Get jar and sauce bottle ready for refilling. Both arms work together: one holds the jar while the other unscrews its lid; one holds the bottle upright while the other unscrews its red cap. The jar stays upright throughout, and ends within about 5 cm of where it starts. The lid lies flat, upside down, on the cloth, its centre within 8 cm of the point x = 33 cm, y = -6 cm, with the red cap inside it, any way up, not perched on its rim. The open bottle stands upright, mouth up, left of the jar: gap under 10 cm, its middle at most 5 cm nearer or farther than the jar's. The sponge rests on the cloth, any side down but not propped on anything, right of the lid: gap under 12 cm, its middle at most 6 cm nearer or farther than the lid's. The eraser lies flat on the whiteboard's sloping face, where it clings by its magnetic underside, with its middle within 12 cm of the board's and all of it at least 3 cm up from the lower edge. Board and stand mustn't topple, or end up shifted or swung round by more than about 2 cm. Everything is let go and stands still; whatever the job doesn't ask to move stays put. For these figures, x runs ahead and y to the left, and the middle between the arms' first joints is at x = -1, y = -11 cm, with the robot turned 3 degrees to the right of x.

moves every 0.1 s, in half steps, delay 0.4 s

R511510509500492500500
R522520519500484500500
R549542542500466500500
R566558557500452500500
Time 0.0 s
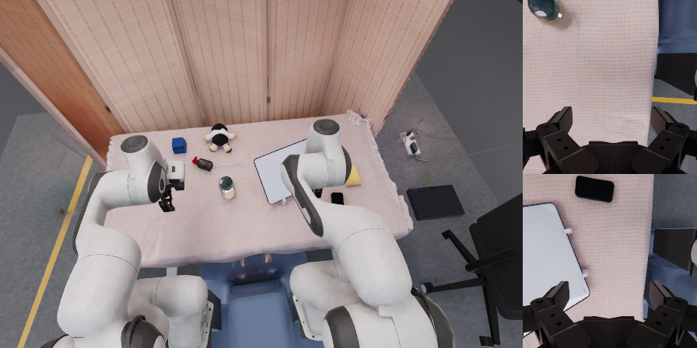C559 R542731371502600501512501401085e554647253 L418731358500600502511502401085e429647239

R579568565498446501500
R579568568498444501500
R578564571498444501500
R580566569500444500500
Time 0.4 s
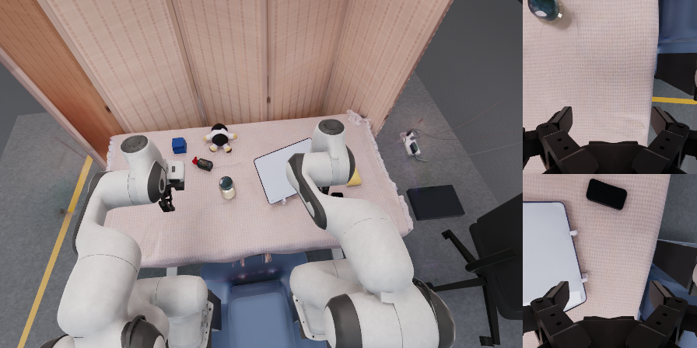C559 R549736376502600501531501405085e555645259 L418731358500600502511502401085e429647239

R580568569500442500500
R580566569500442500500
R578566571498444501500
R578566571499444503500
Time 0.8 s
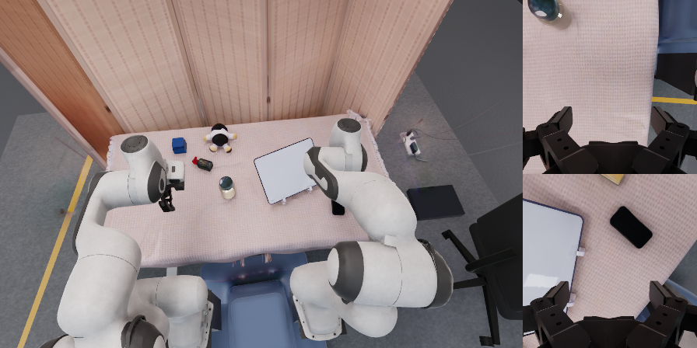C559 R565751389501600501567500426085e557640279 L418731358500600502511502401085e429647239

R578568571499442503500
R580568569498442501500
R576564567498446501500
R570560566498450501500
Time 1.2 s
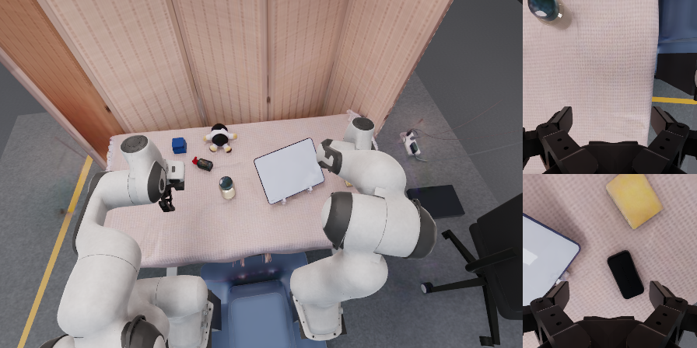C559 R582765403501600501592500461085e557641304 L418731358500600502511502401085e429647239

R549542549501464502500
R534528533501476502500
R509508513501488502500
R501502504
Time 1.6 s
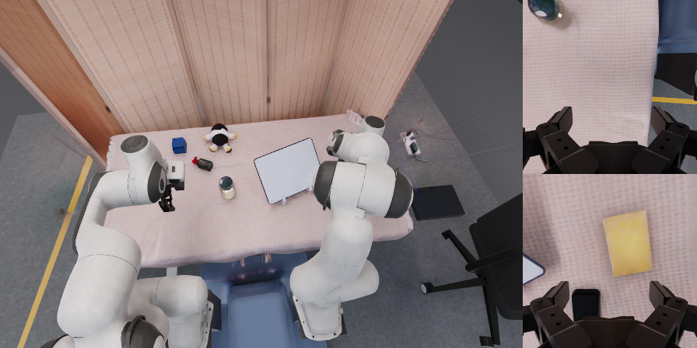C559 R598779416500600500600500503085e556649327 L418731358500600502511502401085e429647239

hold
hold
hold
hold
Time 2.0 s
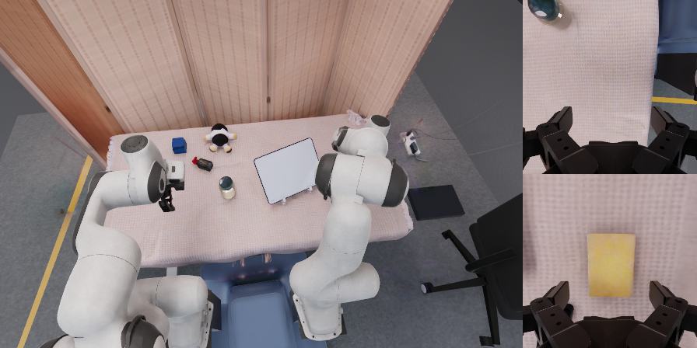C559 R605784421500600501598500518085e559655335 L418731358500600502511502401085e429647239

R503514505
R507528510
R509558513
R509578513
R506574508
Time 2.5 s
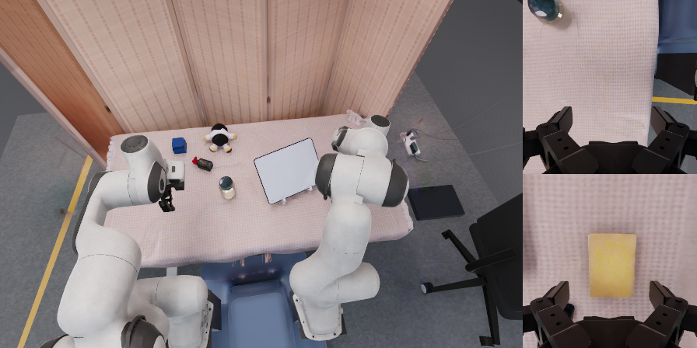C559 R604784421500600500598500518085e559655336 L418731358500600502511502401085e429647239

R503560505
R501530504
R499518503
R502508503500500500460
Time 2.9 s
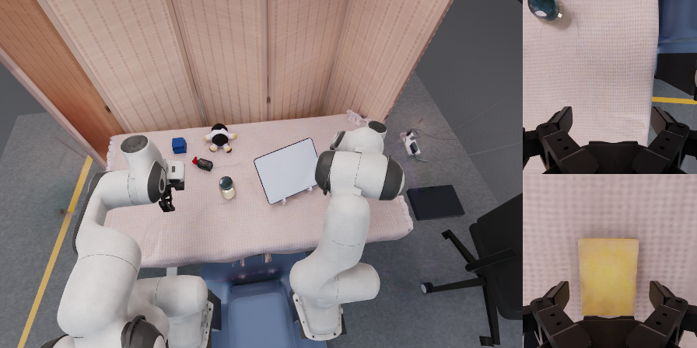C559 R606796423500600500598500517085e560661342 L418731358500600502511502401085e429647239

R501504502500500500460
R502502503500500500460
R501500502500500500460
R501500502500500500460
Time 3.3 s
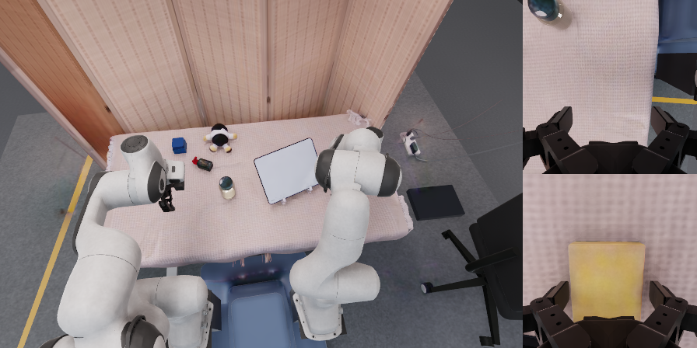C559 R606803423500600500598500517083e561665346 L418731358500600502511502401085e429647239

R500502500500500500460
R500502500500500500460
R500486500500500500460
R501470502
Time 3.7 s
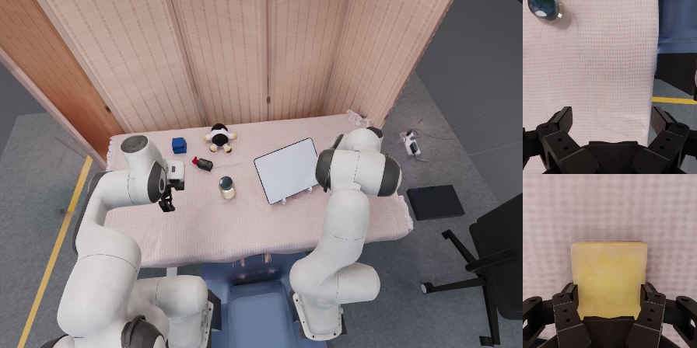C559 R606803423500600500598500517057e561665346 L418731358500600502511502401085e429647239

R496434498
R490410492500498500490
R461410473500490500490
R437424456499482498490
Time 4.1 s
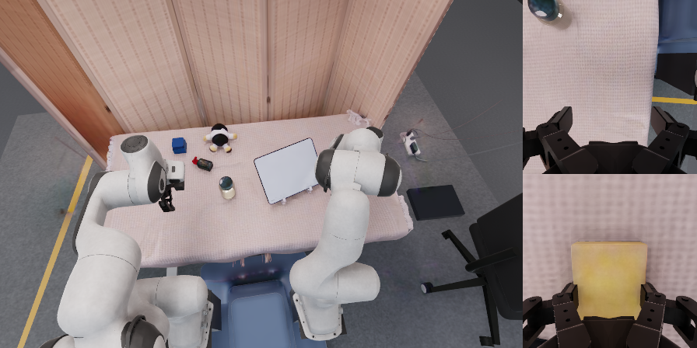C559 R606802424500600500598500517057e561664345 L418731358500600502511502401085e429647239

R410446440499476498490
R397454436499474498490
R394464431500472500490
R393472429502472499490
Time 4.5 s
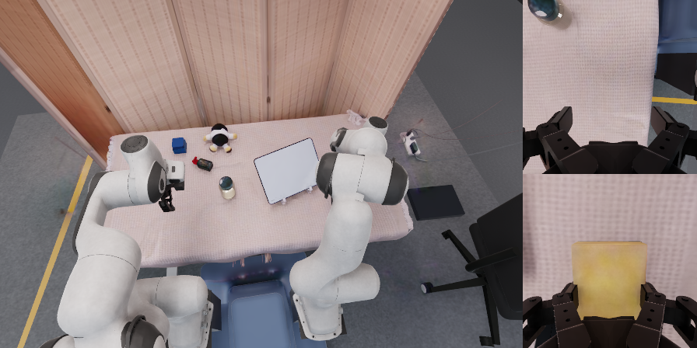C559 R601785421499600500597501522057e559655335 L418731358500600502511502401085e429647239

R391482431502472499490
R391488431502470499490
R390494432500470500490
R392496432500470500490
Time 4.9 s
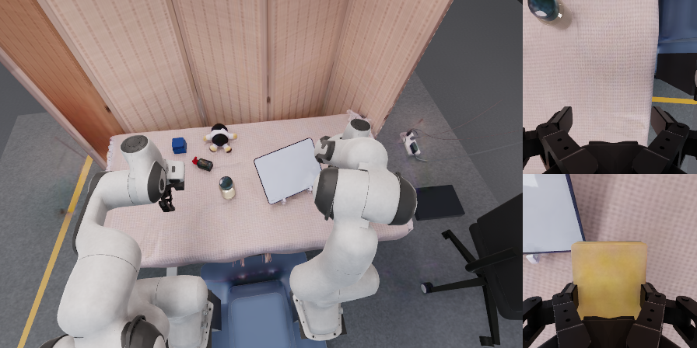C559 R580776409499600499591501542057e555645317 L418731358500600502511502401085e429647239

R390502432500470500490
R390506432503472501490
R392514432503472501490
R392518432502472499490
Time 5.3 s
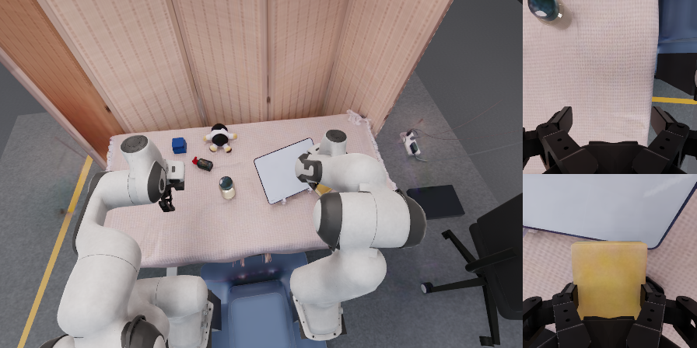C559 R557774394500600499579501561057e553640302 L418731358500600502511502401085e429647239

R395528436500472500490
R393536437500472500490
R407550444501476502490
R419560453501480502490
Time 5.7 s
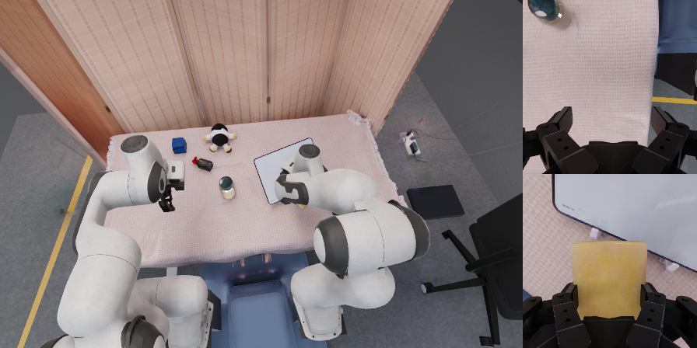C559 R533776380500600500563500577057e552639293 L418731358500600502511502401085e429647239

R452572472501488502490
R477578487500494500490
R496568498
R498554504
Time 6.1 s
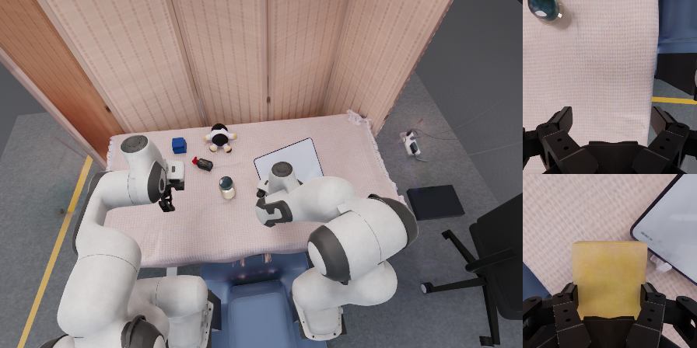C559 R513784368500600500547500588057e547640295 L418731358500600502511502401085e429647239

R498528504
R501516502
R501504502500500500527
R501500502500500500527
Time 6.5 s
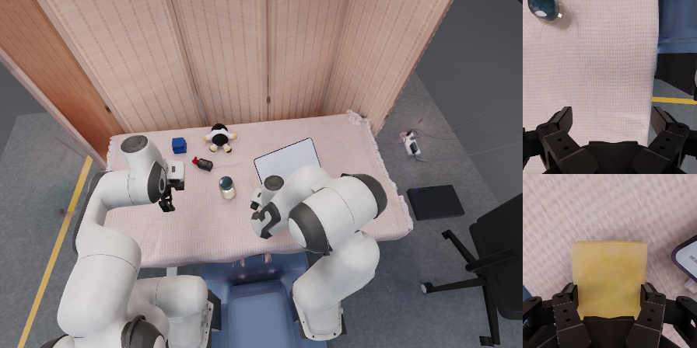C559 R508799365500600500543500590057e539643310 L418731358500600502511502401085e429647239

R500500500500500500527
R501500497500500500521
R501500497500500500513
hold
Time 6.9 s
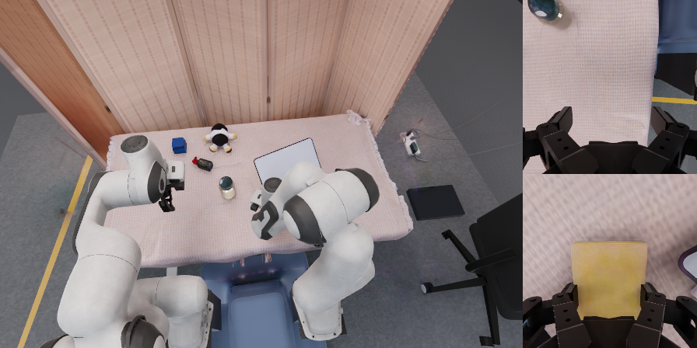C559 R508802365500600500543500590060e537645314 L418731358500600502511502401085e429647239

hold
hold
R500484500 L503514512501500490500
R500470500 L508530523503500479500
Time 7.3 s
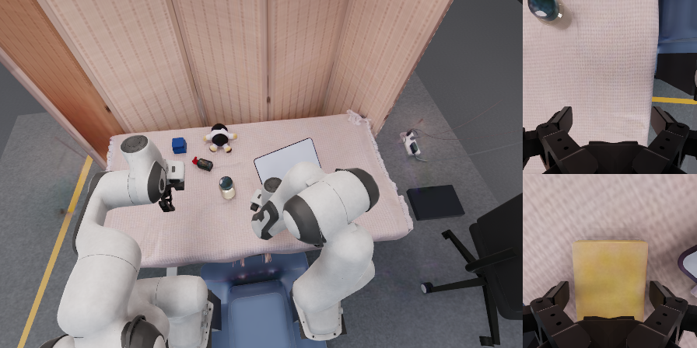C559 R508802365500600500543500590085e537645314 L418731358500600502511502401085e429647239

R495438503500502500500 L517564554505500453500
R490418507500506500500 L523586571507498438500
R463414524500520500500 L524600587507498428500
R438426541497532499500 L525598589508500430500
R413446560497542499500 L529590594509498427500
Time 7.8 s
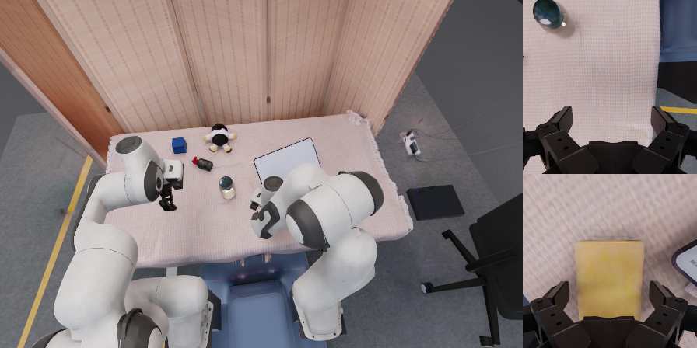C559 R507798365500600500543500590085e539643310 L419735361512599504511502401085e427645245

R406452568497550499500 L525590589508498430500
R446474541499528498500 L513554559507500457500
R444472539499528498500 L514556558508500458500
R431462551500544500500 L523552567510498446500
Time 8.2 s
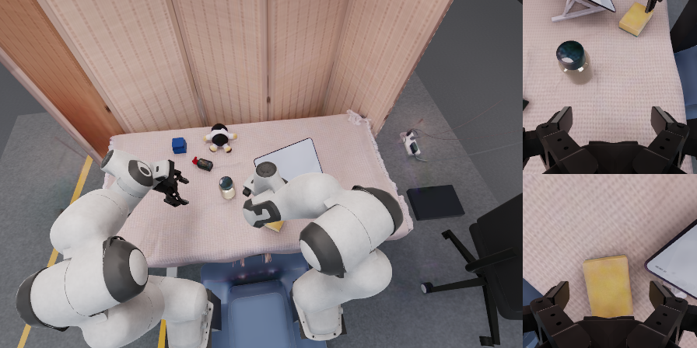C559 R498781372499600501559500581085e543640299 L425755377558581509514501401085e418640274

R437466547499528498500 L508562552507498457500
R438468544496528498500 L512582540502502474500
R434466553499544498500 L531542539506500477500
R403446571500548500500 L520544527505498482500
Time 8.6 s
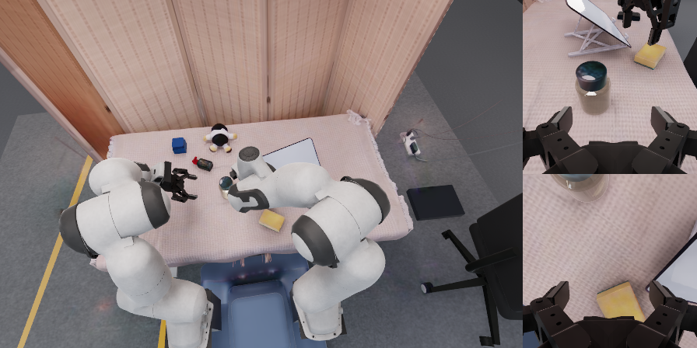C559 R484774382499600501579501561085e539642304 L429767390584553513515500401085e420648309

R404448566498544497500 L507562507501498494500
R440470547499532498500 L509514503
R463480532501520497500 L504488507
R486492512499510498500
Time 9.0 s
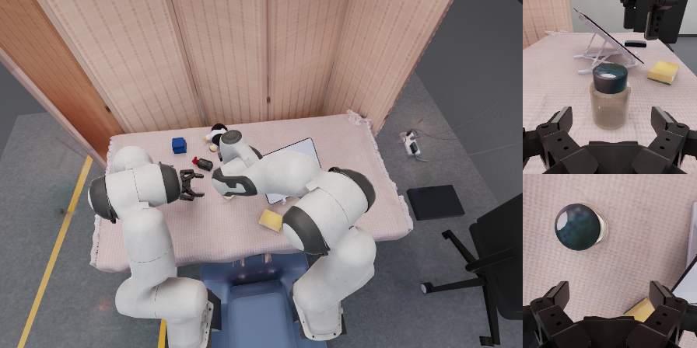C559 R469765393499600501593501536085e534644311 L433781398593533514515500401085e418663332

R496496505 L498506497
hold
hold
hold
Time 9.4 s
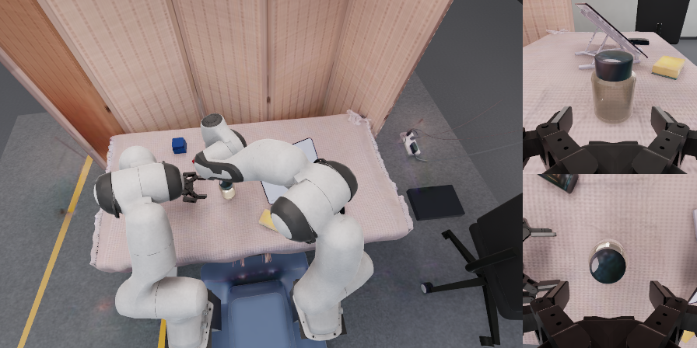C559 R456759401499600500599501516085e529648318 L434785399594532515516500401085e418668336

hold
hold
hold
hold
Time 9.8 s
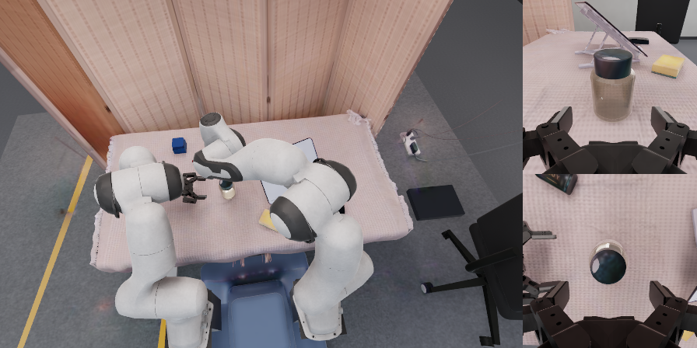C559 R456759402500600500599500515085e528648319 L434786398594532515516500401085e418668336

hold
L516506502
L531512503
R499512498 L560526508
R499524498 L577534511
R500552500500500500494 L575532512
R503568501503500501494 L560524511
R503574501503500501494 L544514509
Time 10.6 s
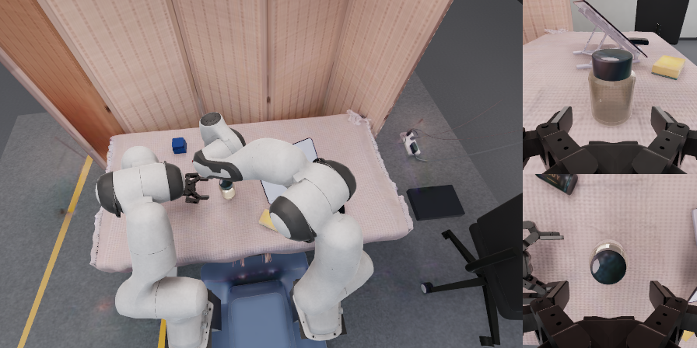C559 R456759402500600500599500515085e528649319 L438787399594531514515500401085e419668337

R500568500 L540514507
R500548500 L532512505
R499536503 L522510504
R501520502 L505504504500500500460
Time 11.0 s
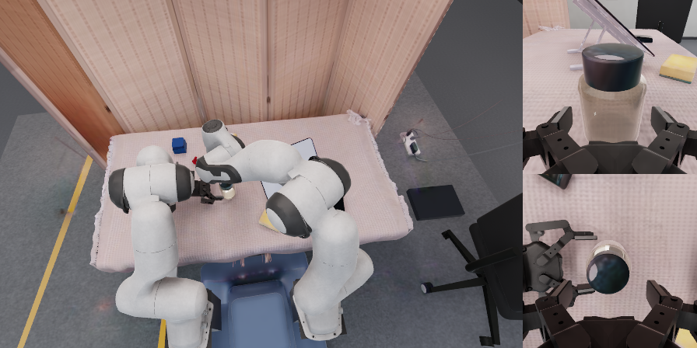C559 R456770401500600499599500515078e526651323 L453793401594532514515500401085e424670339

R500514500 L499502503500500500460
R500506500502500499460 L499502503500500500460
R500502500502500499460 L500500500500500500460
R500500500500500500460 L500500500500500500460
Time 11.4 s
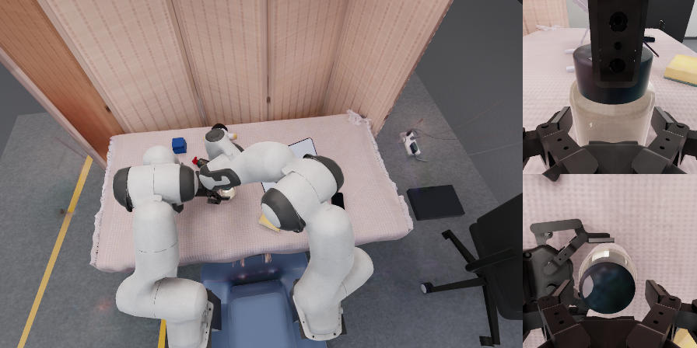C559 R456780401500600500599500515076e523654327 L459795401594532514515500401083e426671340

R501500502500500500460 L500500500500500500460
R503500501500500500460
R503500501500500500460
R503500501500500500460
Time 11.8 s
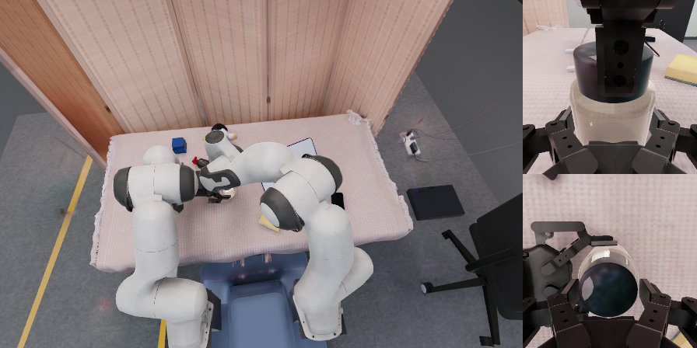C559 R456781401500600500599500515060e523655327 L459795402594532514515500401073e426671340

R503500501500476500490
R503500501500450500490
R503500501500422500490
R500500500500404500490
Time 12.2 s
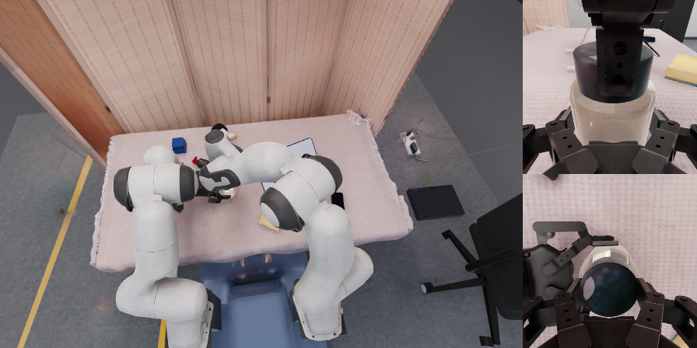C559 R456781401500600500599500515056e523655327 L459795402594532514515500401073e426671340

R500500500500398500490
R500500500500398500490
R500498500498398501490
R499496498498398501490
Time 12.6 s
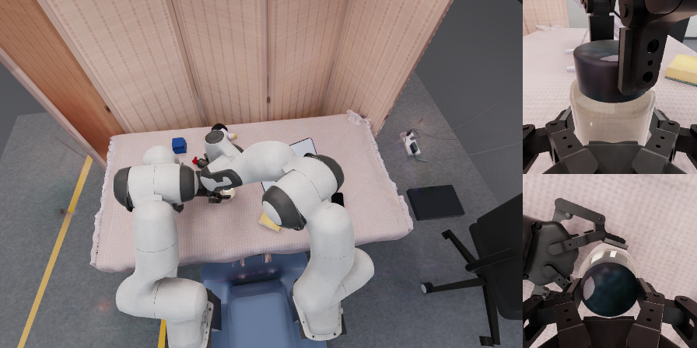C559 R456781401500600500582500557056e524655328 L459795402594532514515500401073e426672340

R499492498498398501490
R501490497499398498490
R501490497499418498490
R501492497499438498490
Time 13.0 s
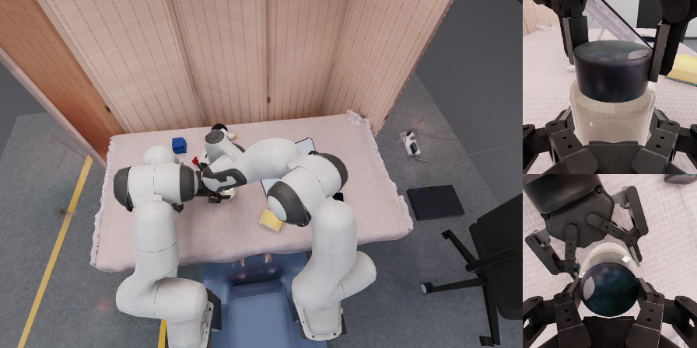C559 R457781402500600500517500599056e527655330 L459795402594532514515500401073e426672340

R501486497498468501490
R501478497498494501490
R501472497
R501472497
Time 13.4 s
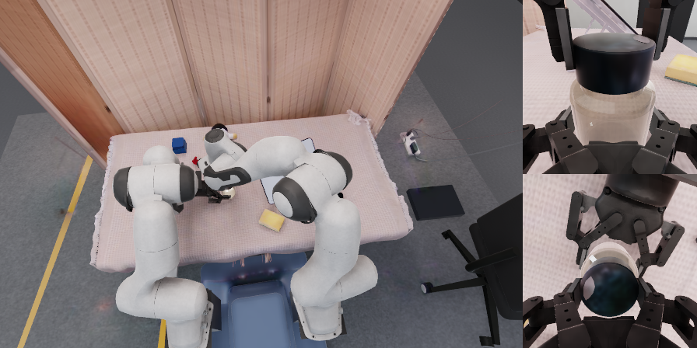C559 R457779402500600500452500588056e530655332 L459795402594532514515500401073e426672340

R501482497
R501492497
R495494496
R495496496
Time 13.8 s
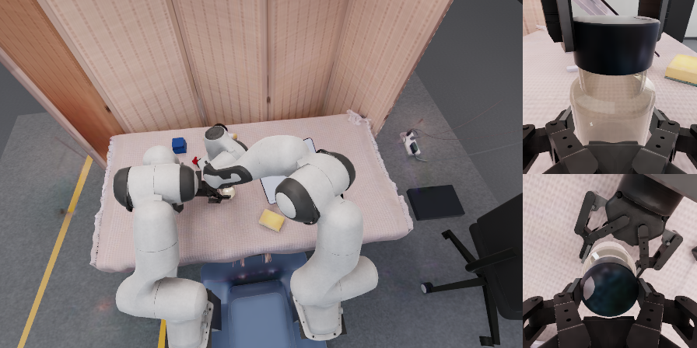C559 R457775402499600500445500583056e532654331 L459795402594532514515500401073e426671340

R495496496
R496496498
R496496498
R498498497
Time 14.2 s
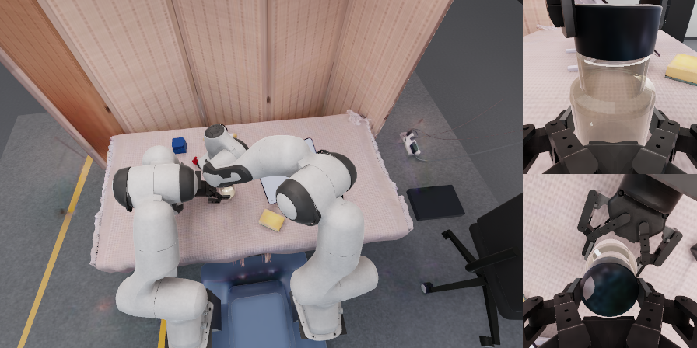C559 R457774402500600500445500583056e532653330 L458795402594532514515500401073e426671340

R499498498
hold
hold
hold
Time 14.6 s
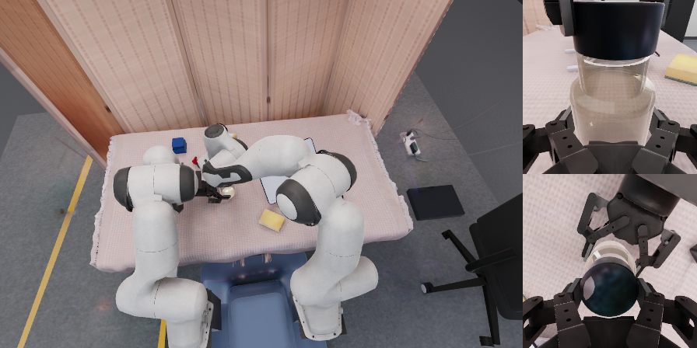C559 R457773402500600500445500583056e532653329 L459795402594532514515500401073e426671340

hold
R500484500
R502466499497500499490
R506444494484512506490 L500500500500500500514
R509438489473524511490 L500500500500500500512
R519454485457536519490 L487496499500500500512
R522472478448546523490 L476492497500500500506
R522482478443550526490 L447482492
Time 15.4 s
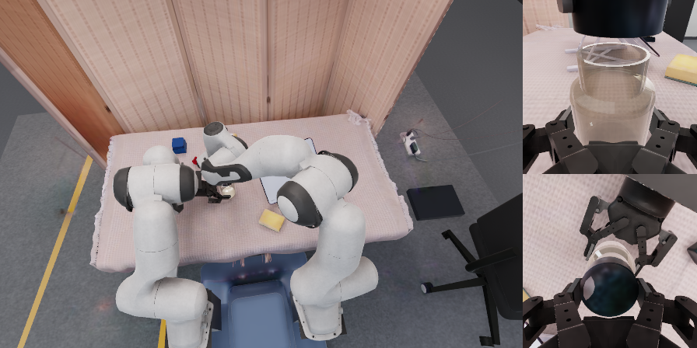C559 R457769401499600497446502584056e533652328 L459795402594532514515500401073e426671340

R521482481444548525490 L427472488
R516478477444548525490 L430454484501500497500
R516478477444550525490 L445442482
R520478480444550525490 L480418477501500494500
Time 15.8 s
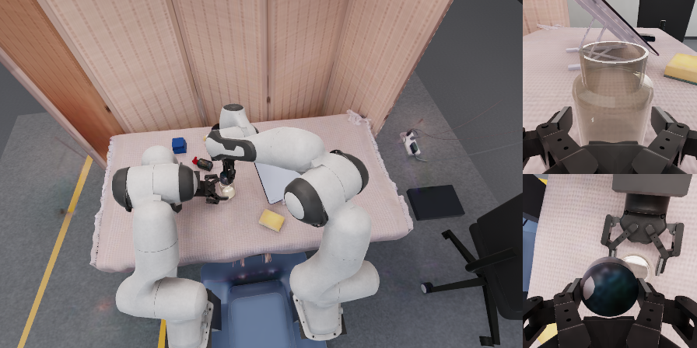C559 R461760397481593469472525593056e538651328 L456795401594532514515500401085e425671339

R523480477443550526490 L501398476502500492500
R523478480443550523490 L517384467503500486500
R522480478443552523490 L519384463503498486500
R520478480446552524490 L526390456502498482500
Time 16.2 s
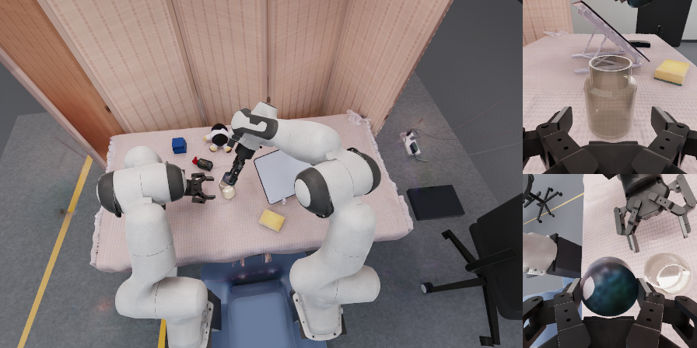C559 R465755392449568448497560580056e546653333 L443785399594530515516500401085e419666334

R522478478446552524490 L532394450503498479500
R523478480448548523490 L543416450504498478500
R521480481449546522490 L550438452504496478500
R514486486462534515490 L569472471503496483500
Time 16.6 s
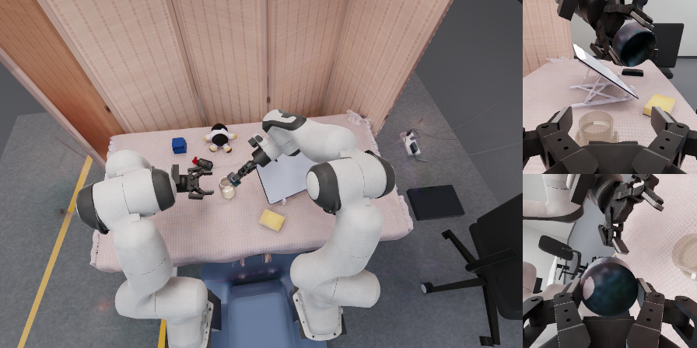C559 R470750388419533451508588546056e553653333 L447761393597520516517500401085e419653320

R509492489477522508490 L579492488502498489500
R501494497489508502490 L577502507
L567500513
L546500515
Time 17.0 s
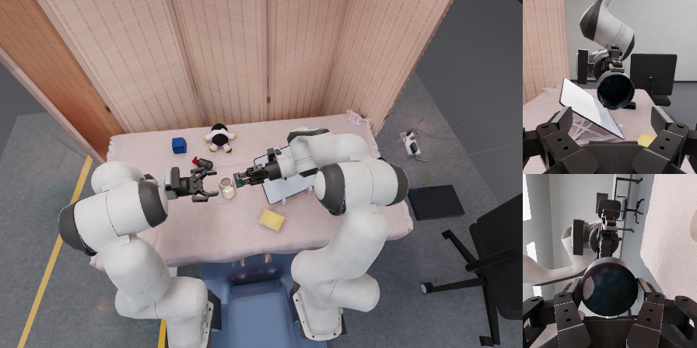C559 R474746385403504475502600508056e557650329 L456745383598504518518500402085e419646307

L538498511
L523498506
L515498504
L504498502500498500460
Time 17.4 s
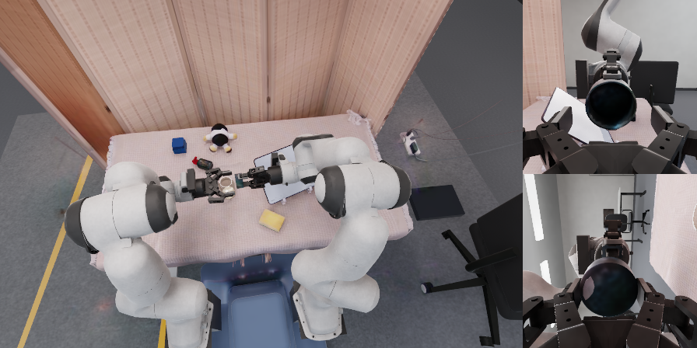C559 R475744384402500482500600500056e557649327 L471745383598500518518500402085e423646307

L501500502500500500460
L500500500501500502460
L498498501501500502460
L500498500500500500460
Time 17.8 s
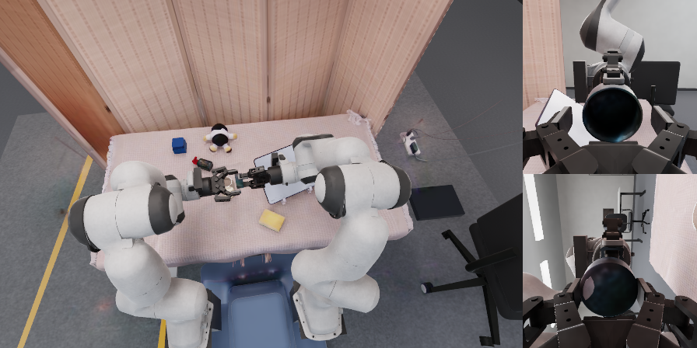C559 R475745384402500481500600500056e557649327 L476745384598500519519500402083e424646307

L500498500500500500460
L500498500500500500460
R499502498500500500529 L500498500500500500460
R500502500500500500529
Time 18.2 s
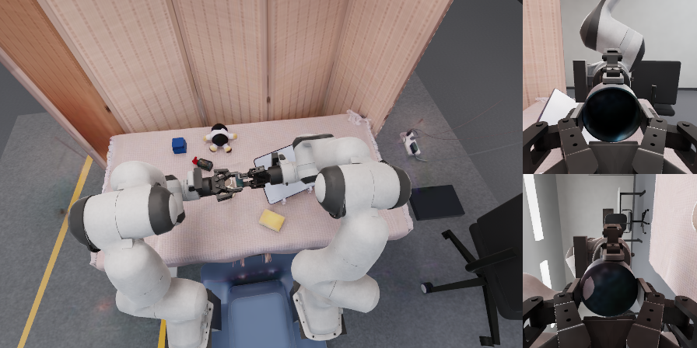C559 R475745384402500481500600500056e557649327 L476745384598500519519500402056e424646307

R500500500500500500529
R501500502500502500522
R517498503500502500513
R530498506500500500505
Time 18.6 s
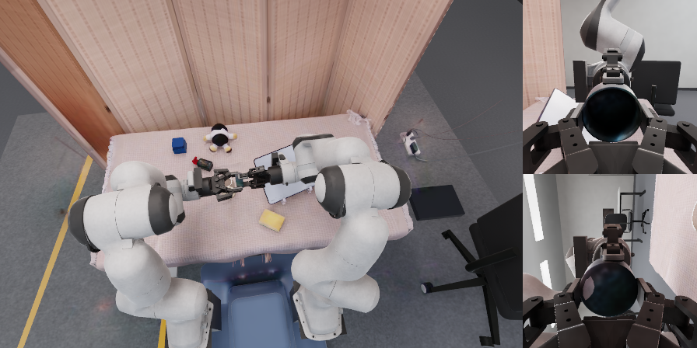C559 R475745384402500481500600500059e557649327 L476745384598500519519500402056e424646307

R566498509 L492502498
R588498516 L483502497
R601496515508494487500 L477514487497506517490
R595494506517488475500 L476524478497512531490
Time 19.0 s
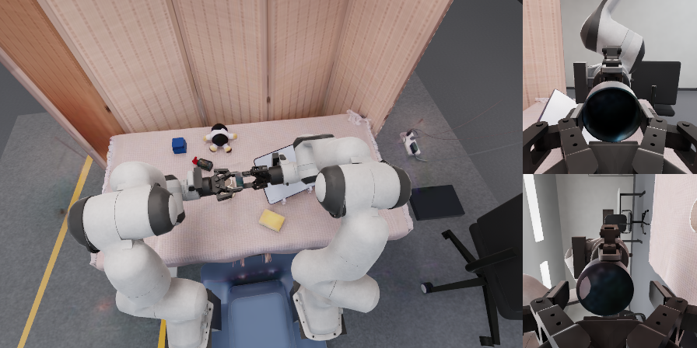C559 R477745385402500482500600500085e558649327 L476744384598500519519500402056e424645306

R582484496529480454500 L490536471495520554490
R577482490535474441500 L503546462493524569490
R579484486538472434500 L513558458496526577490
R580484487537472437500 L512556456500526577490
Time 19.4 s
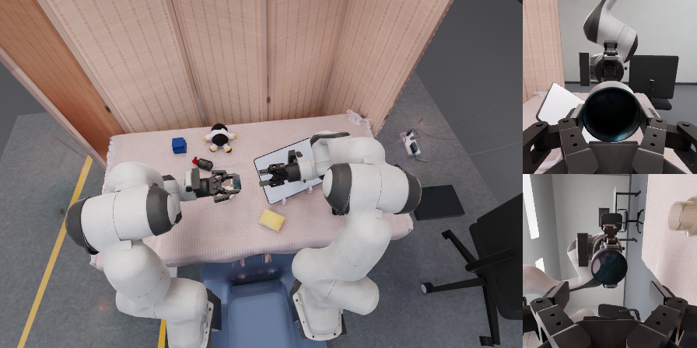C559 R495745387402507480506600504085e561648324 L473747382598508516516500401056e424645304

R583488488537474437500 L505562456503526577490
R583488488537474437500 L504560459506526578490
R579486486540474437500 L507556460512524576490
R582490486540474437500 L501558458515526577490
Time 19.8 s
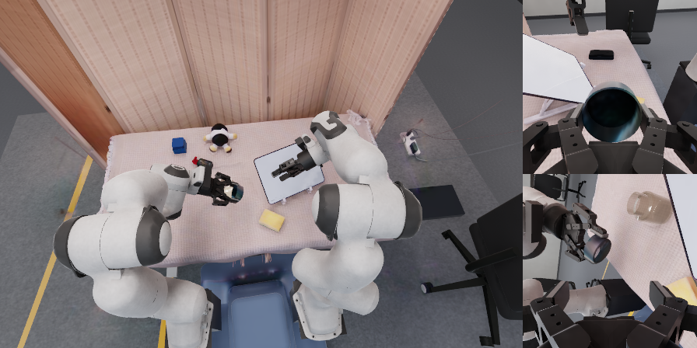C559 R512742386420553471542584535085e552641306 L473757375584555499498501400056e426641290

R580490487538476438500 L501560461518524570490
R579490488535476441500 L501562468519520564490
R555494490524482457500 L498574482514512543490
R536496493517488472500 L497584492508508526490
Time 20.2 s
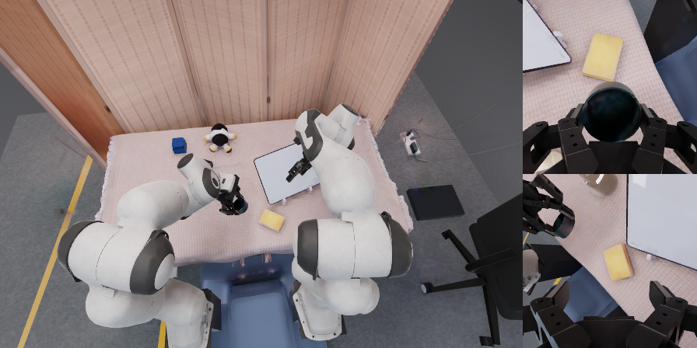C559 R530739384460589480563543565085e541640286 L475770366540591492477501403056e430640283

R516500499508496490500 L493586504504504509490
R506500501 L497580507
L501558504
L501544504
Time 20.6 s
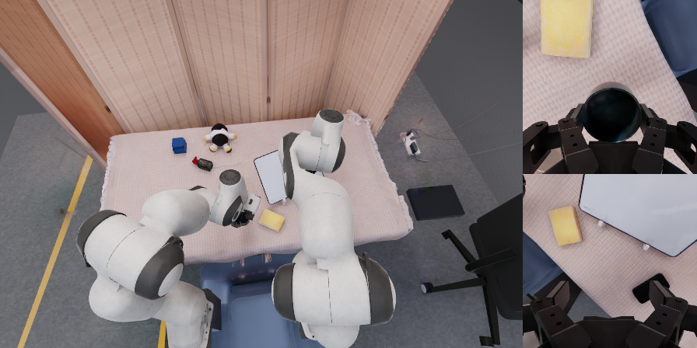C559 R544736382497600498560504580085e531644268 L476784359502600499464500407056e435641287

L501524504
L502516503
L501506502500500500518
L499500503500500500518
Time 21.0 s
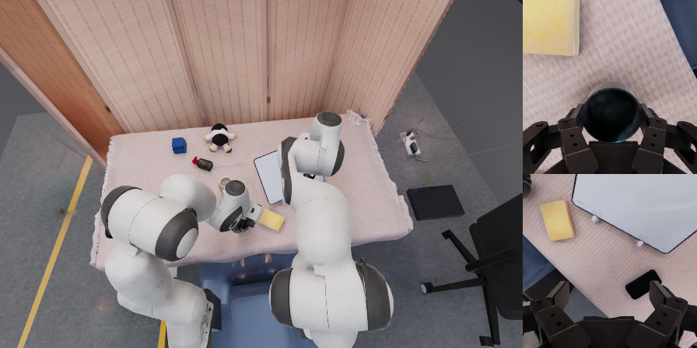C559 R545736382500600500559500581085e530645266 L475799360499600500463500407056e439645303

L501500502500500500518
L500500500500500500512
hold
hold
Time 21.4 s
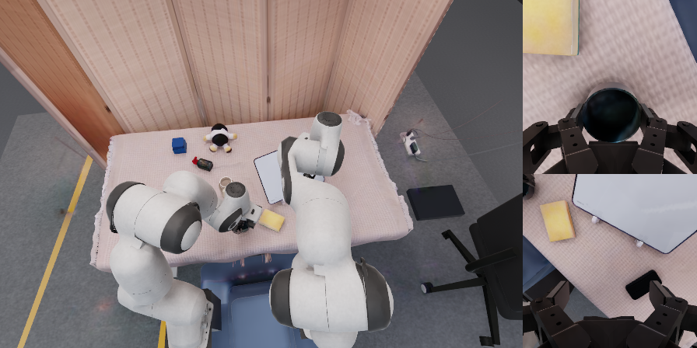C559 R545736382500600500559500581085e530645266 L475802360499600500463500407060e439647307

hold
L500486500
L500470500
L496436505
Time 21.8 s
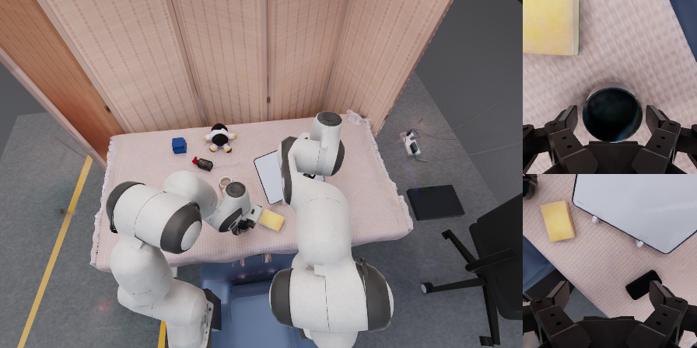C559 R545736382500600500559500581085e530645266 L475802360499600500463500407074e439646306

L490412507
L476400525499500496500
L464400540500500493500
L451410559499500491495
L446414567499500491495
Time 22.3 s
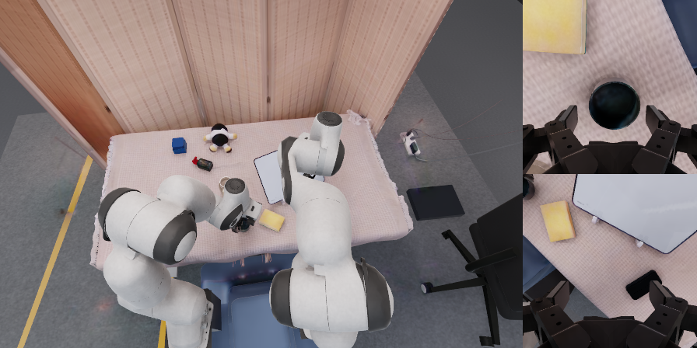C559 R545736382500600500559500581085e530645266 L475793361499600501463500407074e437644299

L443424576501500490493
L437434583501500490500
L433452588499500488495
L432462593501500487500
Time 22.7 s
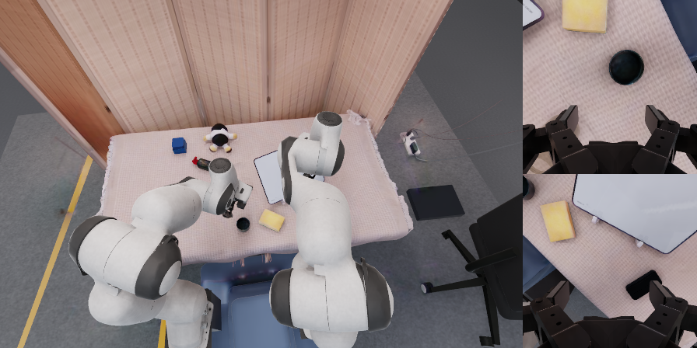C559 R545736382500600500559500581085e530645266 L467773371504600502464503407071e433640283

L430478597501500487494
L428486598501500487500
L429498600500500486495
L429506603500500486500
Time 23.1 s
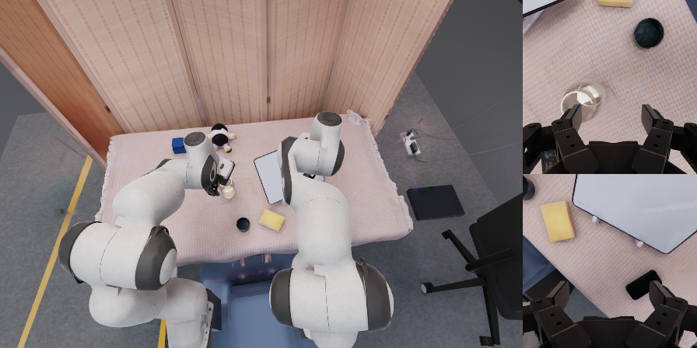C559 R545736382500600500559500580085e530645266 L453760388512599503465507407064e429640285

L429524600501500487500
L433534598501500487500
L437554590501500487500
L439564586501500487500
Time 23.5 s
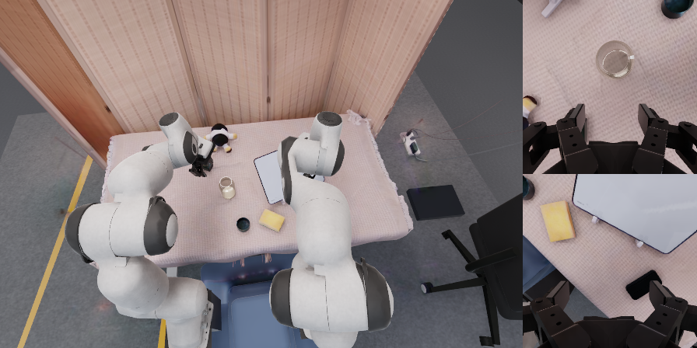C559 R545736382500600500559500580085e530645266 L437758409521598505466511407058e426643300

L447574576502500489500
L454576569502500492500
L470554549501500494500
L483534535501500494500
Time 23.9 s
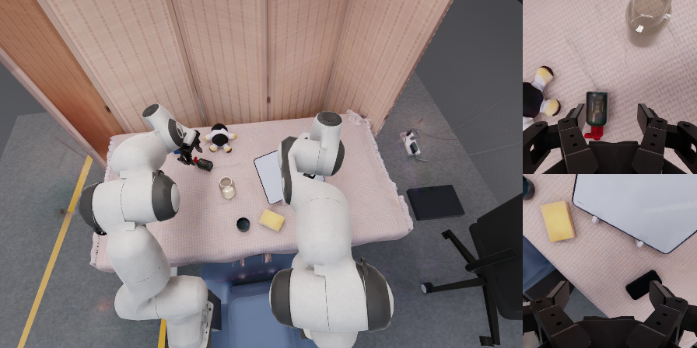C559 R545736382500600500559500580085e530645266 L422767428529596506468515406057e422653320

L496506515
L499500506
hold
hold
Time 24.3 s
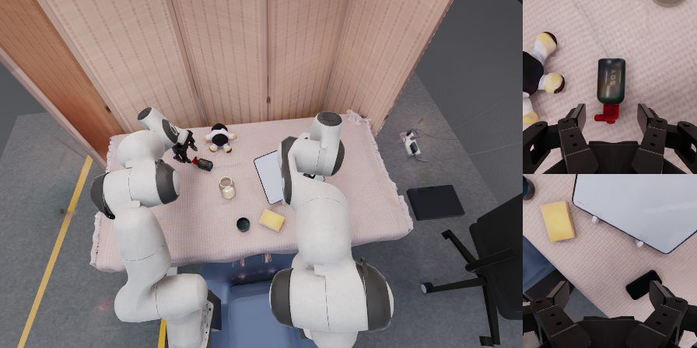C559 R545736382500600500559500580085e530645266 L414781440534594507469517406057e416665334

hold
hold
L506514498
L511528498
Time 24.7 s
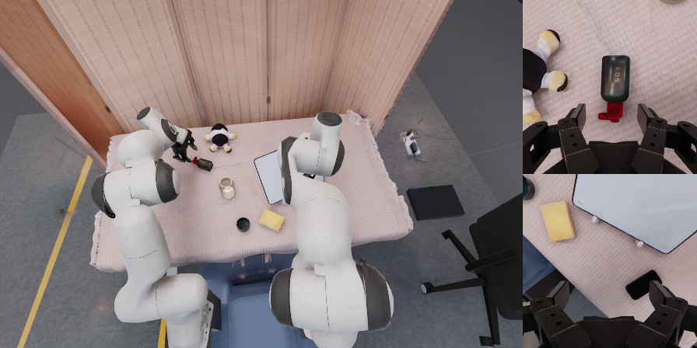C559 R545736382500600500559500580085e530645266 L413782441535593507469518407057e416667335

L521558498
L527574501501498502500
L526568502
L519552504
L509526503
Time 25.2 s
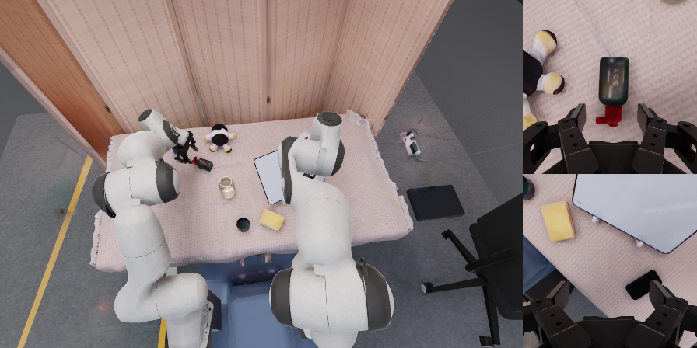C559 R545736382500600500559500580085e530645266 L415786440535593506469518406057e416668336

L505516504
L503506505502498499460
L502504503502498499460
L499502503500500500460
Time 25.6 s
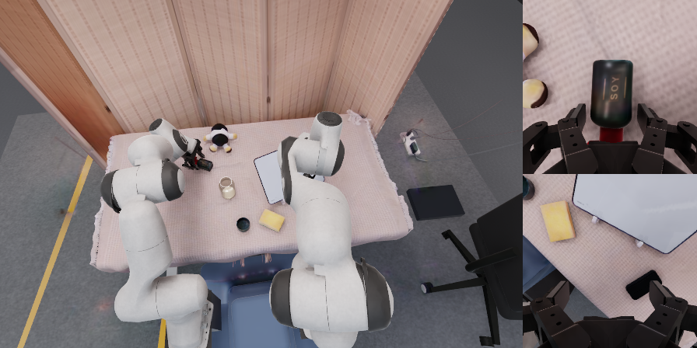C559 R545736382500600500559500580085e530645266 L419798440534594507470518406057e417673340

L501502502500500500460
L501502502500500500460
L500502500500500500460
L500502500500500500460
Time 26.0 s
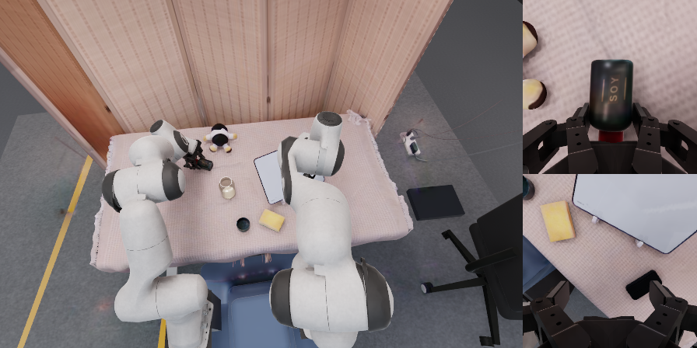C559 R545736382500600500559500580085e530645266 L420800441535593507471518406044e417674341

L501486502
L501470502
L497436492
L495414482498502501490
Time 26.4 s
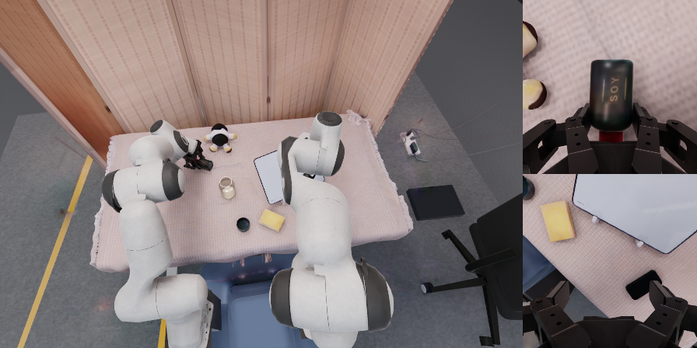C559 R545736382500600500559500580085e530645266 L420800441535593507471518406042e417673340

L487428444495508503490
L483456413493510504490
L476490381493512504490
L472496367493516504490
L471496363493516504490
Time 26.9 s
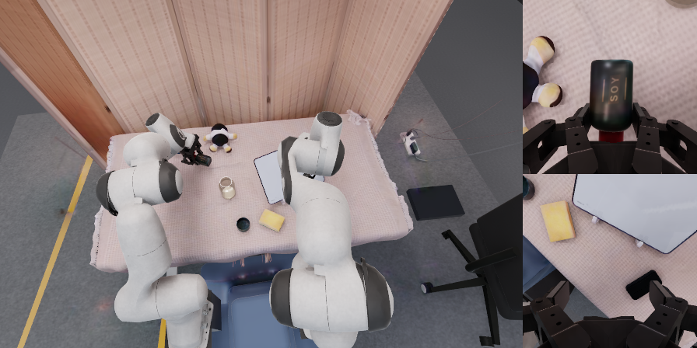C559 R545736382500600500559500580085e530645266 L420787439535594507469518407042e417667335

L474496366493516504490
L474496366493516504490
L472498365492516506490
L472496367494514506490
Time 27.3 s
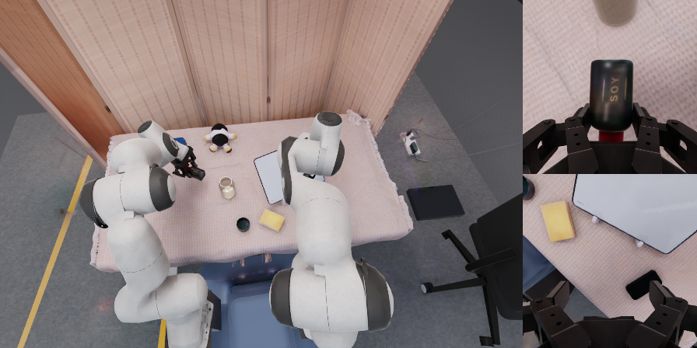C559 R545736382500600500559500580085e530645266 L415784415533595498459512409042e417656323

L473496369494514506490
L477510386493514504490
L480524405495512503490
L488550450497506502490
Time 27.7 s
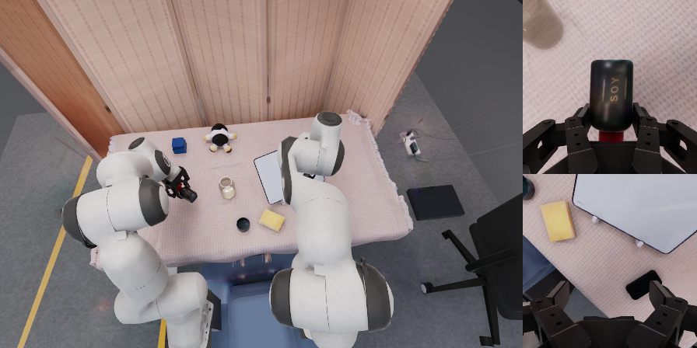C559 R545736382500600500559500580085e530645266 L409784388529595489449505414042e418647310

L496566476
L499560498
L502548503
L502520503
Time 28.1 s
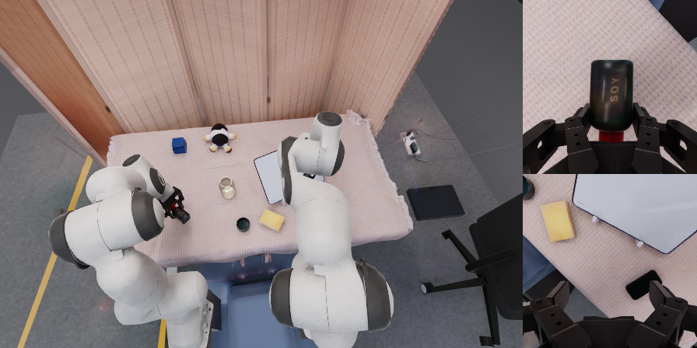C559 R545736382500600500559500580085e530645266 L405787366525595482441500419042e418644301

L501512502
L500504500502500499524
L500502500502500499524
L500498500500500500524
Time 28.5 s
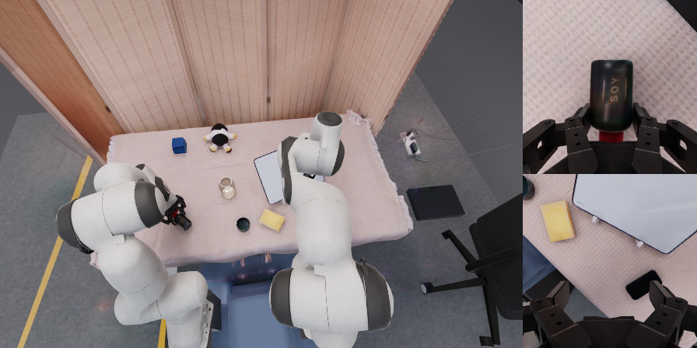C559 R545736382500600500559500580085e530645266 L405798365524595482441500419042e417647308

L502500499500500500517
L502500499500500500508
hold
hold
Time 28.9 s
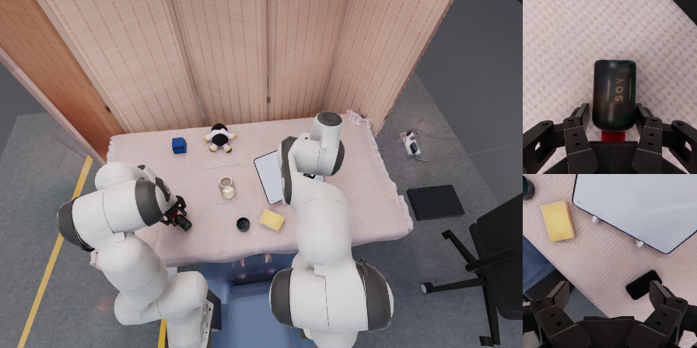C559 R545736382500600500559500580085e530645266 L405800365525595482441500419054e416648310

L496484501
L492470506
L485438510500498500500
L477420513500496500500
L481428511501478504500
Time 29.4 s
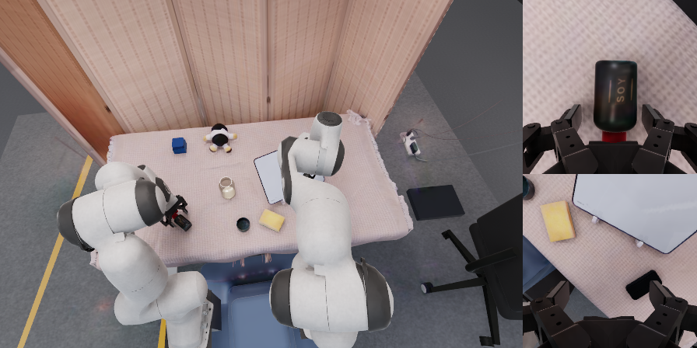C559 R545736382500600500559500580085e530645266 L405799365525595482441500419066e416647309

L488448503501462509500
L499482496503444512500
L504496495504430514500
L506502494504424514507
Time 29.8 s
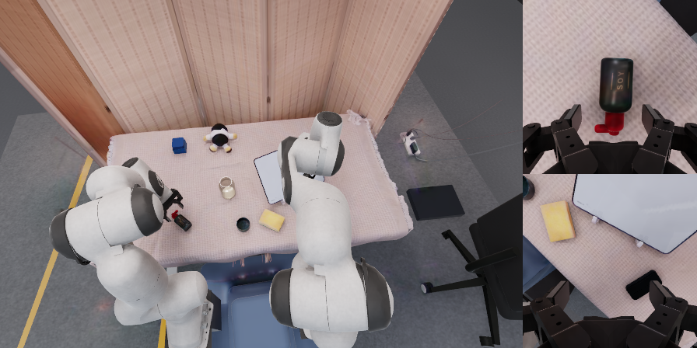C559 R545736382500600500559500580085e530645266 L402787368525596484445501417066e418644301

L507500496501426516507
L506496498499426517507
L504496495497426517500
L503498493494424516500
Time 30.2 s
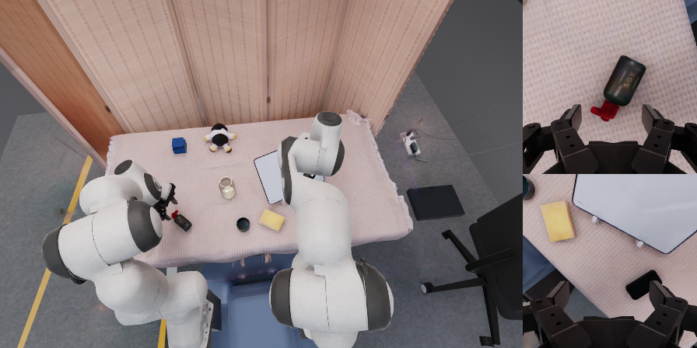C559 R545736382500600500559500581085e530645266 L400783368521598497487499401067e420641292

L500498493491426516500
L501498494488424515505
L501496494487422513505
L503496493485420510506
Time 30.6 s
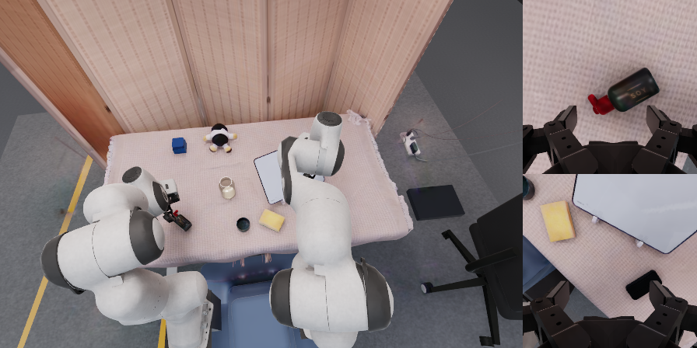C559 R545736382500600500559500581085e530645266 L401783368509599504543499410076e422640287

L502494496484420508500
L502496496483424507500
L502500496483426504500
L502500496484426501500
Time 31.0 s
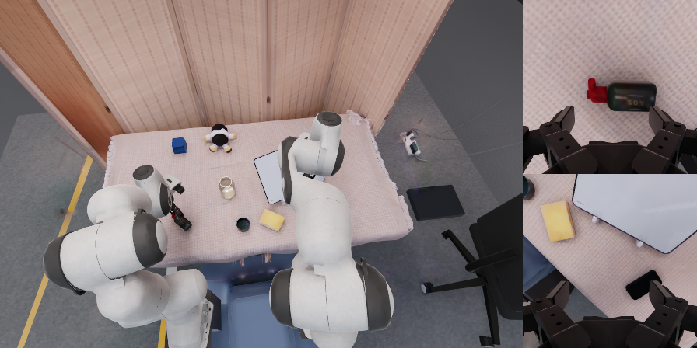C559 R545736382500600500559500581085e530645266 L402782366500600498585499447081e424640286

L503498498484426498500
L506496498485426496500
L506496498486426493500
L505498497486428490500
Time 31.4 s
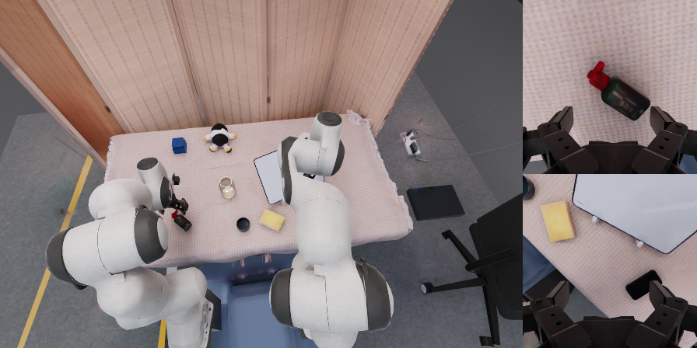C559 R545736382500600500559500581085e530645266 L402782365501599486600500503083e424640289

L503498498488432489500
L504498499491452494500
L504498499495470496500
L503498501498486497500
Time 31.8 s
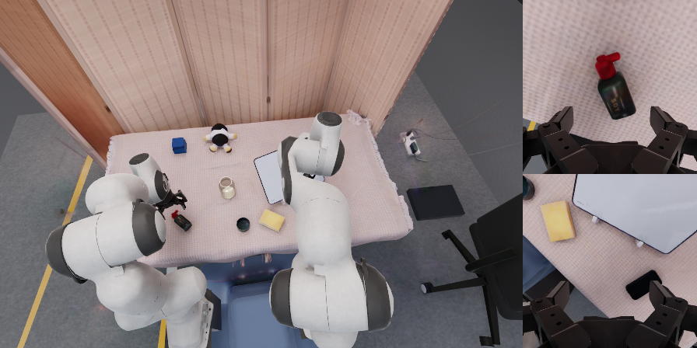C559 R545736382500600500559500581085e530645266 L403782364514597480582500557083e422641292

hold
hold
hold
hold
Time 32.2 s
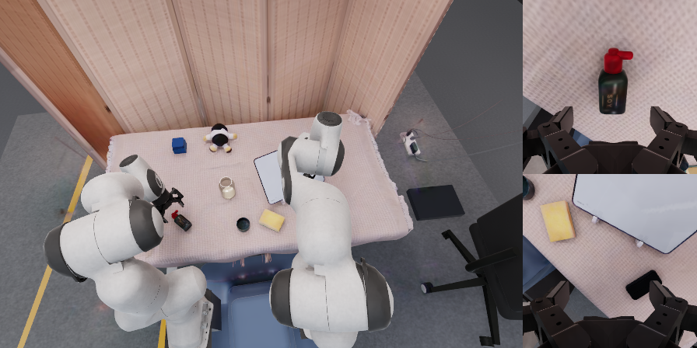C559 R545736382500600500559500581085e530645266 L404781364524595481560501580083e420641293

L506516498
L509532496500502500500
L516564492501506502489
L521582488501506502489
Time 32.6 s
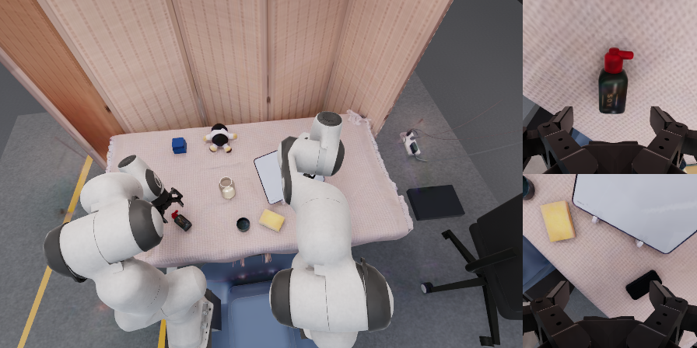C559 R545736382500600500559500581085e530645266 L404781364525595481560500580083e420642294

L520578487500504500490
L513560491
L505530497
L506518498
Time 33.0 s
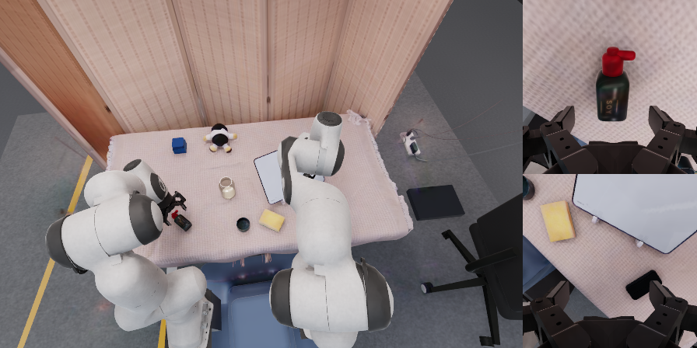C559 R545736382500600500559500581085e530645266 L406790362525595480562501579076e418643298

L504508499501500502460
L502504499501500502460
L500500500500500500460
L499500498500500500460
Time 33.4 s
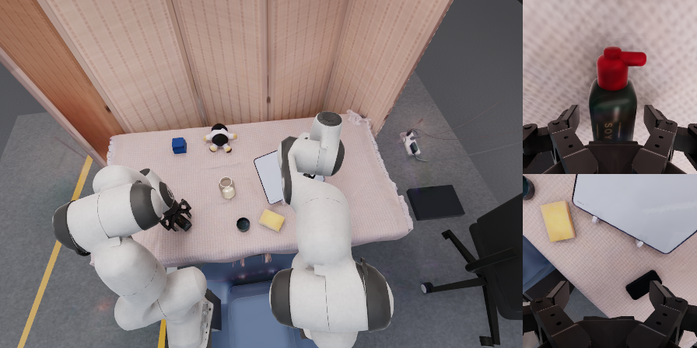C559 R545736382500600500559500581085e530645266 L409801360525595479563501578070e415647307

L499500498500500500460
L500500500500500500460
L500500500500500500460
L500486500500500500460
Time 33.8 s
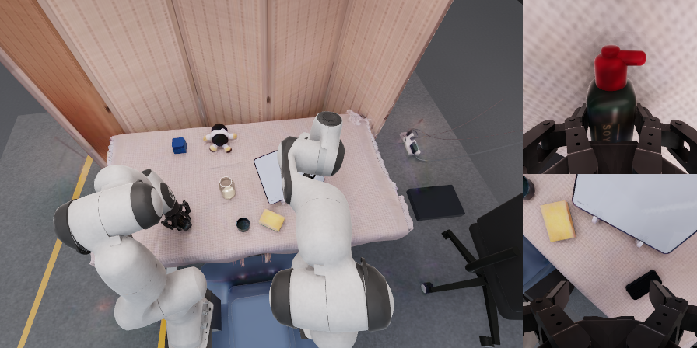C559 R545736382500600500559500581085e530645266 L409802360524595479563501578045e415647308

L500472500
L501446502502506496490
L502432503504510492490
L508444516511524476490
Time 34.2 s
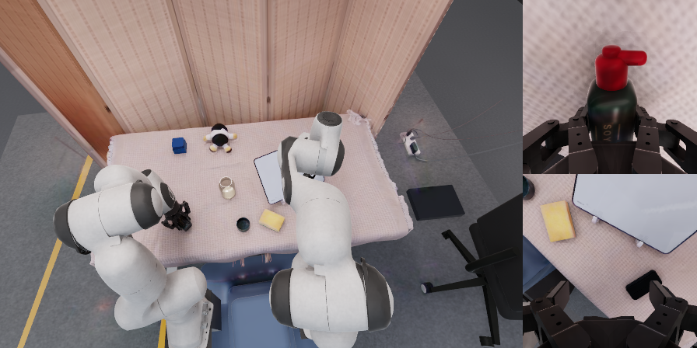C559 R545736382500600500559500580085e530645266 L409801360524595479563501578041e416646307

L517466529518538462490
R485504503 L522488543527544451490
R467508505 L521494546534548451490
R427516510500504500495 L524492547546544453490
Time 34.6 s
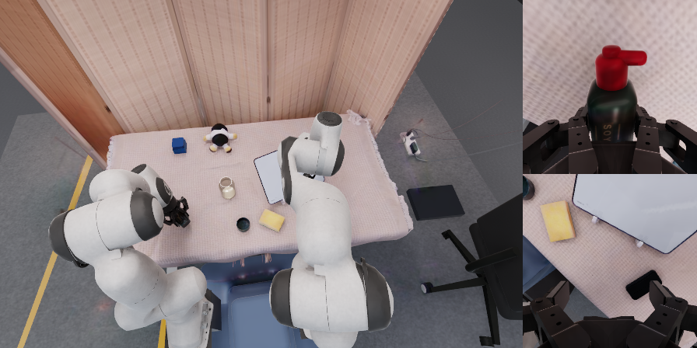C559 R545736382500600500559500580085e530645266 L410791362528594481568495573041e418644301

R401520513500508500495 L524492547551540457490
R381524516500508500493 L524492544558536461490
R380526518500508500500 L524492544562534463490
R382526518500508500492 L523492545569528471490
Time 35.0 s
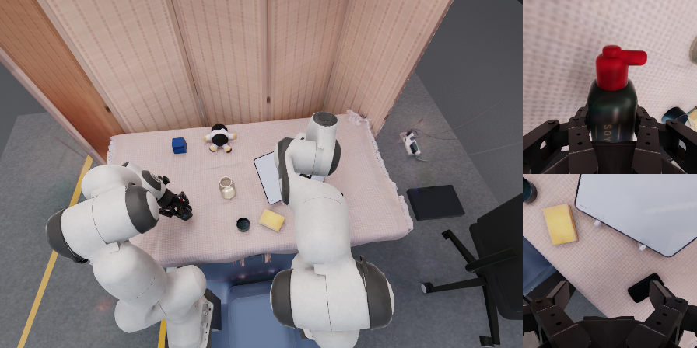C559 R540738382500600500560500580084e530644267 L414787370552584487580457541041e414646304

R382526518500508500500 L522494543573524476490
R382524518502508499494 L522494543575518486490
R381526519502508499500 L523492542577514490490
R380528518500508500494 L520492542578508498490
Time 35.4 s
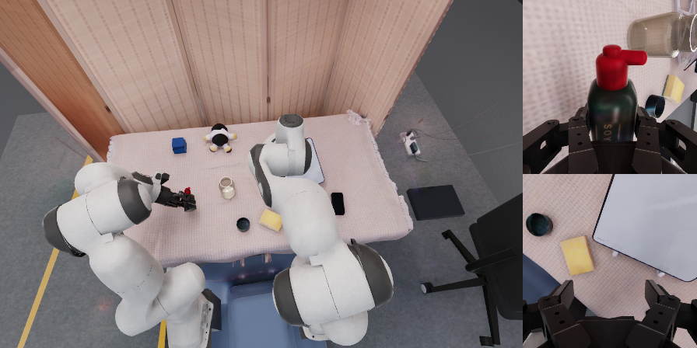C559 R516742385500600499564501577075e531643273 L419786379572569504569428493041e408649309

R382526518500508500500 L521494539579506503490
R385526521500508500494 L518496538577502511490
R382526521500508500500 L521494539578498516490
R379526520500510500500 L515512531560494515490
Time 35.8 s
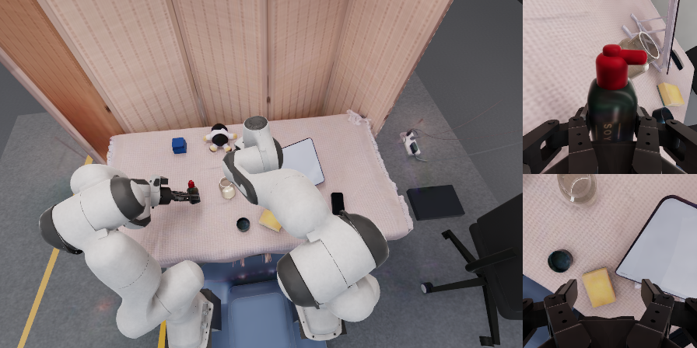C559 R490748388500600500568500573067e533641286 L423784388580553528559441445041e403652311

R382526521500510500500 L513528523547494512490
R380524518501508497500 L507552514524498508490
R380520518502508499500 L501562509508498502490
R385518519502508499500 L499554506
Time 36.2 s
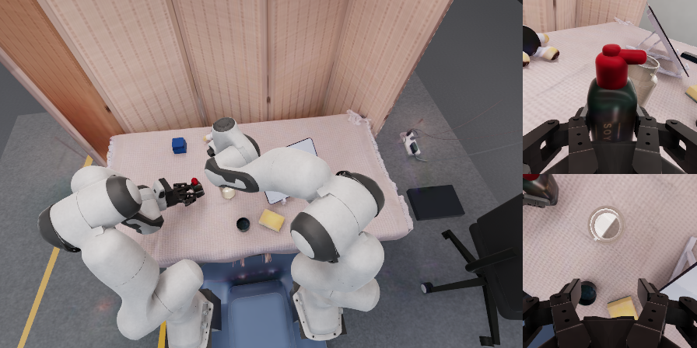C559 R466753391499600500573501569061e539643310 L426783396577537552561484422041e399654314

R395520519500506500500 L498542504
R425514517499504498500 L501524502
R447506511500504500500 L501516502
R483496507 L499506503
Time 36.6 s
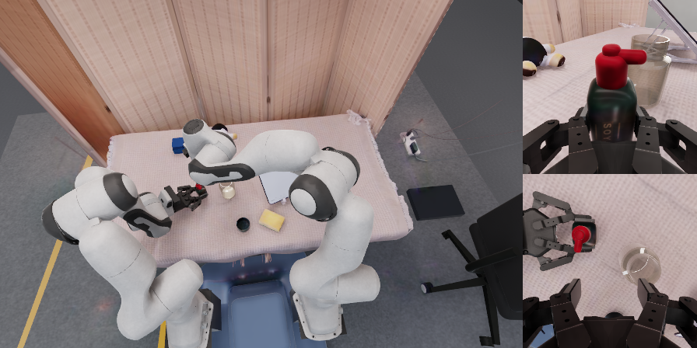C559 R440759394499600500577501564061e536655334 L428793398574532559563499422041e393662320

R495494503 L499506503
R502498499 L499506503
L499506503
L498506501
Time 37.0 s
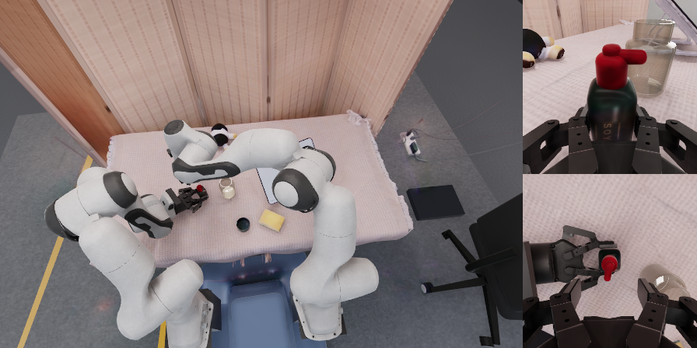C559 R426762397500600500579501561061e527664342 L428797398574531560563500422041e390666323

L500504500
L500504500
L500504500
L500504500
L500504500
L500504500
L500504500
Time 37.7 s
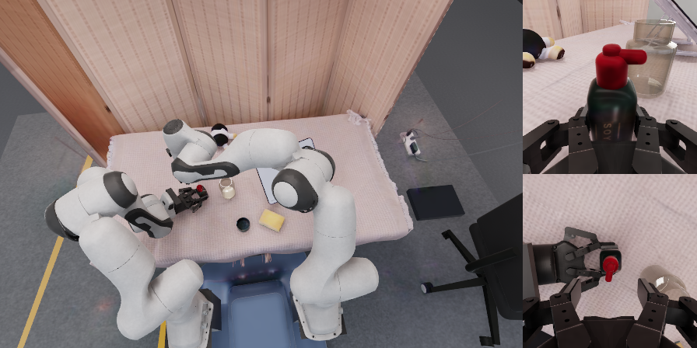C559 R426762397499600500579500561061e527664342 L428797398574531560563500422041e390666323

L500504500
L500504500
R499516503500506500495 L500504500
R499534503500512500495 L500504500
R501566504500518500490 L500504500
R499584506502524499493 L500504500
R499574506502516499494 L500504500
R495554503502506499500 L500504500
R497526502 L500504500
R498516504 L500504500
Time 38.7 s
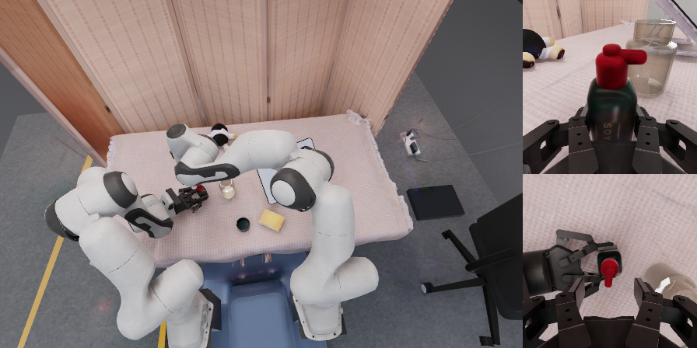C559 R426771397499600499585501552051e526666343 L428797398574531560563500422041e390666323

R498510504500500500460 L500504500
R498506504500500500460 L500504500
R497502502500500500460 L500504500
R498500501502500499465 L500504500
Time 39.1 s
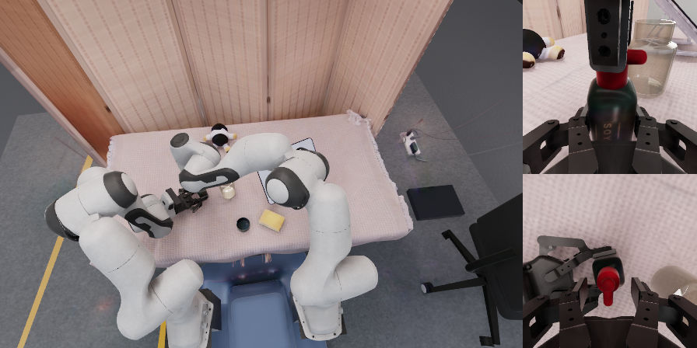C559 R426781397500600500588500548047e524670346 L428797398574531560563500422041e390666323

R501502502502500499473 L500504500
R501502502502500499475 L500504500
R501502502500500500475 L499504498
R501502502500500500475 L499504498
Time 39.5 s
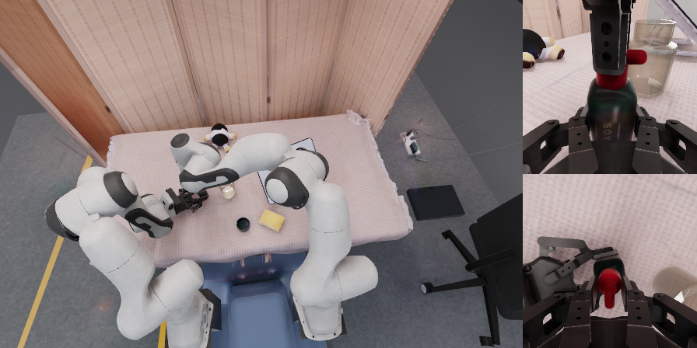C559 R426781397499600500588501548026e523671346 L428797398574531560563500422041e390666323

L499504498
L499504498
R501502502500478500490 L499504498
R501502502500456500490 L499504498
R501502502500430500490 L499504498
R501502502498410501490 L499504498
R501502502498406501490 L499504498
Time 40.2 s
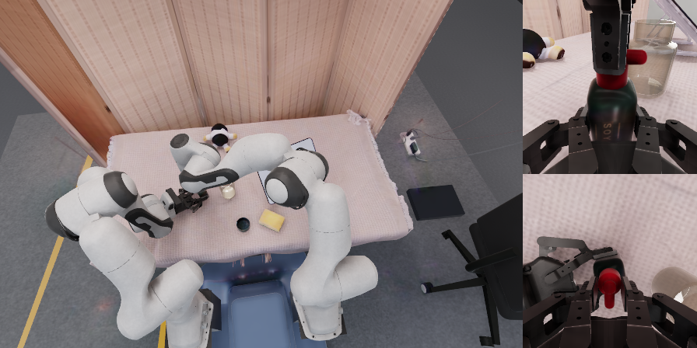C559 R426781397500600500586500551025e523671346 L428797398574531560563500422041e390666323

R501502502498406501490 L499504498
R500500500500406500490 L499504498
R500498500500406500490 L499504498
R500494500498406501490 L499504498
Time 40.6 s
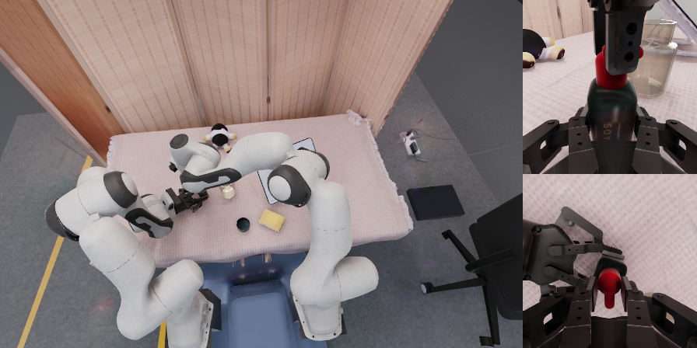C559 R426781397500600500546500589025e525672348 L428797398574531560563500422041e390666323

R501490502498408501490 L499504498
R500492500498426501490 L499504498
R500492500500444500490 L499504498
R500486500500470500490 L499504498
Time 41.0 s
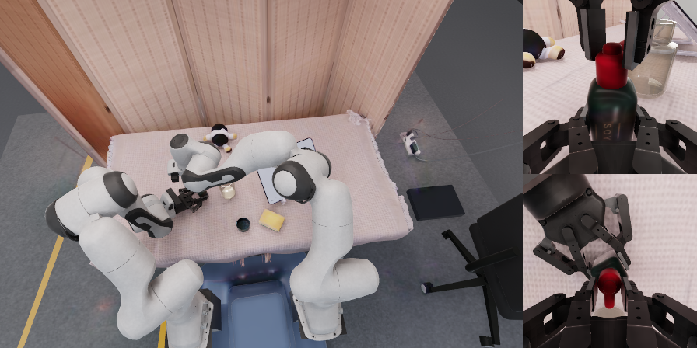C559 R426781397500600500476500597025e528675351 L428798398574531560563500422041e390666323

R500476500500492500490 L499504498
R500474500 L499504498
R500474500 L499504498
R500482500 L499504498
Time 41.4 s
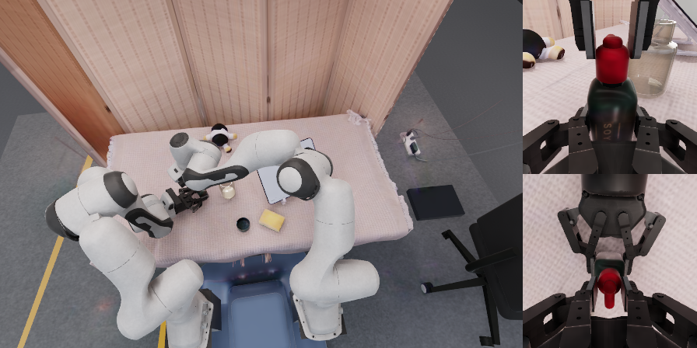C559 R427779397500600500432500574025e530676353 L428798398574531560563500422041e390666323

R500488500 L499504498
R502492499 L499504498
R502494499 L499504498
R501496497 L499504498
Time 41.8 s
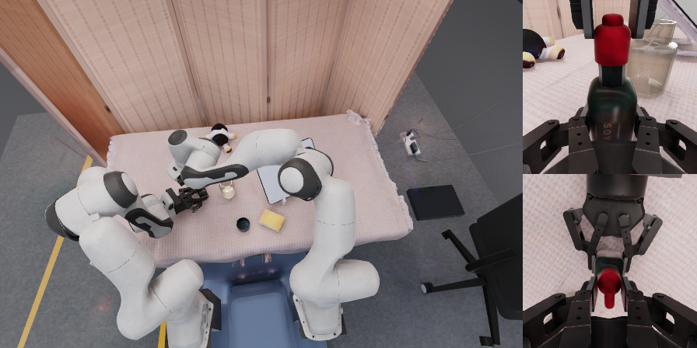C559 R426776397500600500431500573025e531675352 L428798398574531560563500422041e390666323

R501496497 L499504498
R501496497 L499504498
R501496497 L499504498
L499504498
L499504498
L499504498
L499504498
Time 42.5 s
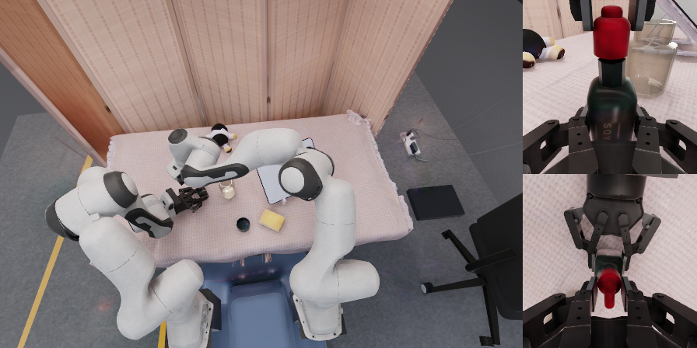C559 R427775398500600500431500572025e531675352 L428798398574531560563500422041e390666323

L499504498
R500488500 L499504498500500500529
R502474499 L499504498500500500529
R522464483 L491502494500500500529
R542464465 L486492490502500499521
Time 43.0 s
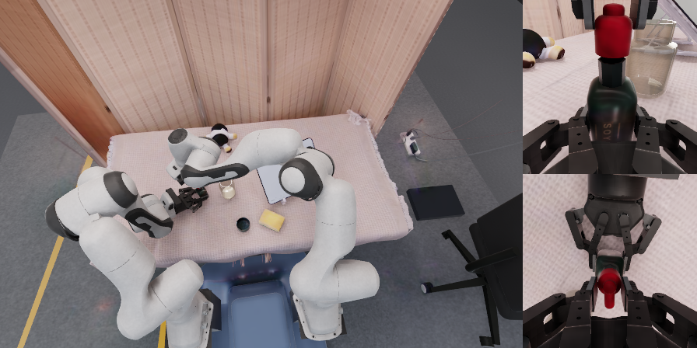C559 R427775397500600500431500572025e531674352 L428798398574531560563500422041e390666323

R576488437 L470480477502502499512
R595506422 L458474463
R606516413 L452464457497502502500
R604512414 L456458459494504506500
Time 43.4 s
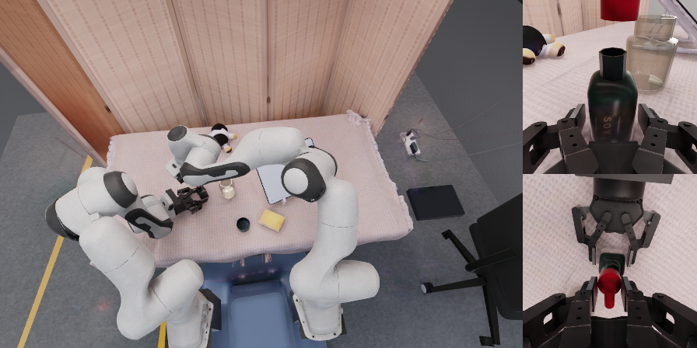C559 R429769395500600500431500572025e534670349 L427799397574532560563500422063e390666323

R601508416 L471432471486512522500
R602510415 L480414480476518533500
R593518424 L489388491467524548509
R583522433 L494380492464528555509
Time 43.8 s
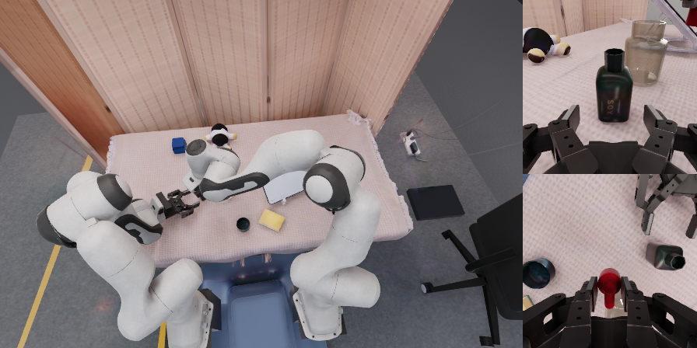C559 R448770380500600500431501572025e547657338 L418794391573534559563500422070e391661317

R550542460 L492382491465528559510
R523558480 L491386489468526560500
R499552498 L484390491472526562505
R494536502 L486386493474526563500
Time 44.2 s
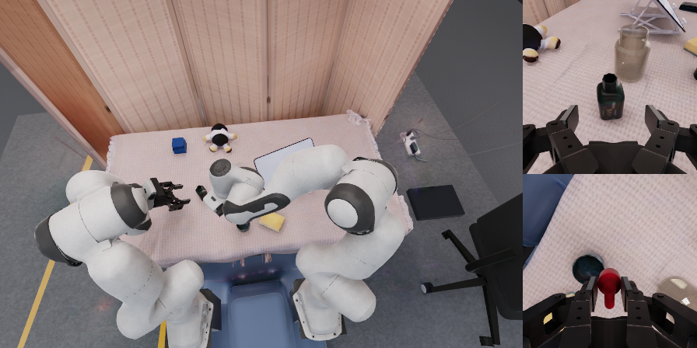C559 R469774363501600500431501572025e556647322 L413776388567562541551502414076e410646301

R493516504 L484390491478524560500
R499506506 L484398491481522558500
R496498505 L490430492487514542500
R494496502 L491454494492508527500
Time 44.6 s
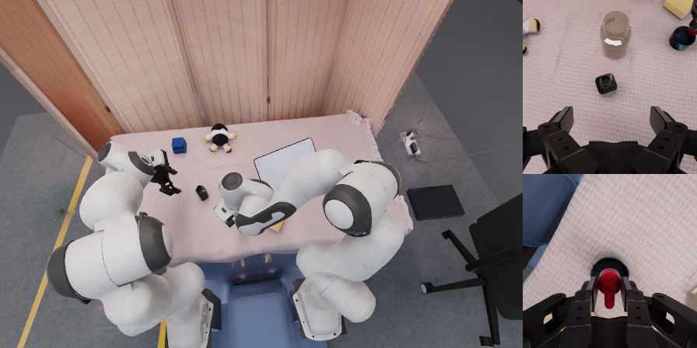C559 R474784358500600500431500572025e556646321 L411751388537592515531503405084e429639282

R496498501 L490486492496504512500
R497498502 L491498494496500505500
L498502494
L497500495
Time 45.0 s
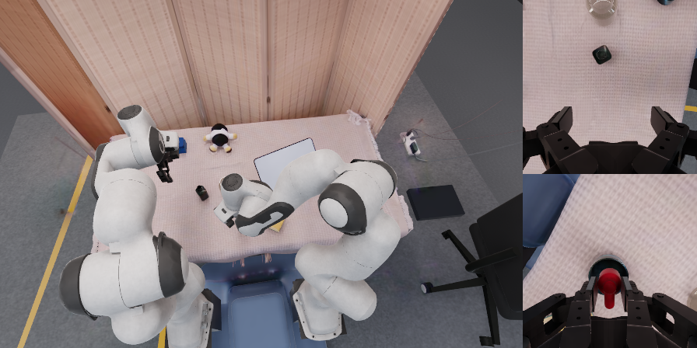C559 R474785359500600500431500573025e554646322 L410732388503600502516501401085e436640274

L498500497
L497500495
hold
hold
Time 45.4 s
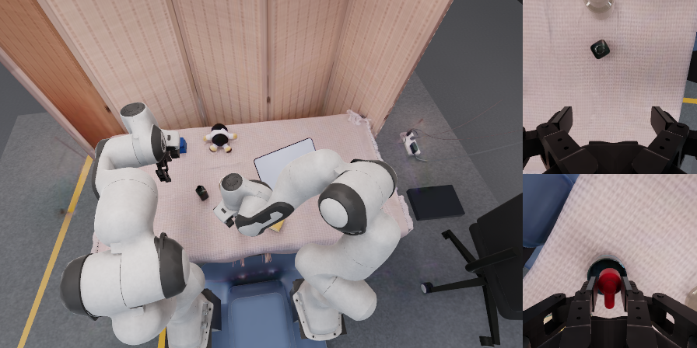C559 R474785359500600500431500572025e554646322 L409731387500600501515501401085e437640274

hold
hold
hold
hold
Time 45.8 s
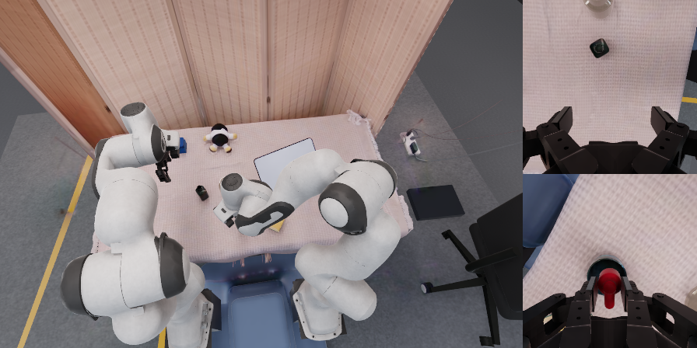C559 R474785359500600500431500572025e554647322 L409731387500600500515500401085e437640274

hold
R502508499
R504516499
R506530501
R507538500
R504538499
R500530500
R497518502
R497512502
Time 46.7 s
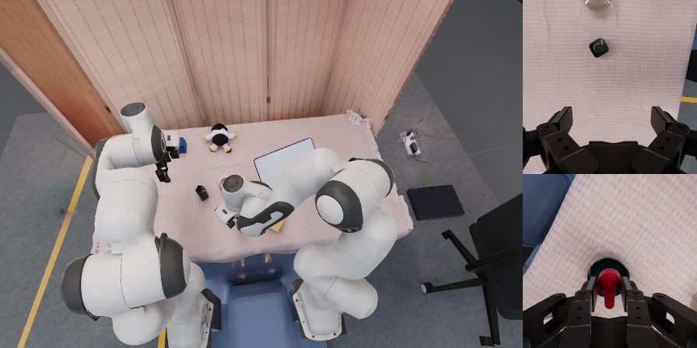C559 R475789359500600500431500572025e552648324 L408731387499600500515500401085e437640274

R498504501500502500521
R498500501500502500521
R498498501500500500521
R498498501500500500513
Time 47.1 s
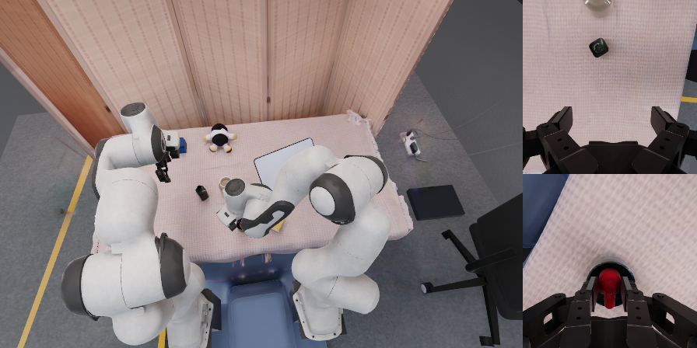C559 R475795359500600500431500572025e550650329 L408731387499600500515500401085e437640274

R500500500500500500505
R500500500
hold
hold
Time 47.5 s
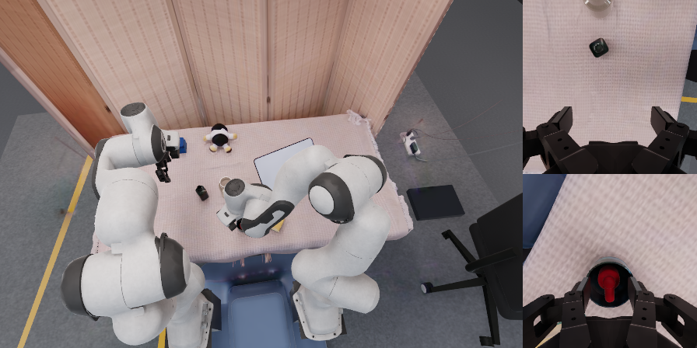C559 R475795359500600500431500573043e550650329 L408731387499600500515500401085e437640274

R500486500
R500472500
R503440501
R503426498
R504446499
R521456503500510500500
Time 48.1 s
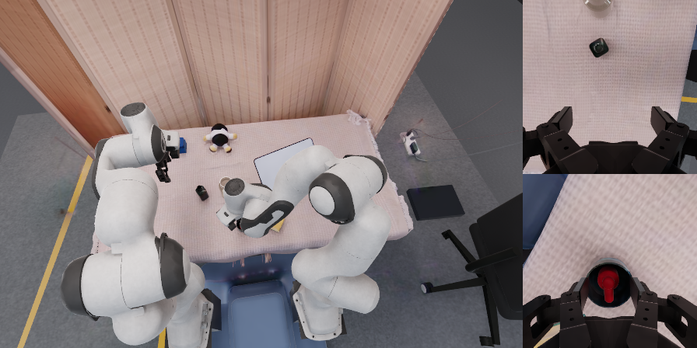C559 R475794359500600500432500573046e551649328 L408731387499600500515500401085e437640274

R538452506498520501500
R577460518498542501508
R605484524500560500508
R622508525502568499512
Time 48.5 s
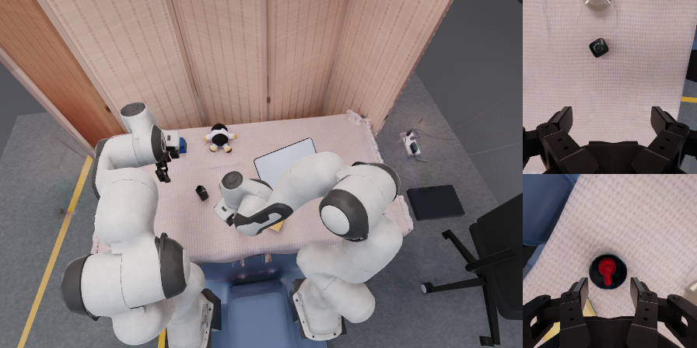C559 R475782359500600500433500574046e556645317 L408731387499600500515500401085e437640274

R618508522503570501507
R620506528503572501512
R624508528503572501507
R621508527502572499511
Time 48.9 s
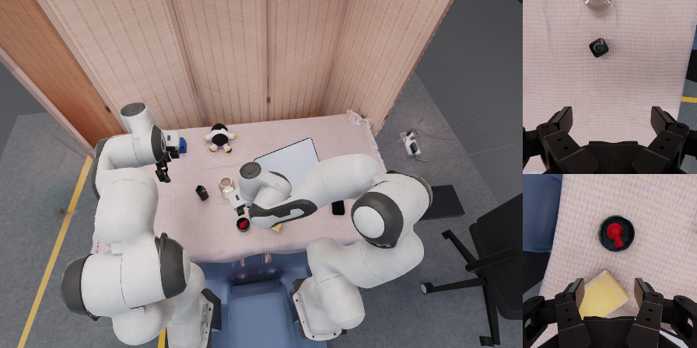C559 R492777364500600499463501593055e573646312 L408731387499600500515500401085e437640274

R620508528502572499507
R620508528500572500511
R623510529500572500506
R621510530502570499507
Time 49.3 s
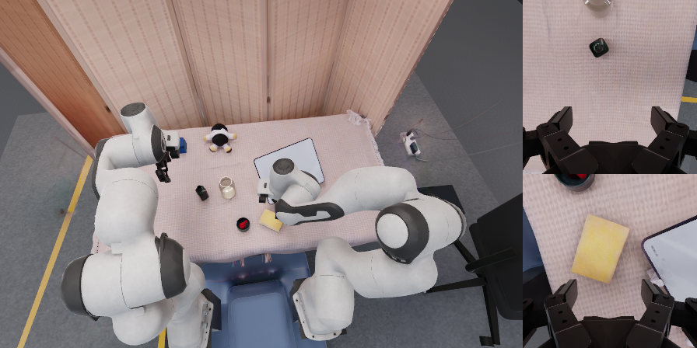C559 R518779369499600499518501598069e585648302 L408731387499600500515500401085e437640274

R620510533502570499500
R620510533502572499500e495496496
R620510533502574499500
R615510529501570497500
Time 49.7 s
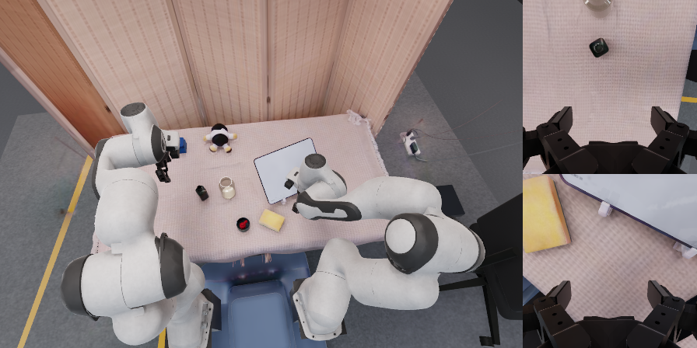C559 R544781375499600499567501574082e588648293 L408731387499600500515500401085e437640274

R610510528499564498500
R576508524500546500500e492498524
R550504517500530500500
R518504505500514500500
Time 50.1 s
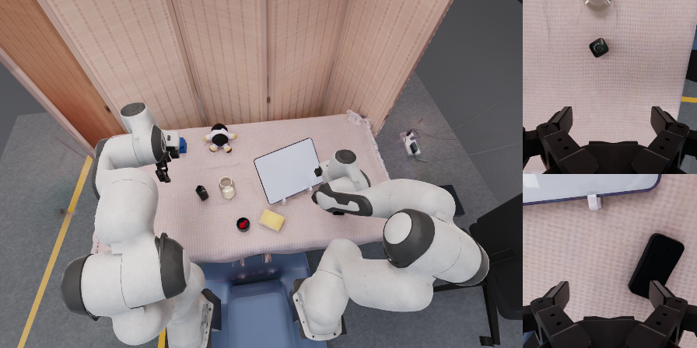C559 R569783382499600500596501528085e588648292 L408731387499600500515500401085e437640274

R506502501
hold
hold
hold
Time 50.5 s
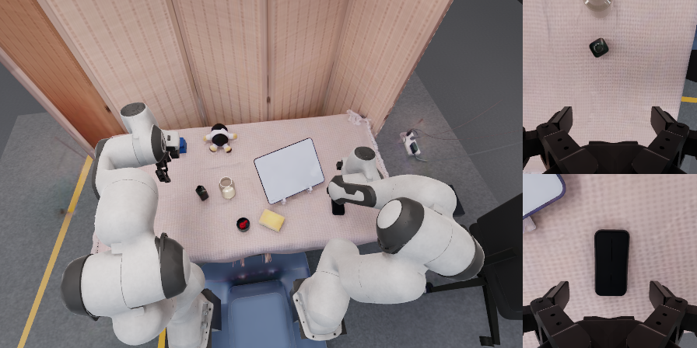C559 R584784386499600500600501497085e585647295 L408731387499600500515500401085e437640274

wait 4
R501516502
R501530504
R503558508500500500492
R506574513502500499492
R504574509500500500494
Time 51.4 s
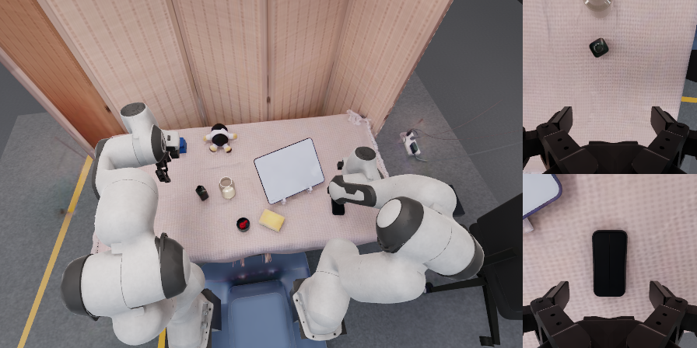C559 R584784386499600500600501497085e586647297 L408731387499600500515500401085e437640274

R502560506
R506534506
R502522503
R498510501500500500460
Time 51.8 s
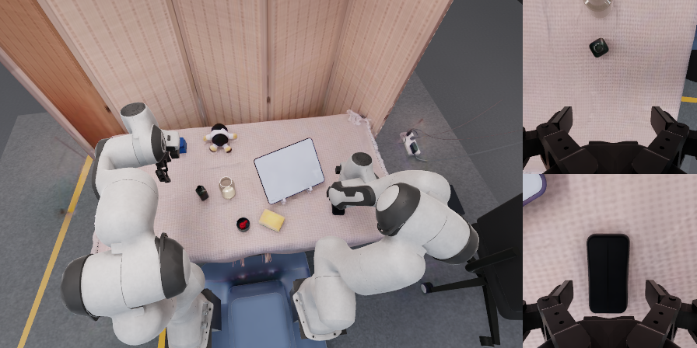C559 R585796387500600500600500496077e589651306 L408731387499600500515500401085e437640274

R501504502500500500460
R501502502500500500460
R500502500500498500460
R499502498500498500460
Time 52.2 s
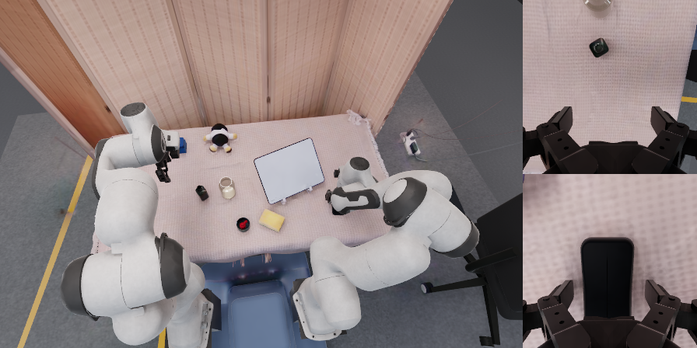C559 R585803387500600500600500496074e594656311 L408731387499600500515500401085e437640274

R499502498500500500460
R499502498500500500460
R499502498500500500460
hold
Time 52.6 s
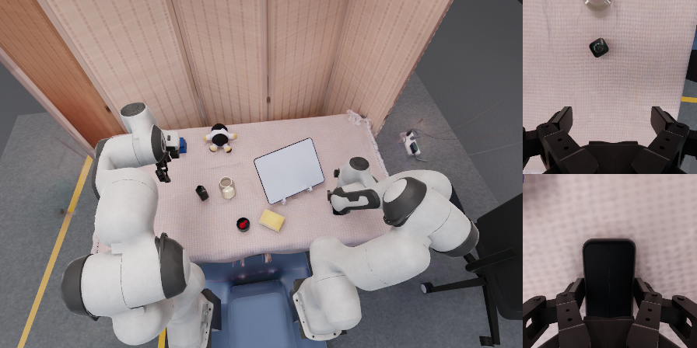C559 R585803388500600500600500497052e594656311 L408731387499600500515500401085e437640274

hold
R499488498
R499474498
R497438499
R493416500501500502490
R469408511513500508490
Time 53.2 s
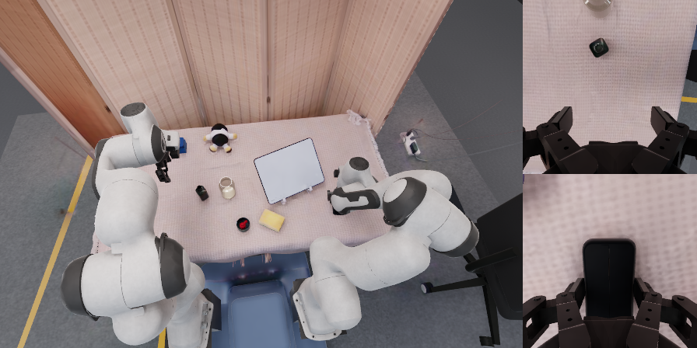C559 R585803388500600501600500497052e594655310 L408731387499600500515500401085e437640274

R447416521523500513490
R420424534535500517490e499490426
R407428540540500521490
R398432546543500522490
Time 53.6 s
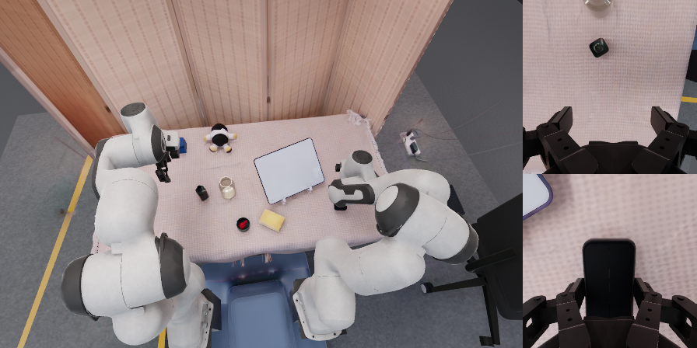C559 R584790389499600503600501496052e587649303 L408731387499600500515500401085e437640274

R405434544543500522490
R411440547539500519490
R412448544537498519490
R433486544525500512490
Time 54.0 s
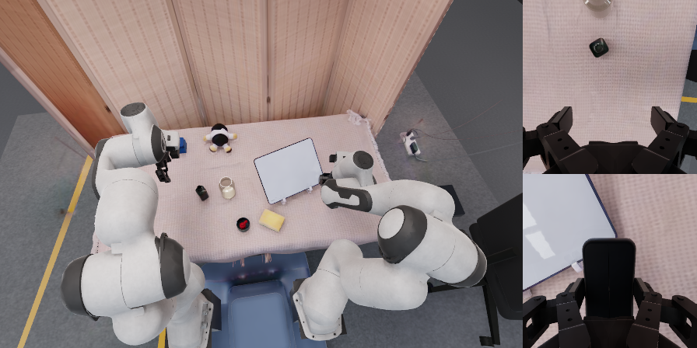C559 R567774398486595529599515499052e585647291 L408731387499600500515500401085e437640274

R453518545516502506490
R472548545506500501490
R479552545
R494550530
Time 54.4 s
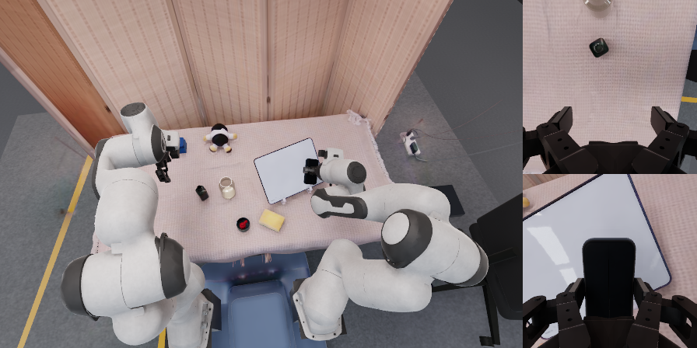C559 R548762407473580553596529505052e586647293 L408731387499600500515500401085e437640274

R494536523e496518555
R495516511
R501502504
R504498499
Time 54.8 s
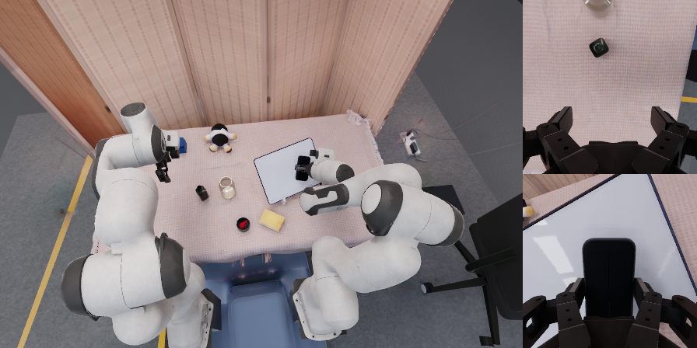C559 R542770415472577557595530506052e580648311 L408731387499600500515500401085e437640274

hold
hold
hold
hold
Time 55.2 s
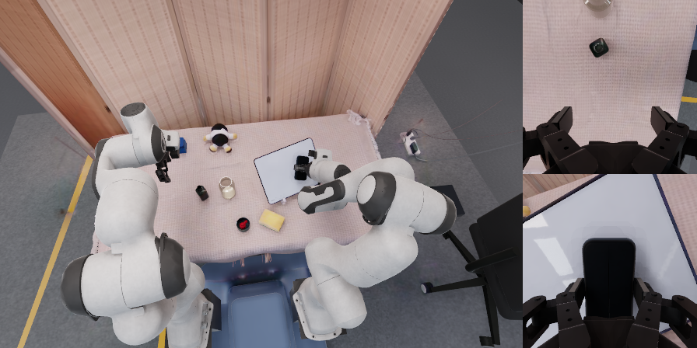C559 R542773417472577557595530506052e580650317 L408731387499600500515500401085e437640274

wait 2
R497504502
R497508507
R495512511
R496512512
R495512511
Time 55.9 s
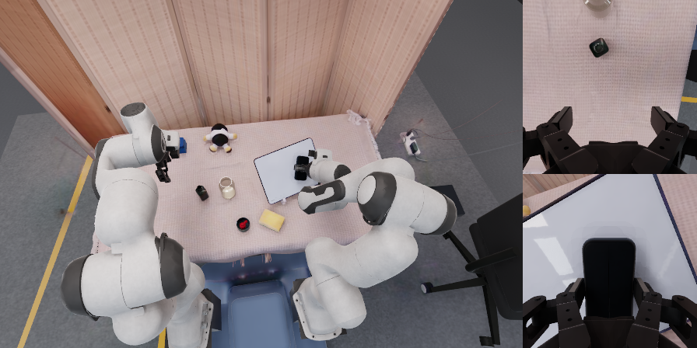C559 R542773417472577557595530506052e580650317 L408731387499600500515500401085e437640274

R497512509
R497510509
R497510509
R498508508
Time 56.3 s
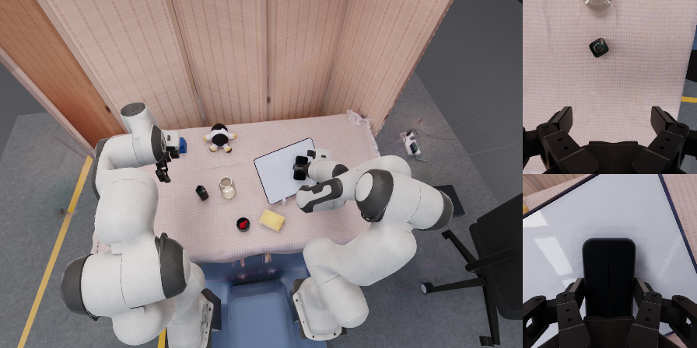C559 R541775419472577557595530506052e579651319 L408731387499600500515500401085e437640274

R498508508
R497510507
R500500500
R500500500
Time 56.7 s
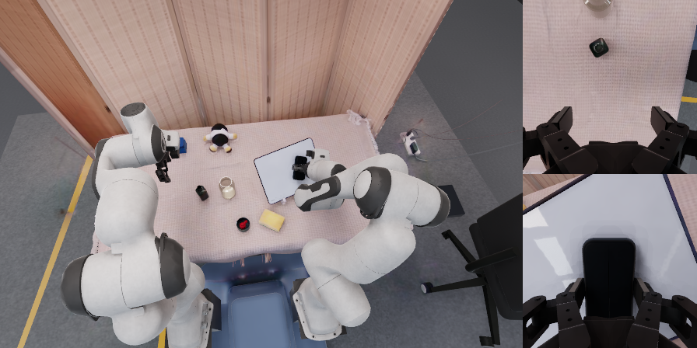C559 R540777420472577557595530506052e579652322 L408731387499600500515500401085e437640274

hold
hold
hold
hold
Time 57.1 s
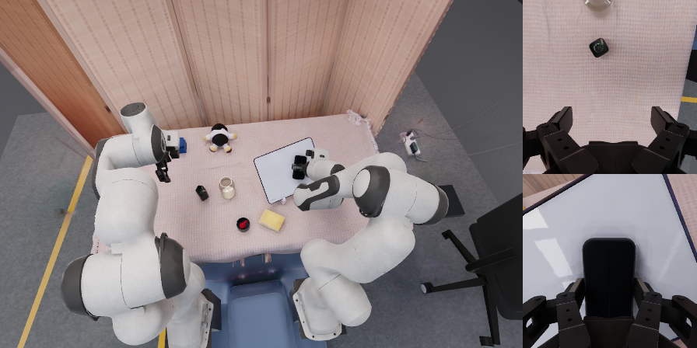C559 R540777420472577557595530506052e579653323 L408731387499600500515500401085e437640274

hold
R500500500502500499528
R500500500502500499528
R500500500500500500528
R502500499500500500521
R507486488500500500513
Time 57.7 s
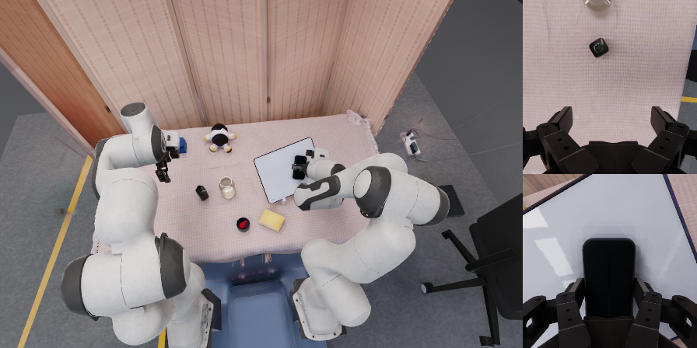C559 R540777420472577557595530507052e580653322 L408731387499600500515500401085e437640274

R508474480
R520446458
R527426446
R527400446e533474344
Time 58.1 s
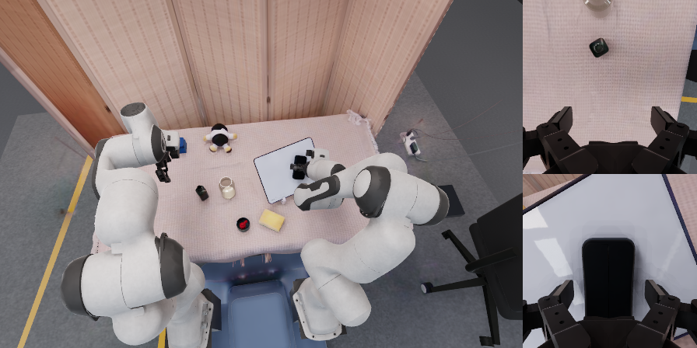C559 R540777420472577557595530507078e580652321 L408731387499600500515500401085e437640274

R526382449e556496314
R516380463e560508326
R519382475e555518341
R523416485503502493500e534516389
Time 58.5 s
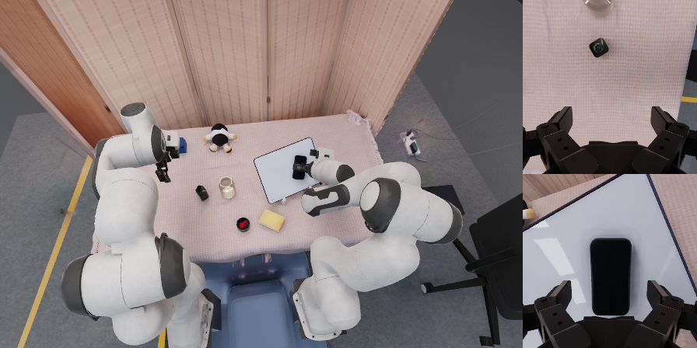C559 R543768415472577558595530507080e581648308 L408731387499600500515500401085e437640274

R512462492e513508451
R492506498
R491504504
R502498503
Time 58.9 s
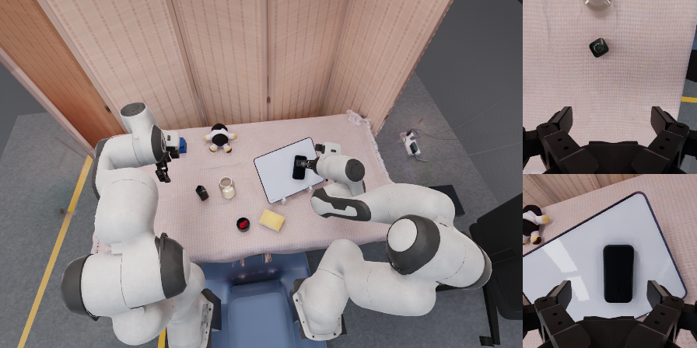C559 R545751410471577557595531507080e589649288 L408731387499600500515500401085e437640274

R503498501
hold
hold
hold
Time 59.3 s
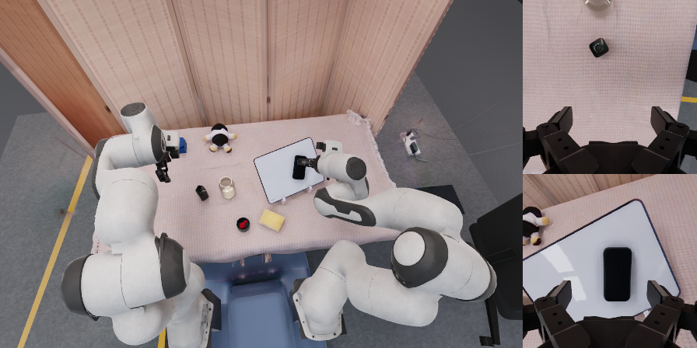C559 R545749409472577557595529506080e590649282 L408731387499600500515500401085e437640274

hold
hold
hold
hold
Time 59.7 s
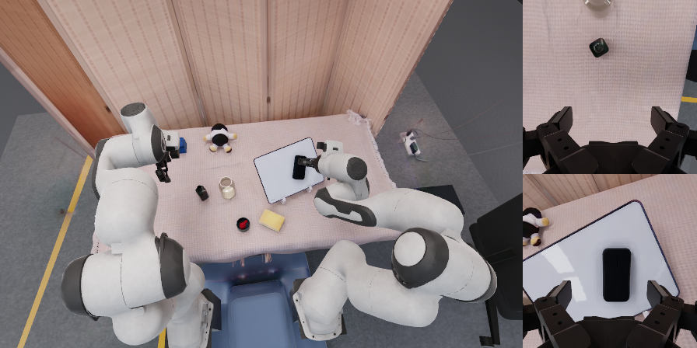C559 R546749409472577557595530507080e591650282 L408731387499600500515500401085e437640274

hold
hold
hold
hold
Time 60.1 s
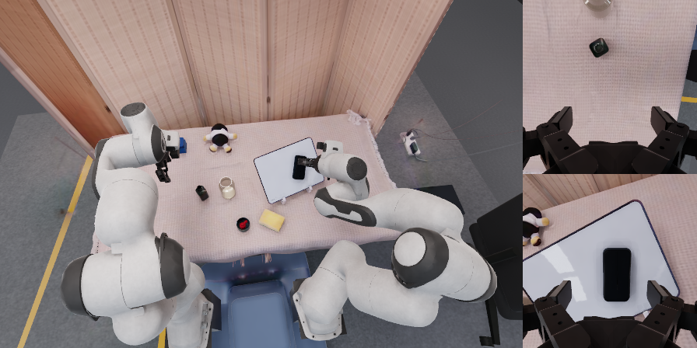C559 R546749409472577557595530507080e591650282 L408731387499600500515500401085e437640274

hold
hold
hold
hold
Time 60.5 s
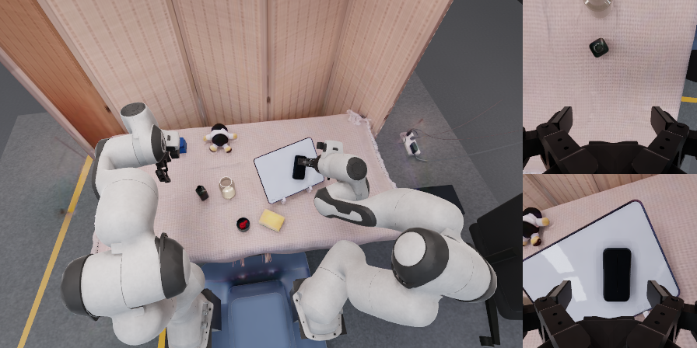C559 R546749409472577557595530507080e591650282 L408731387499600500515500401085e437640274

done
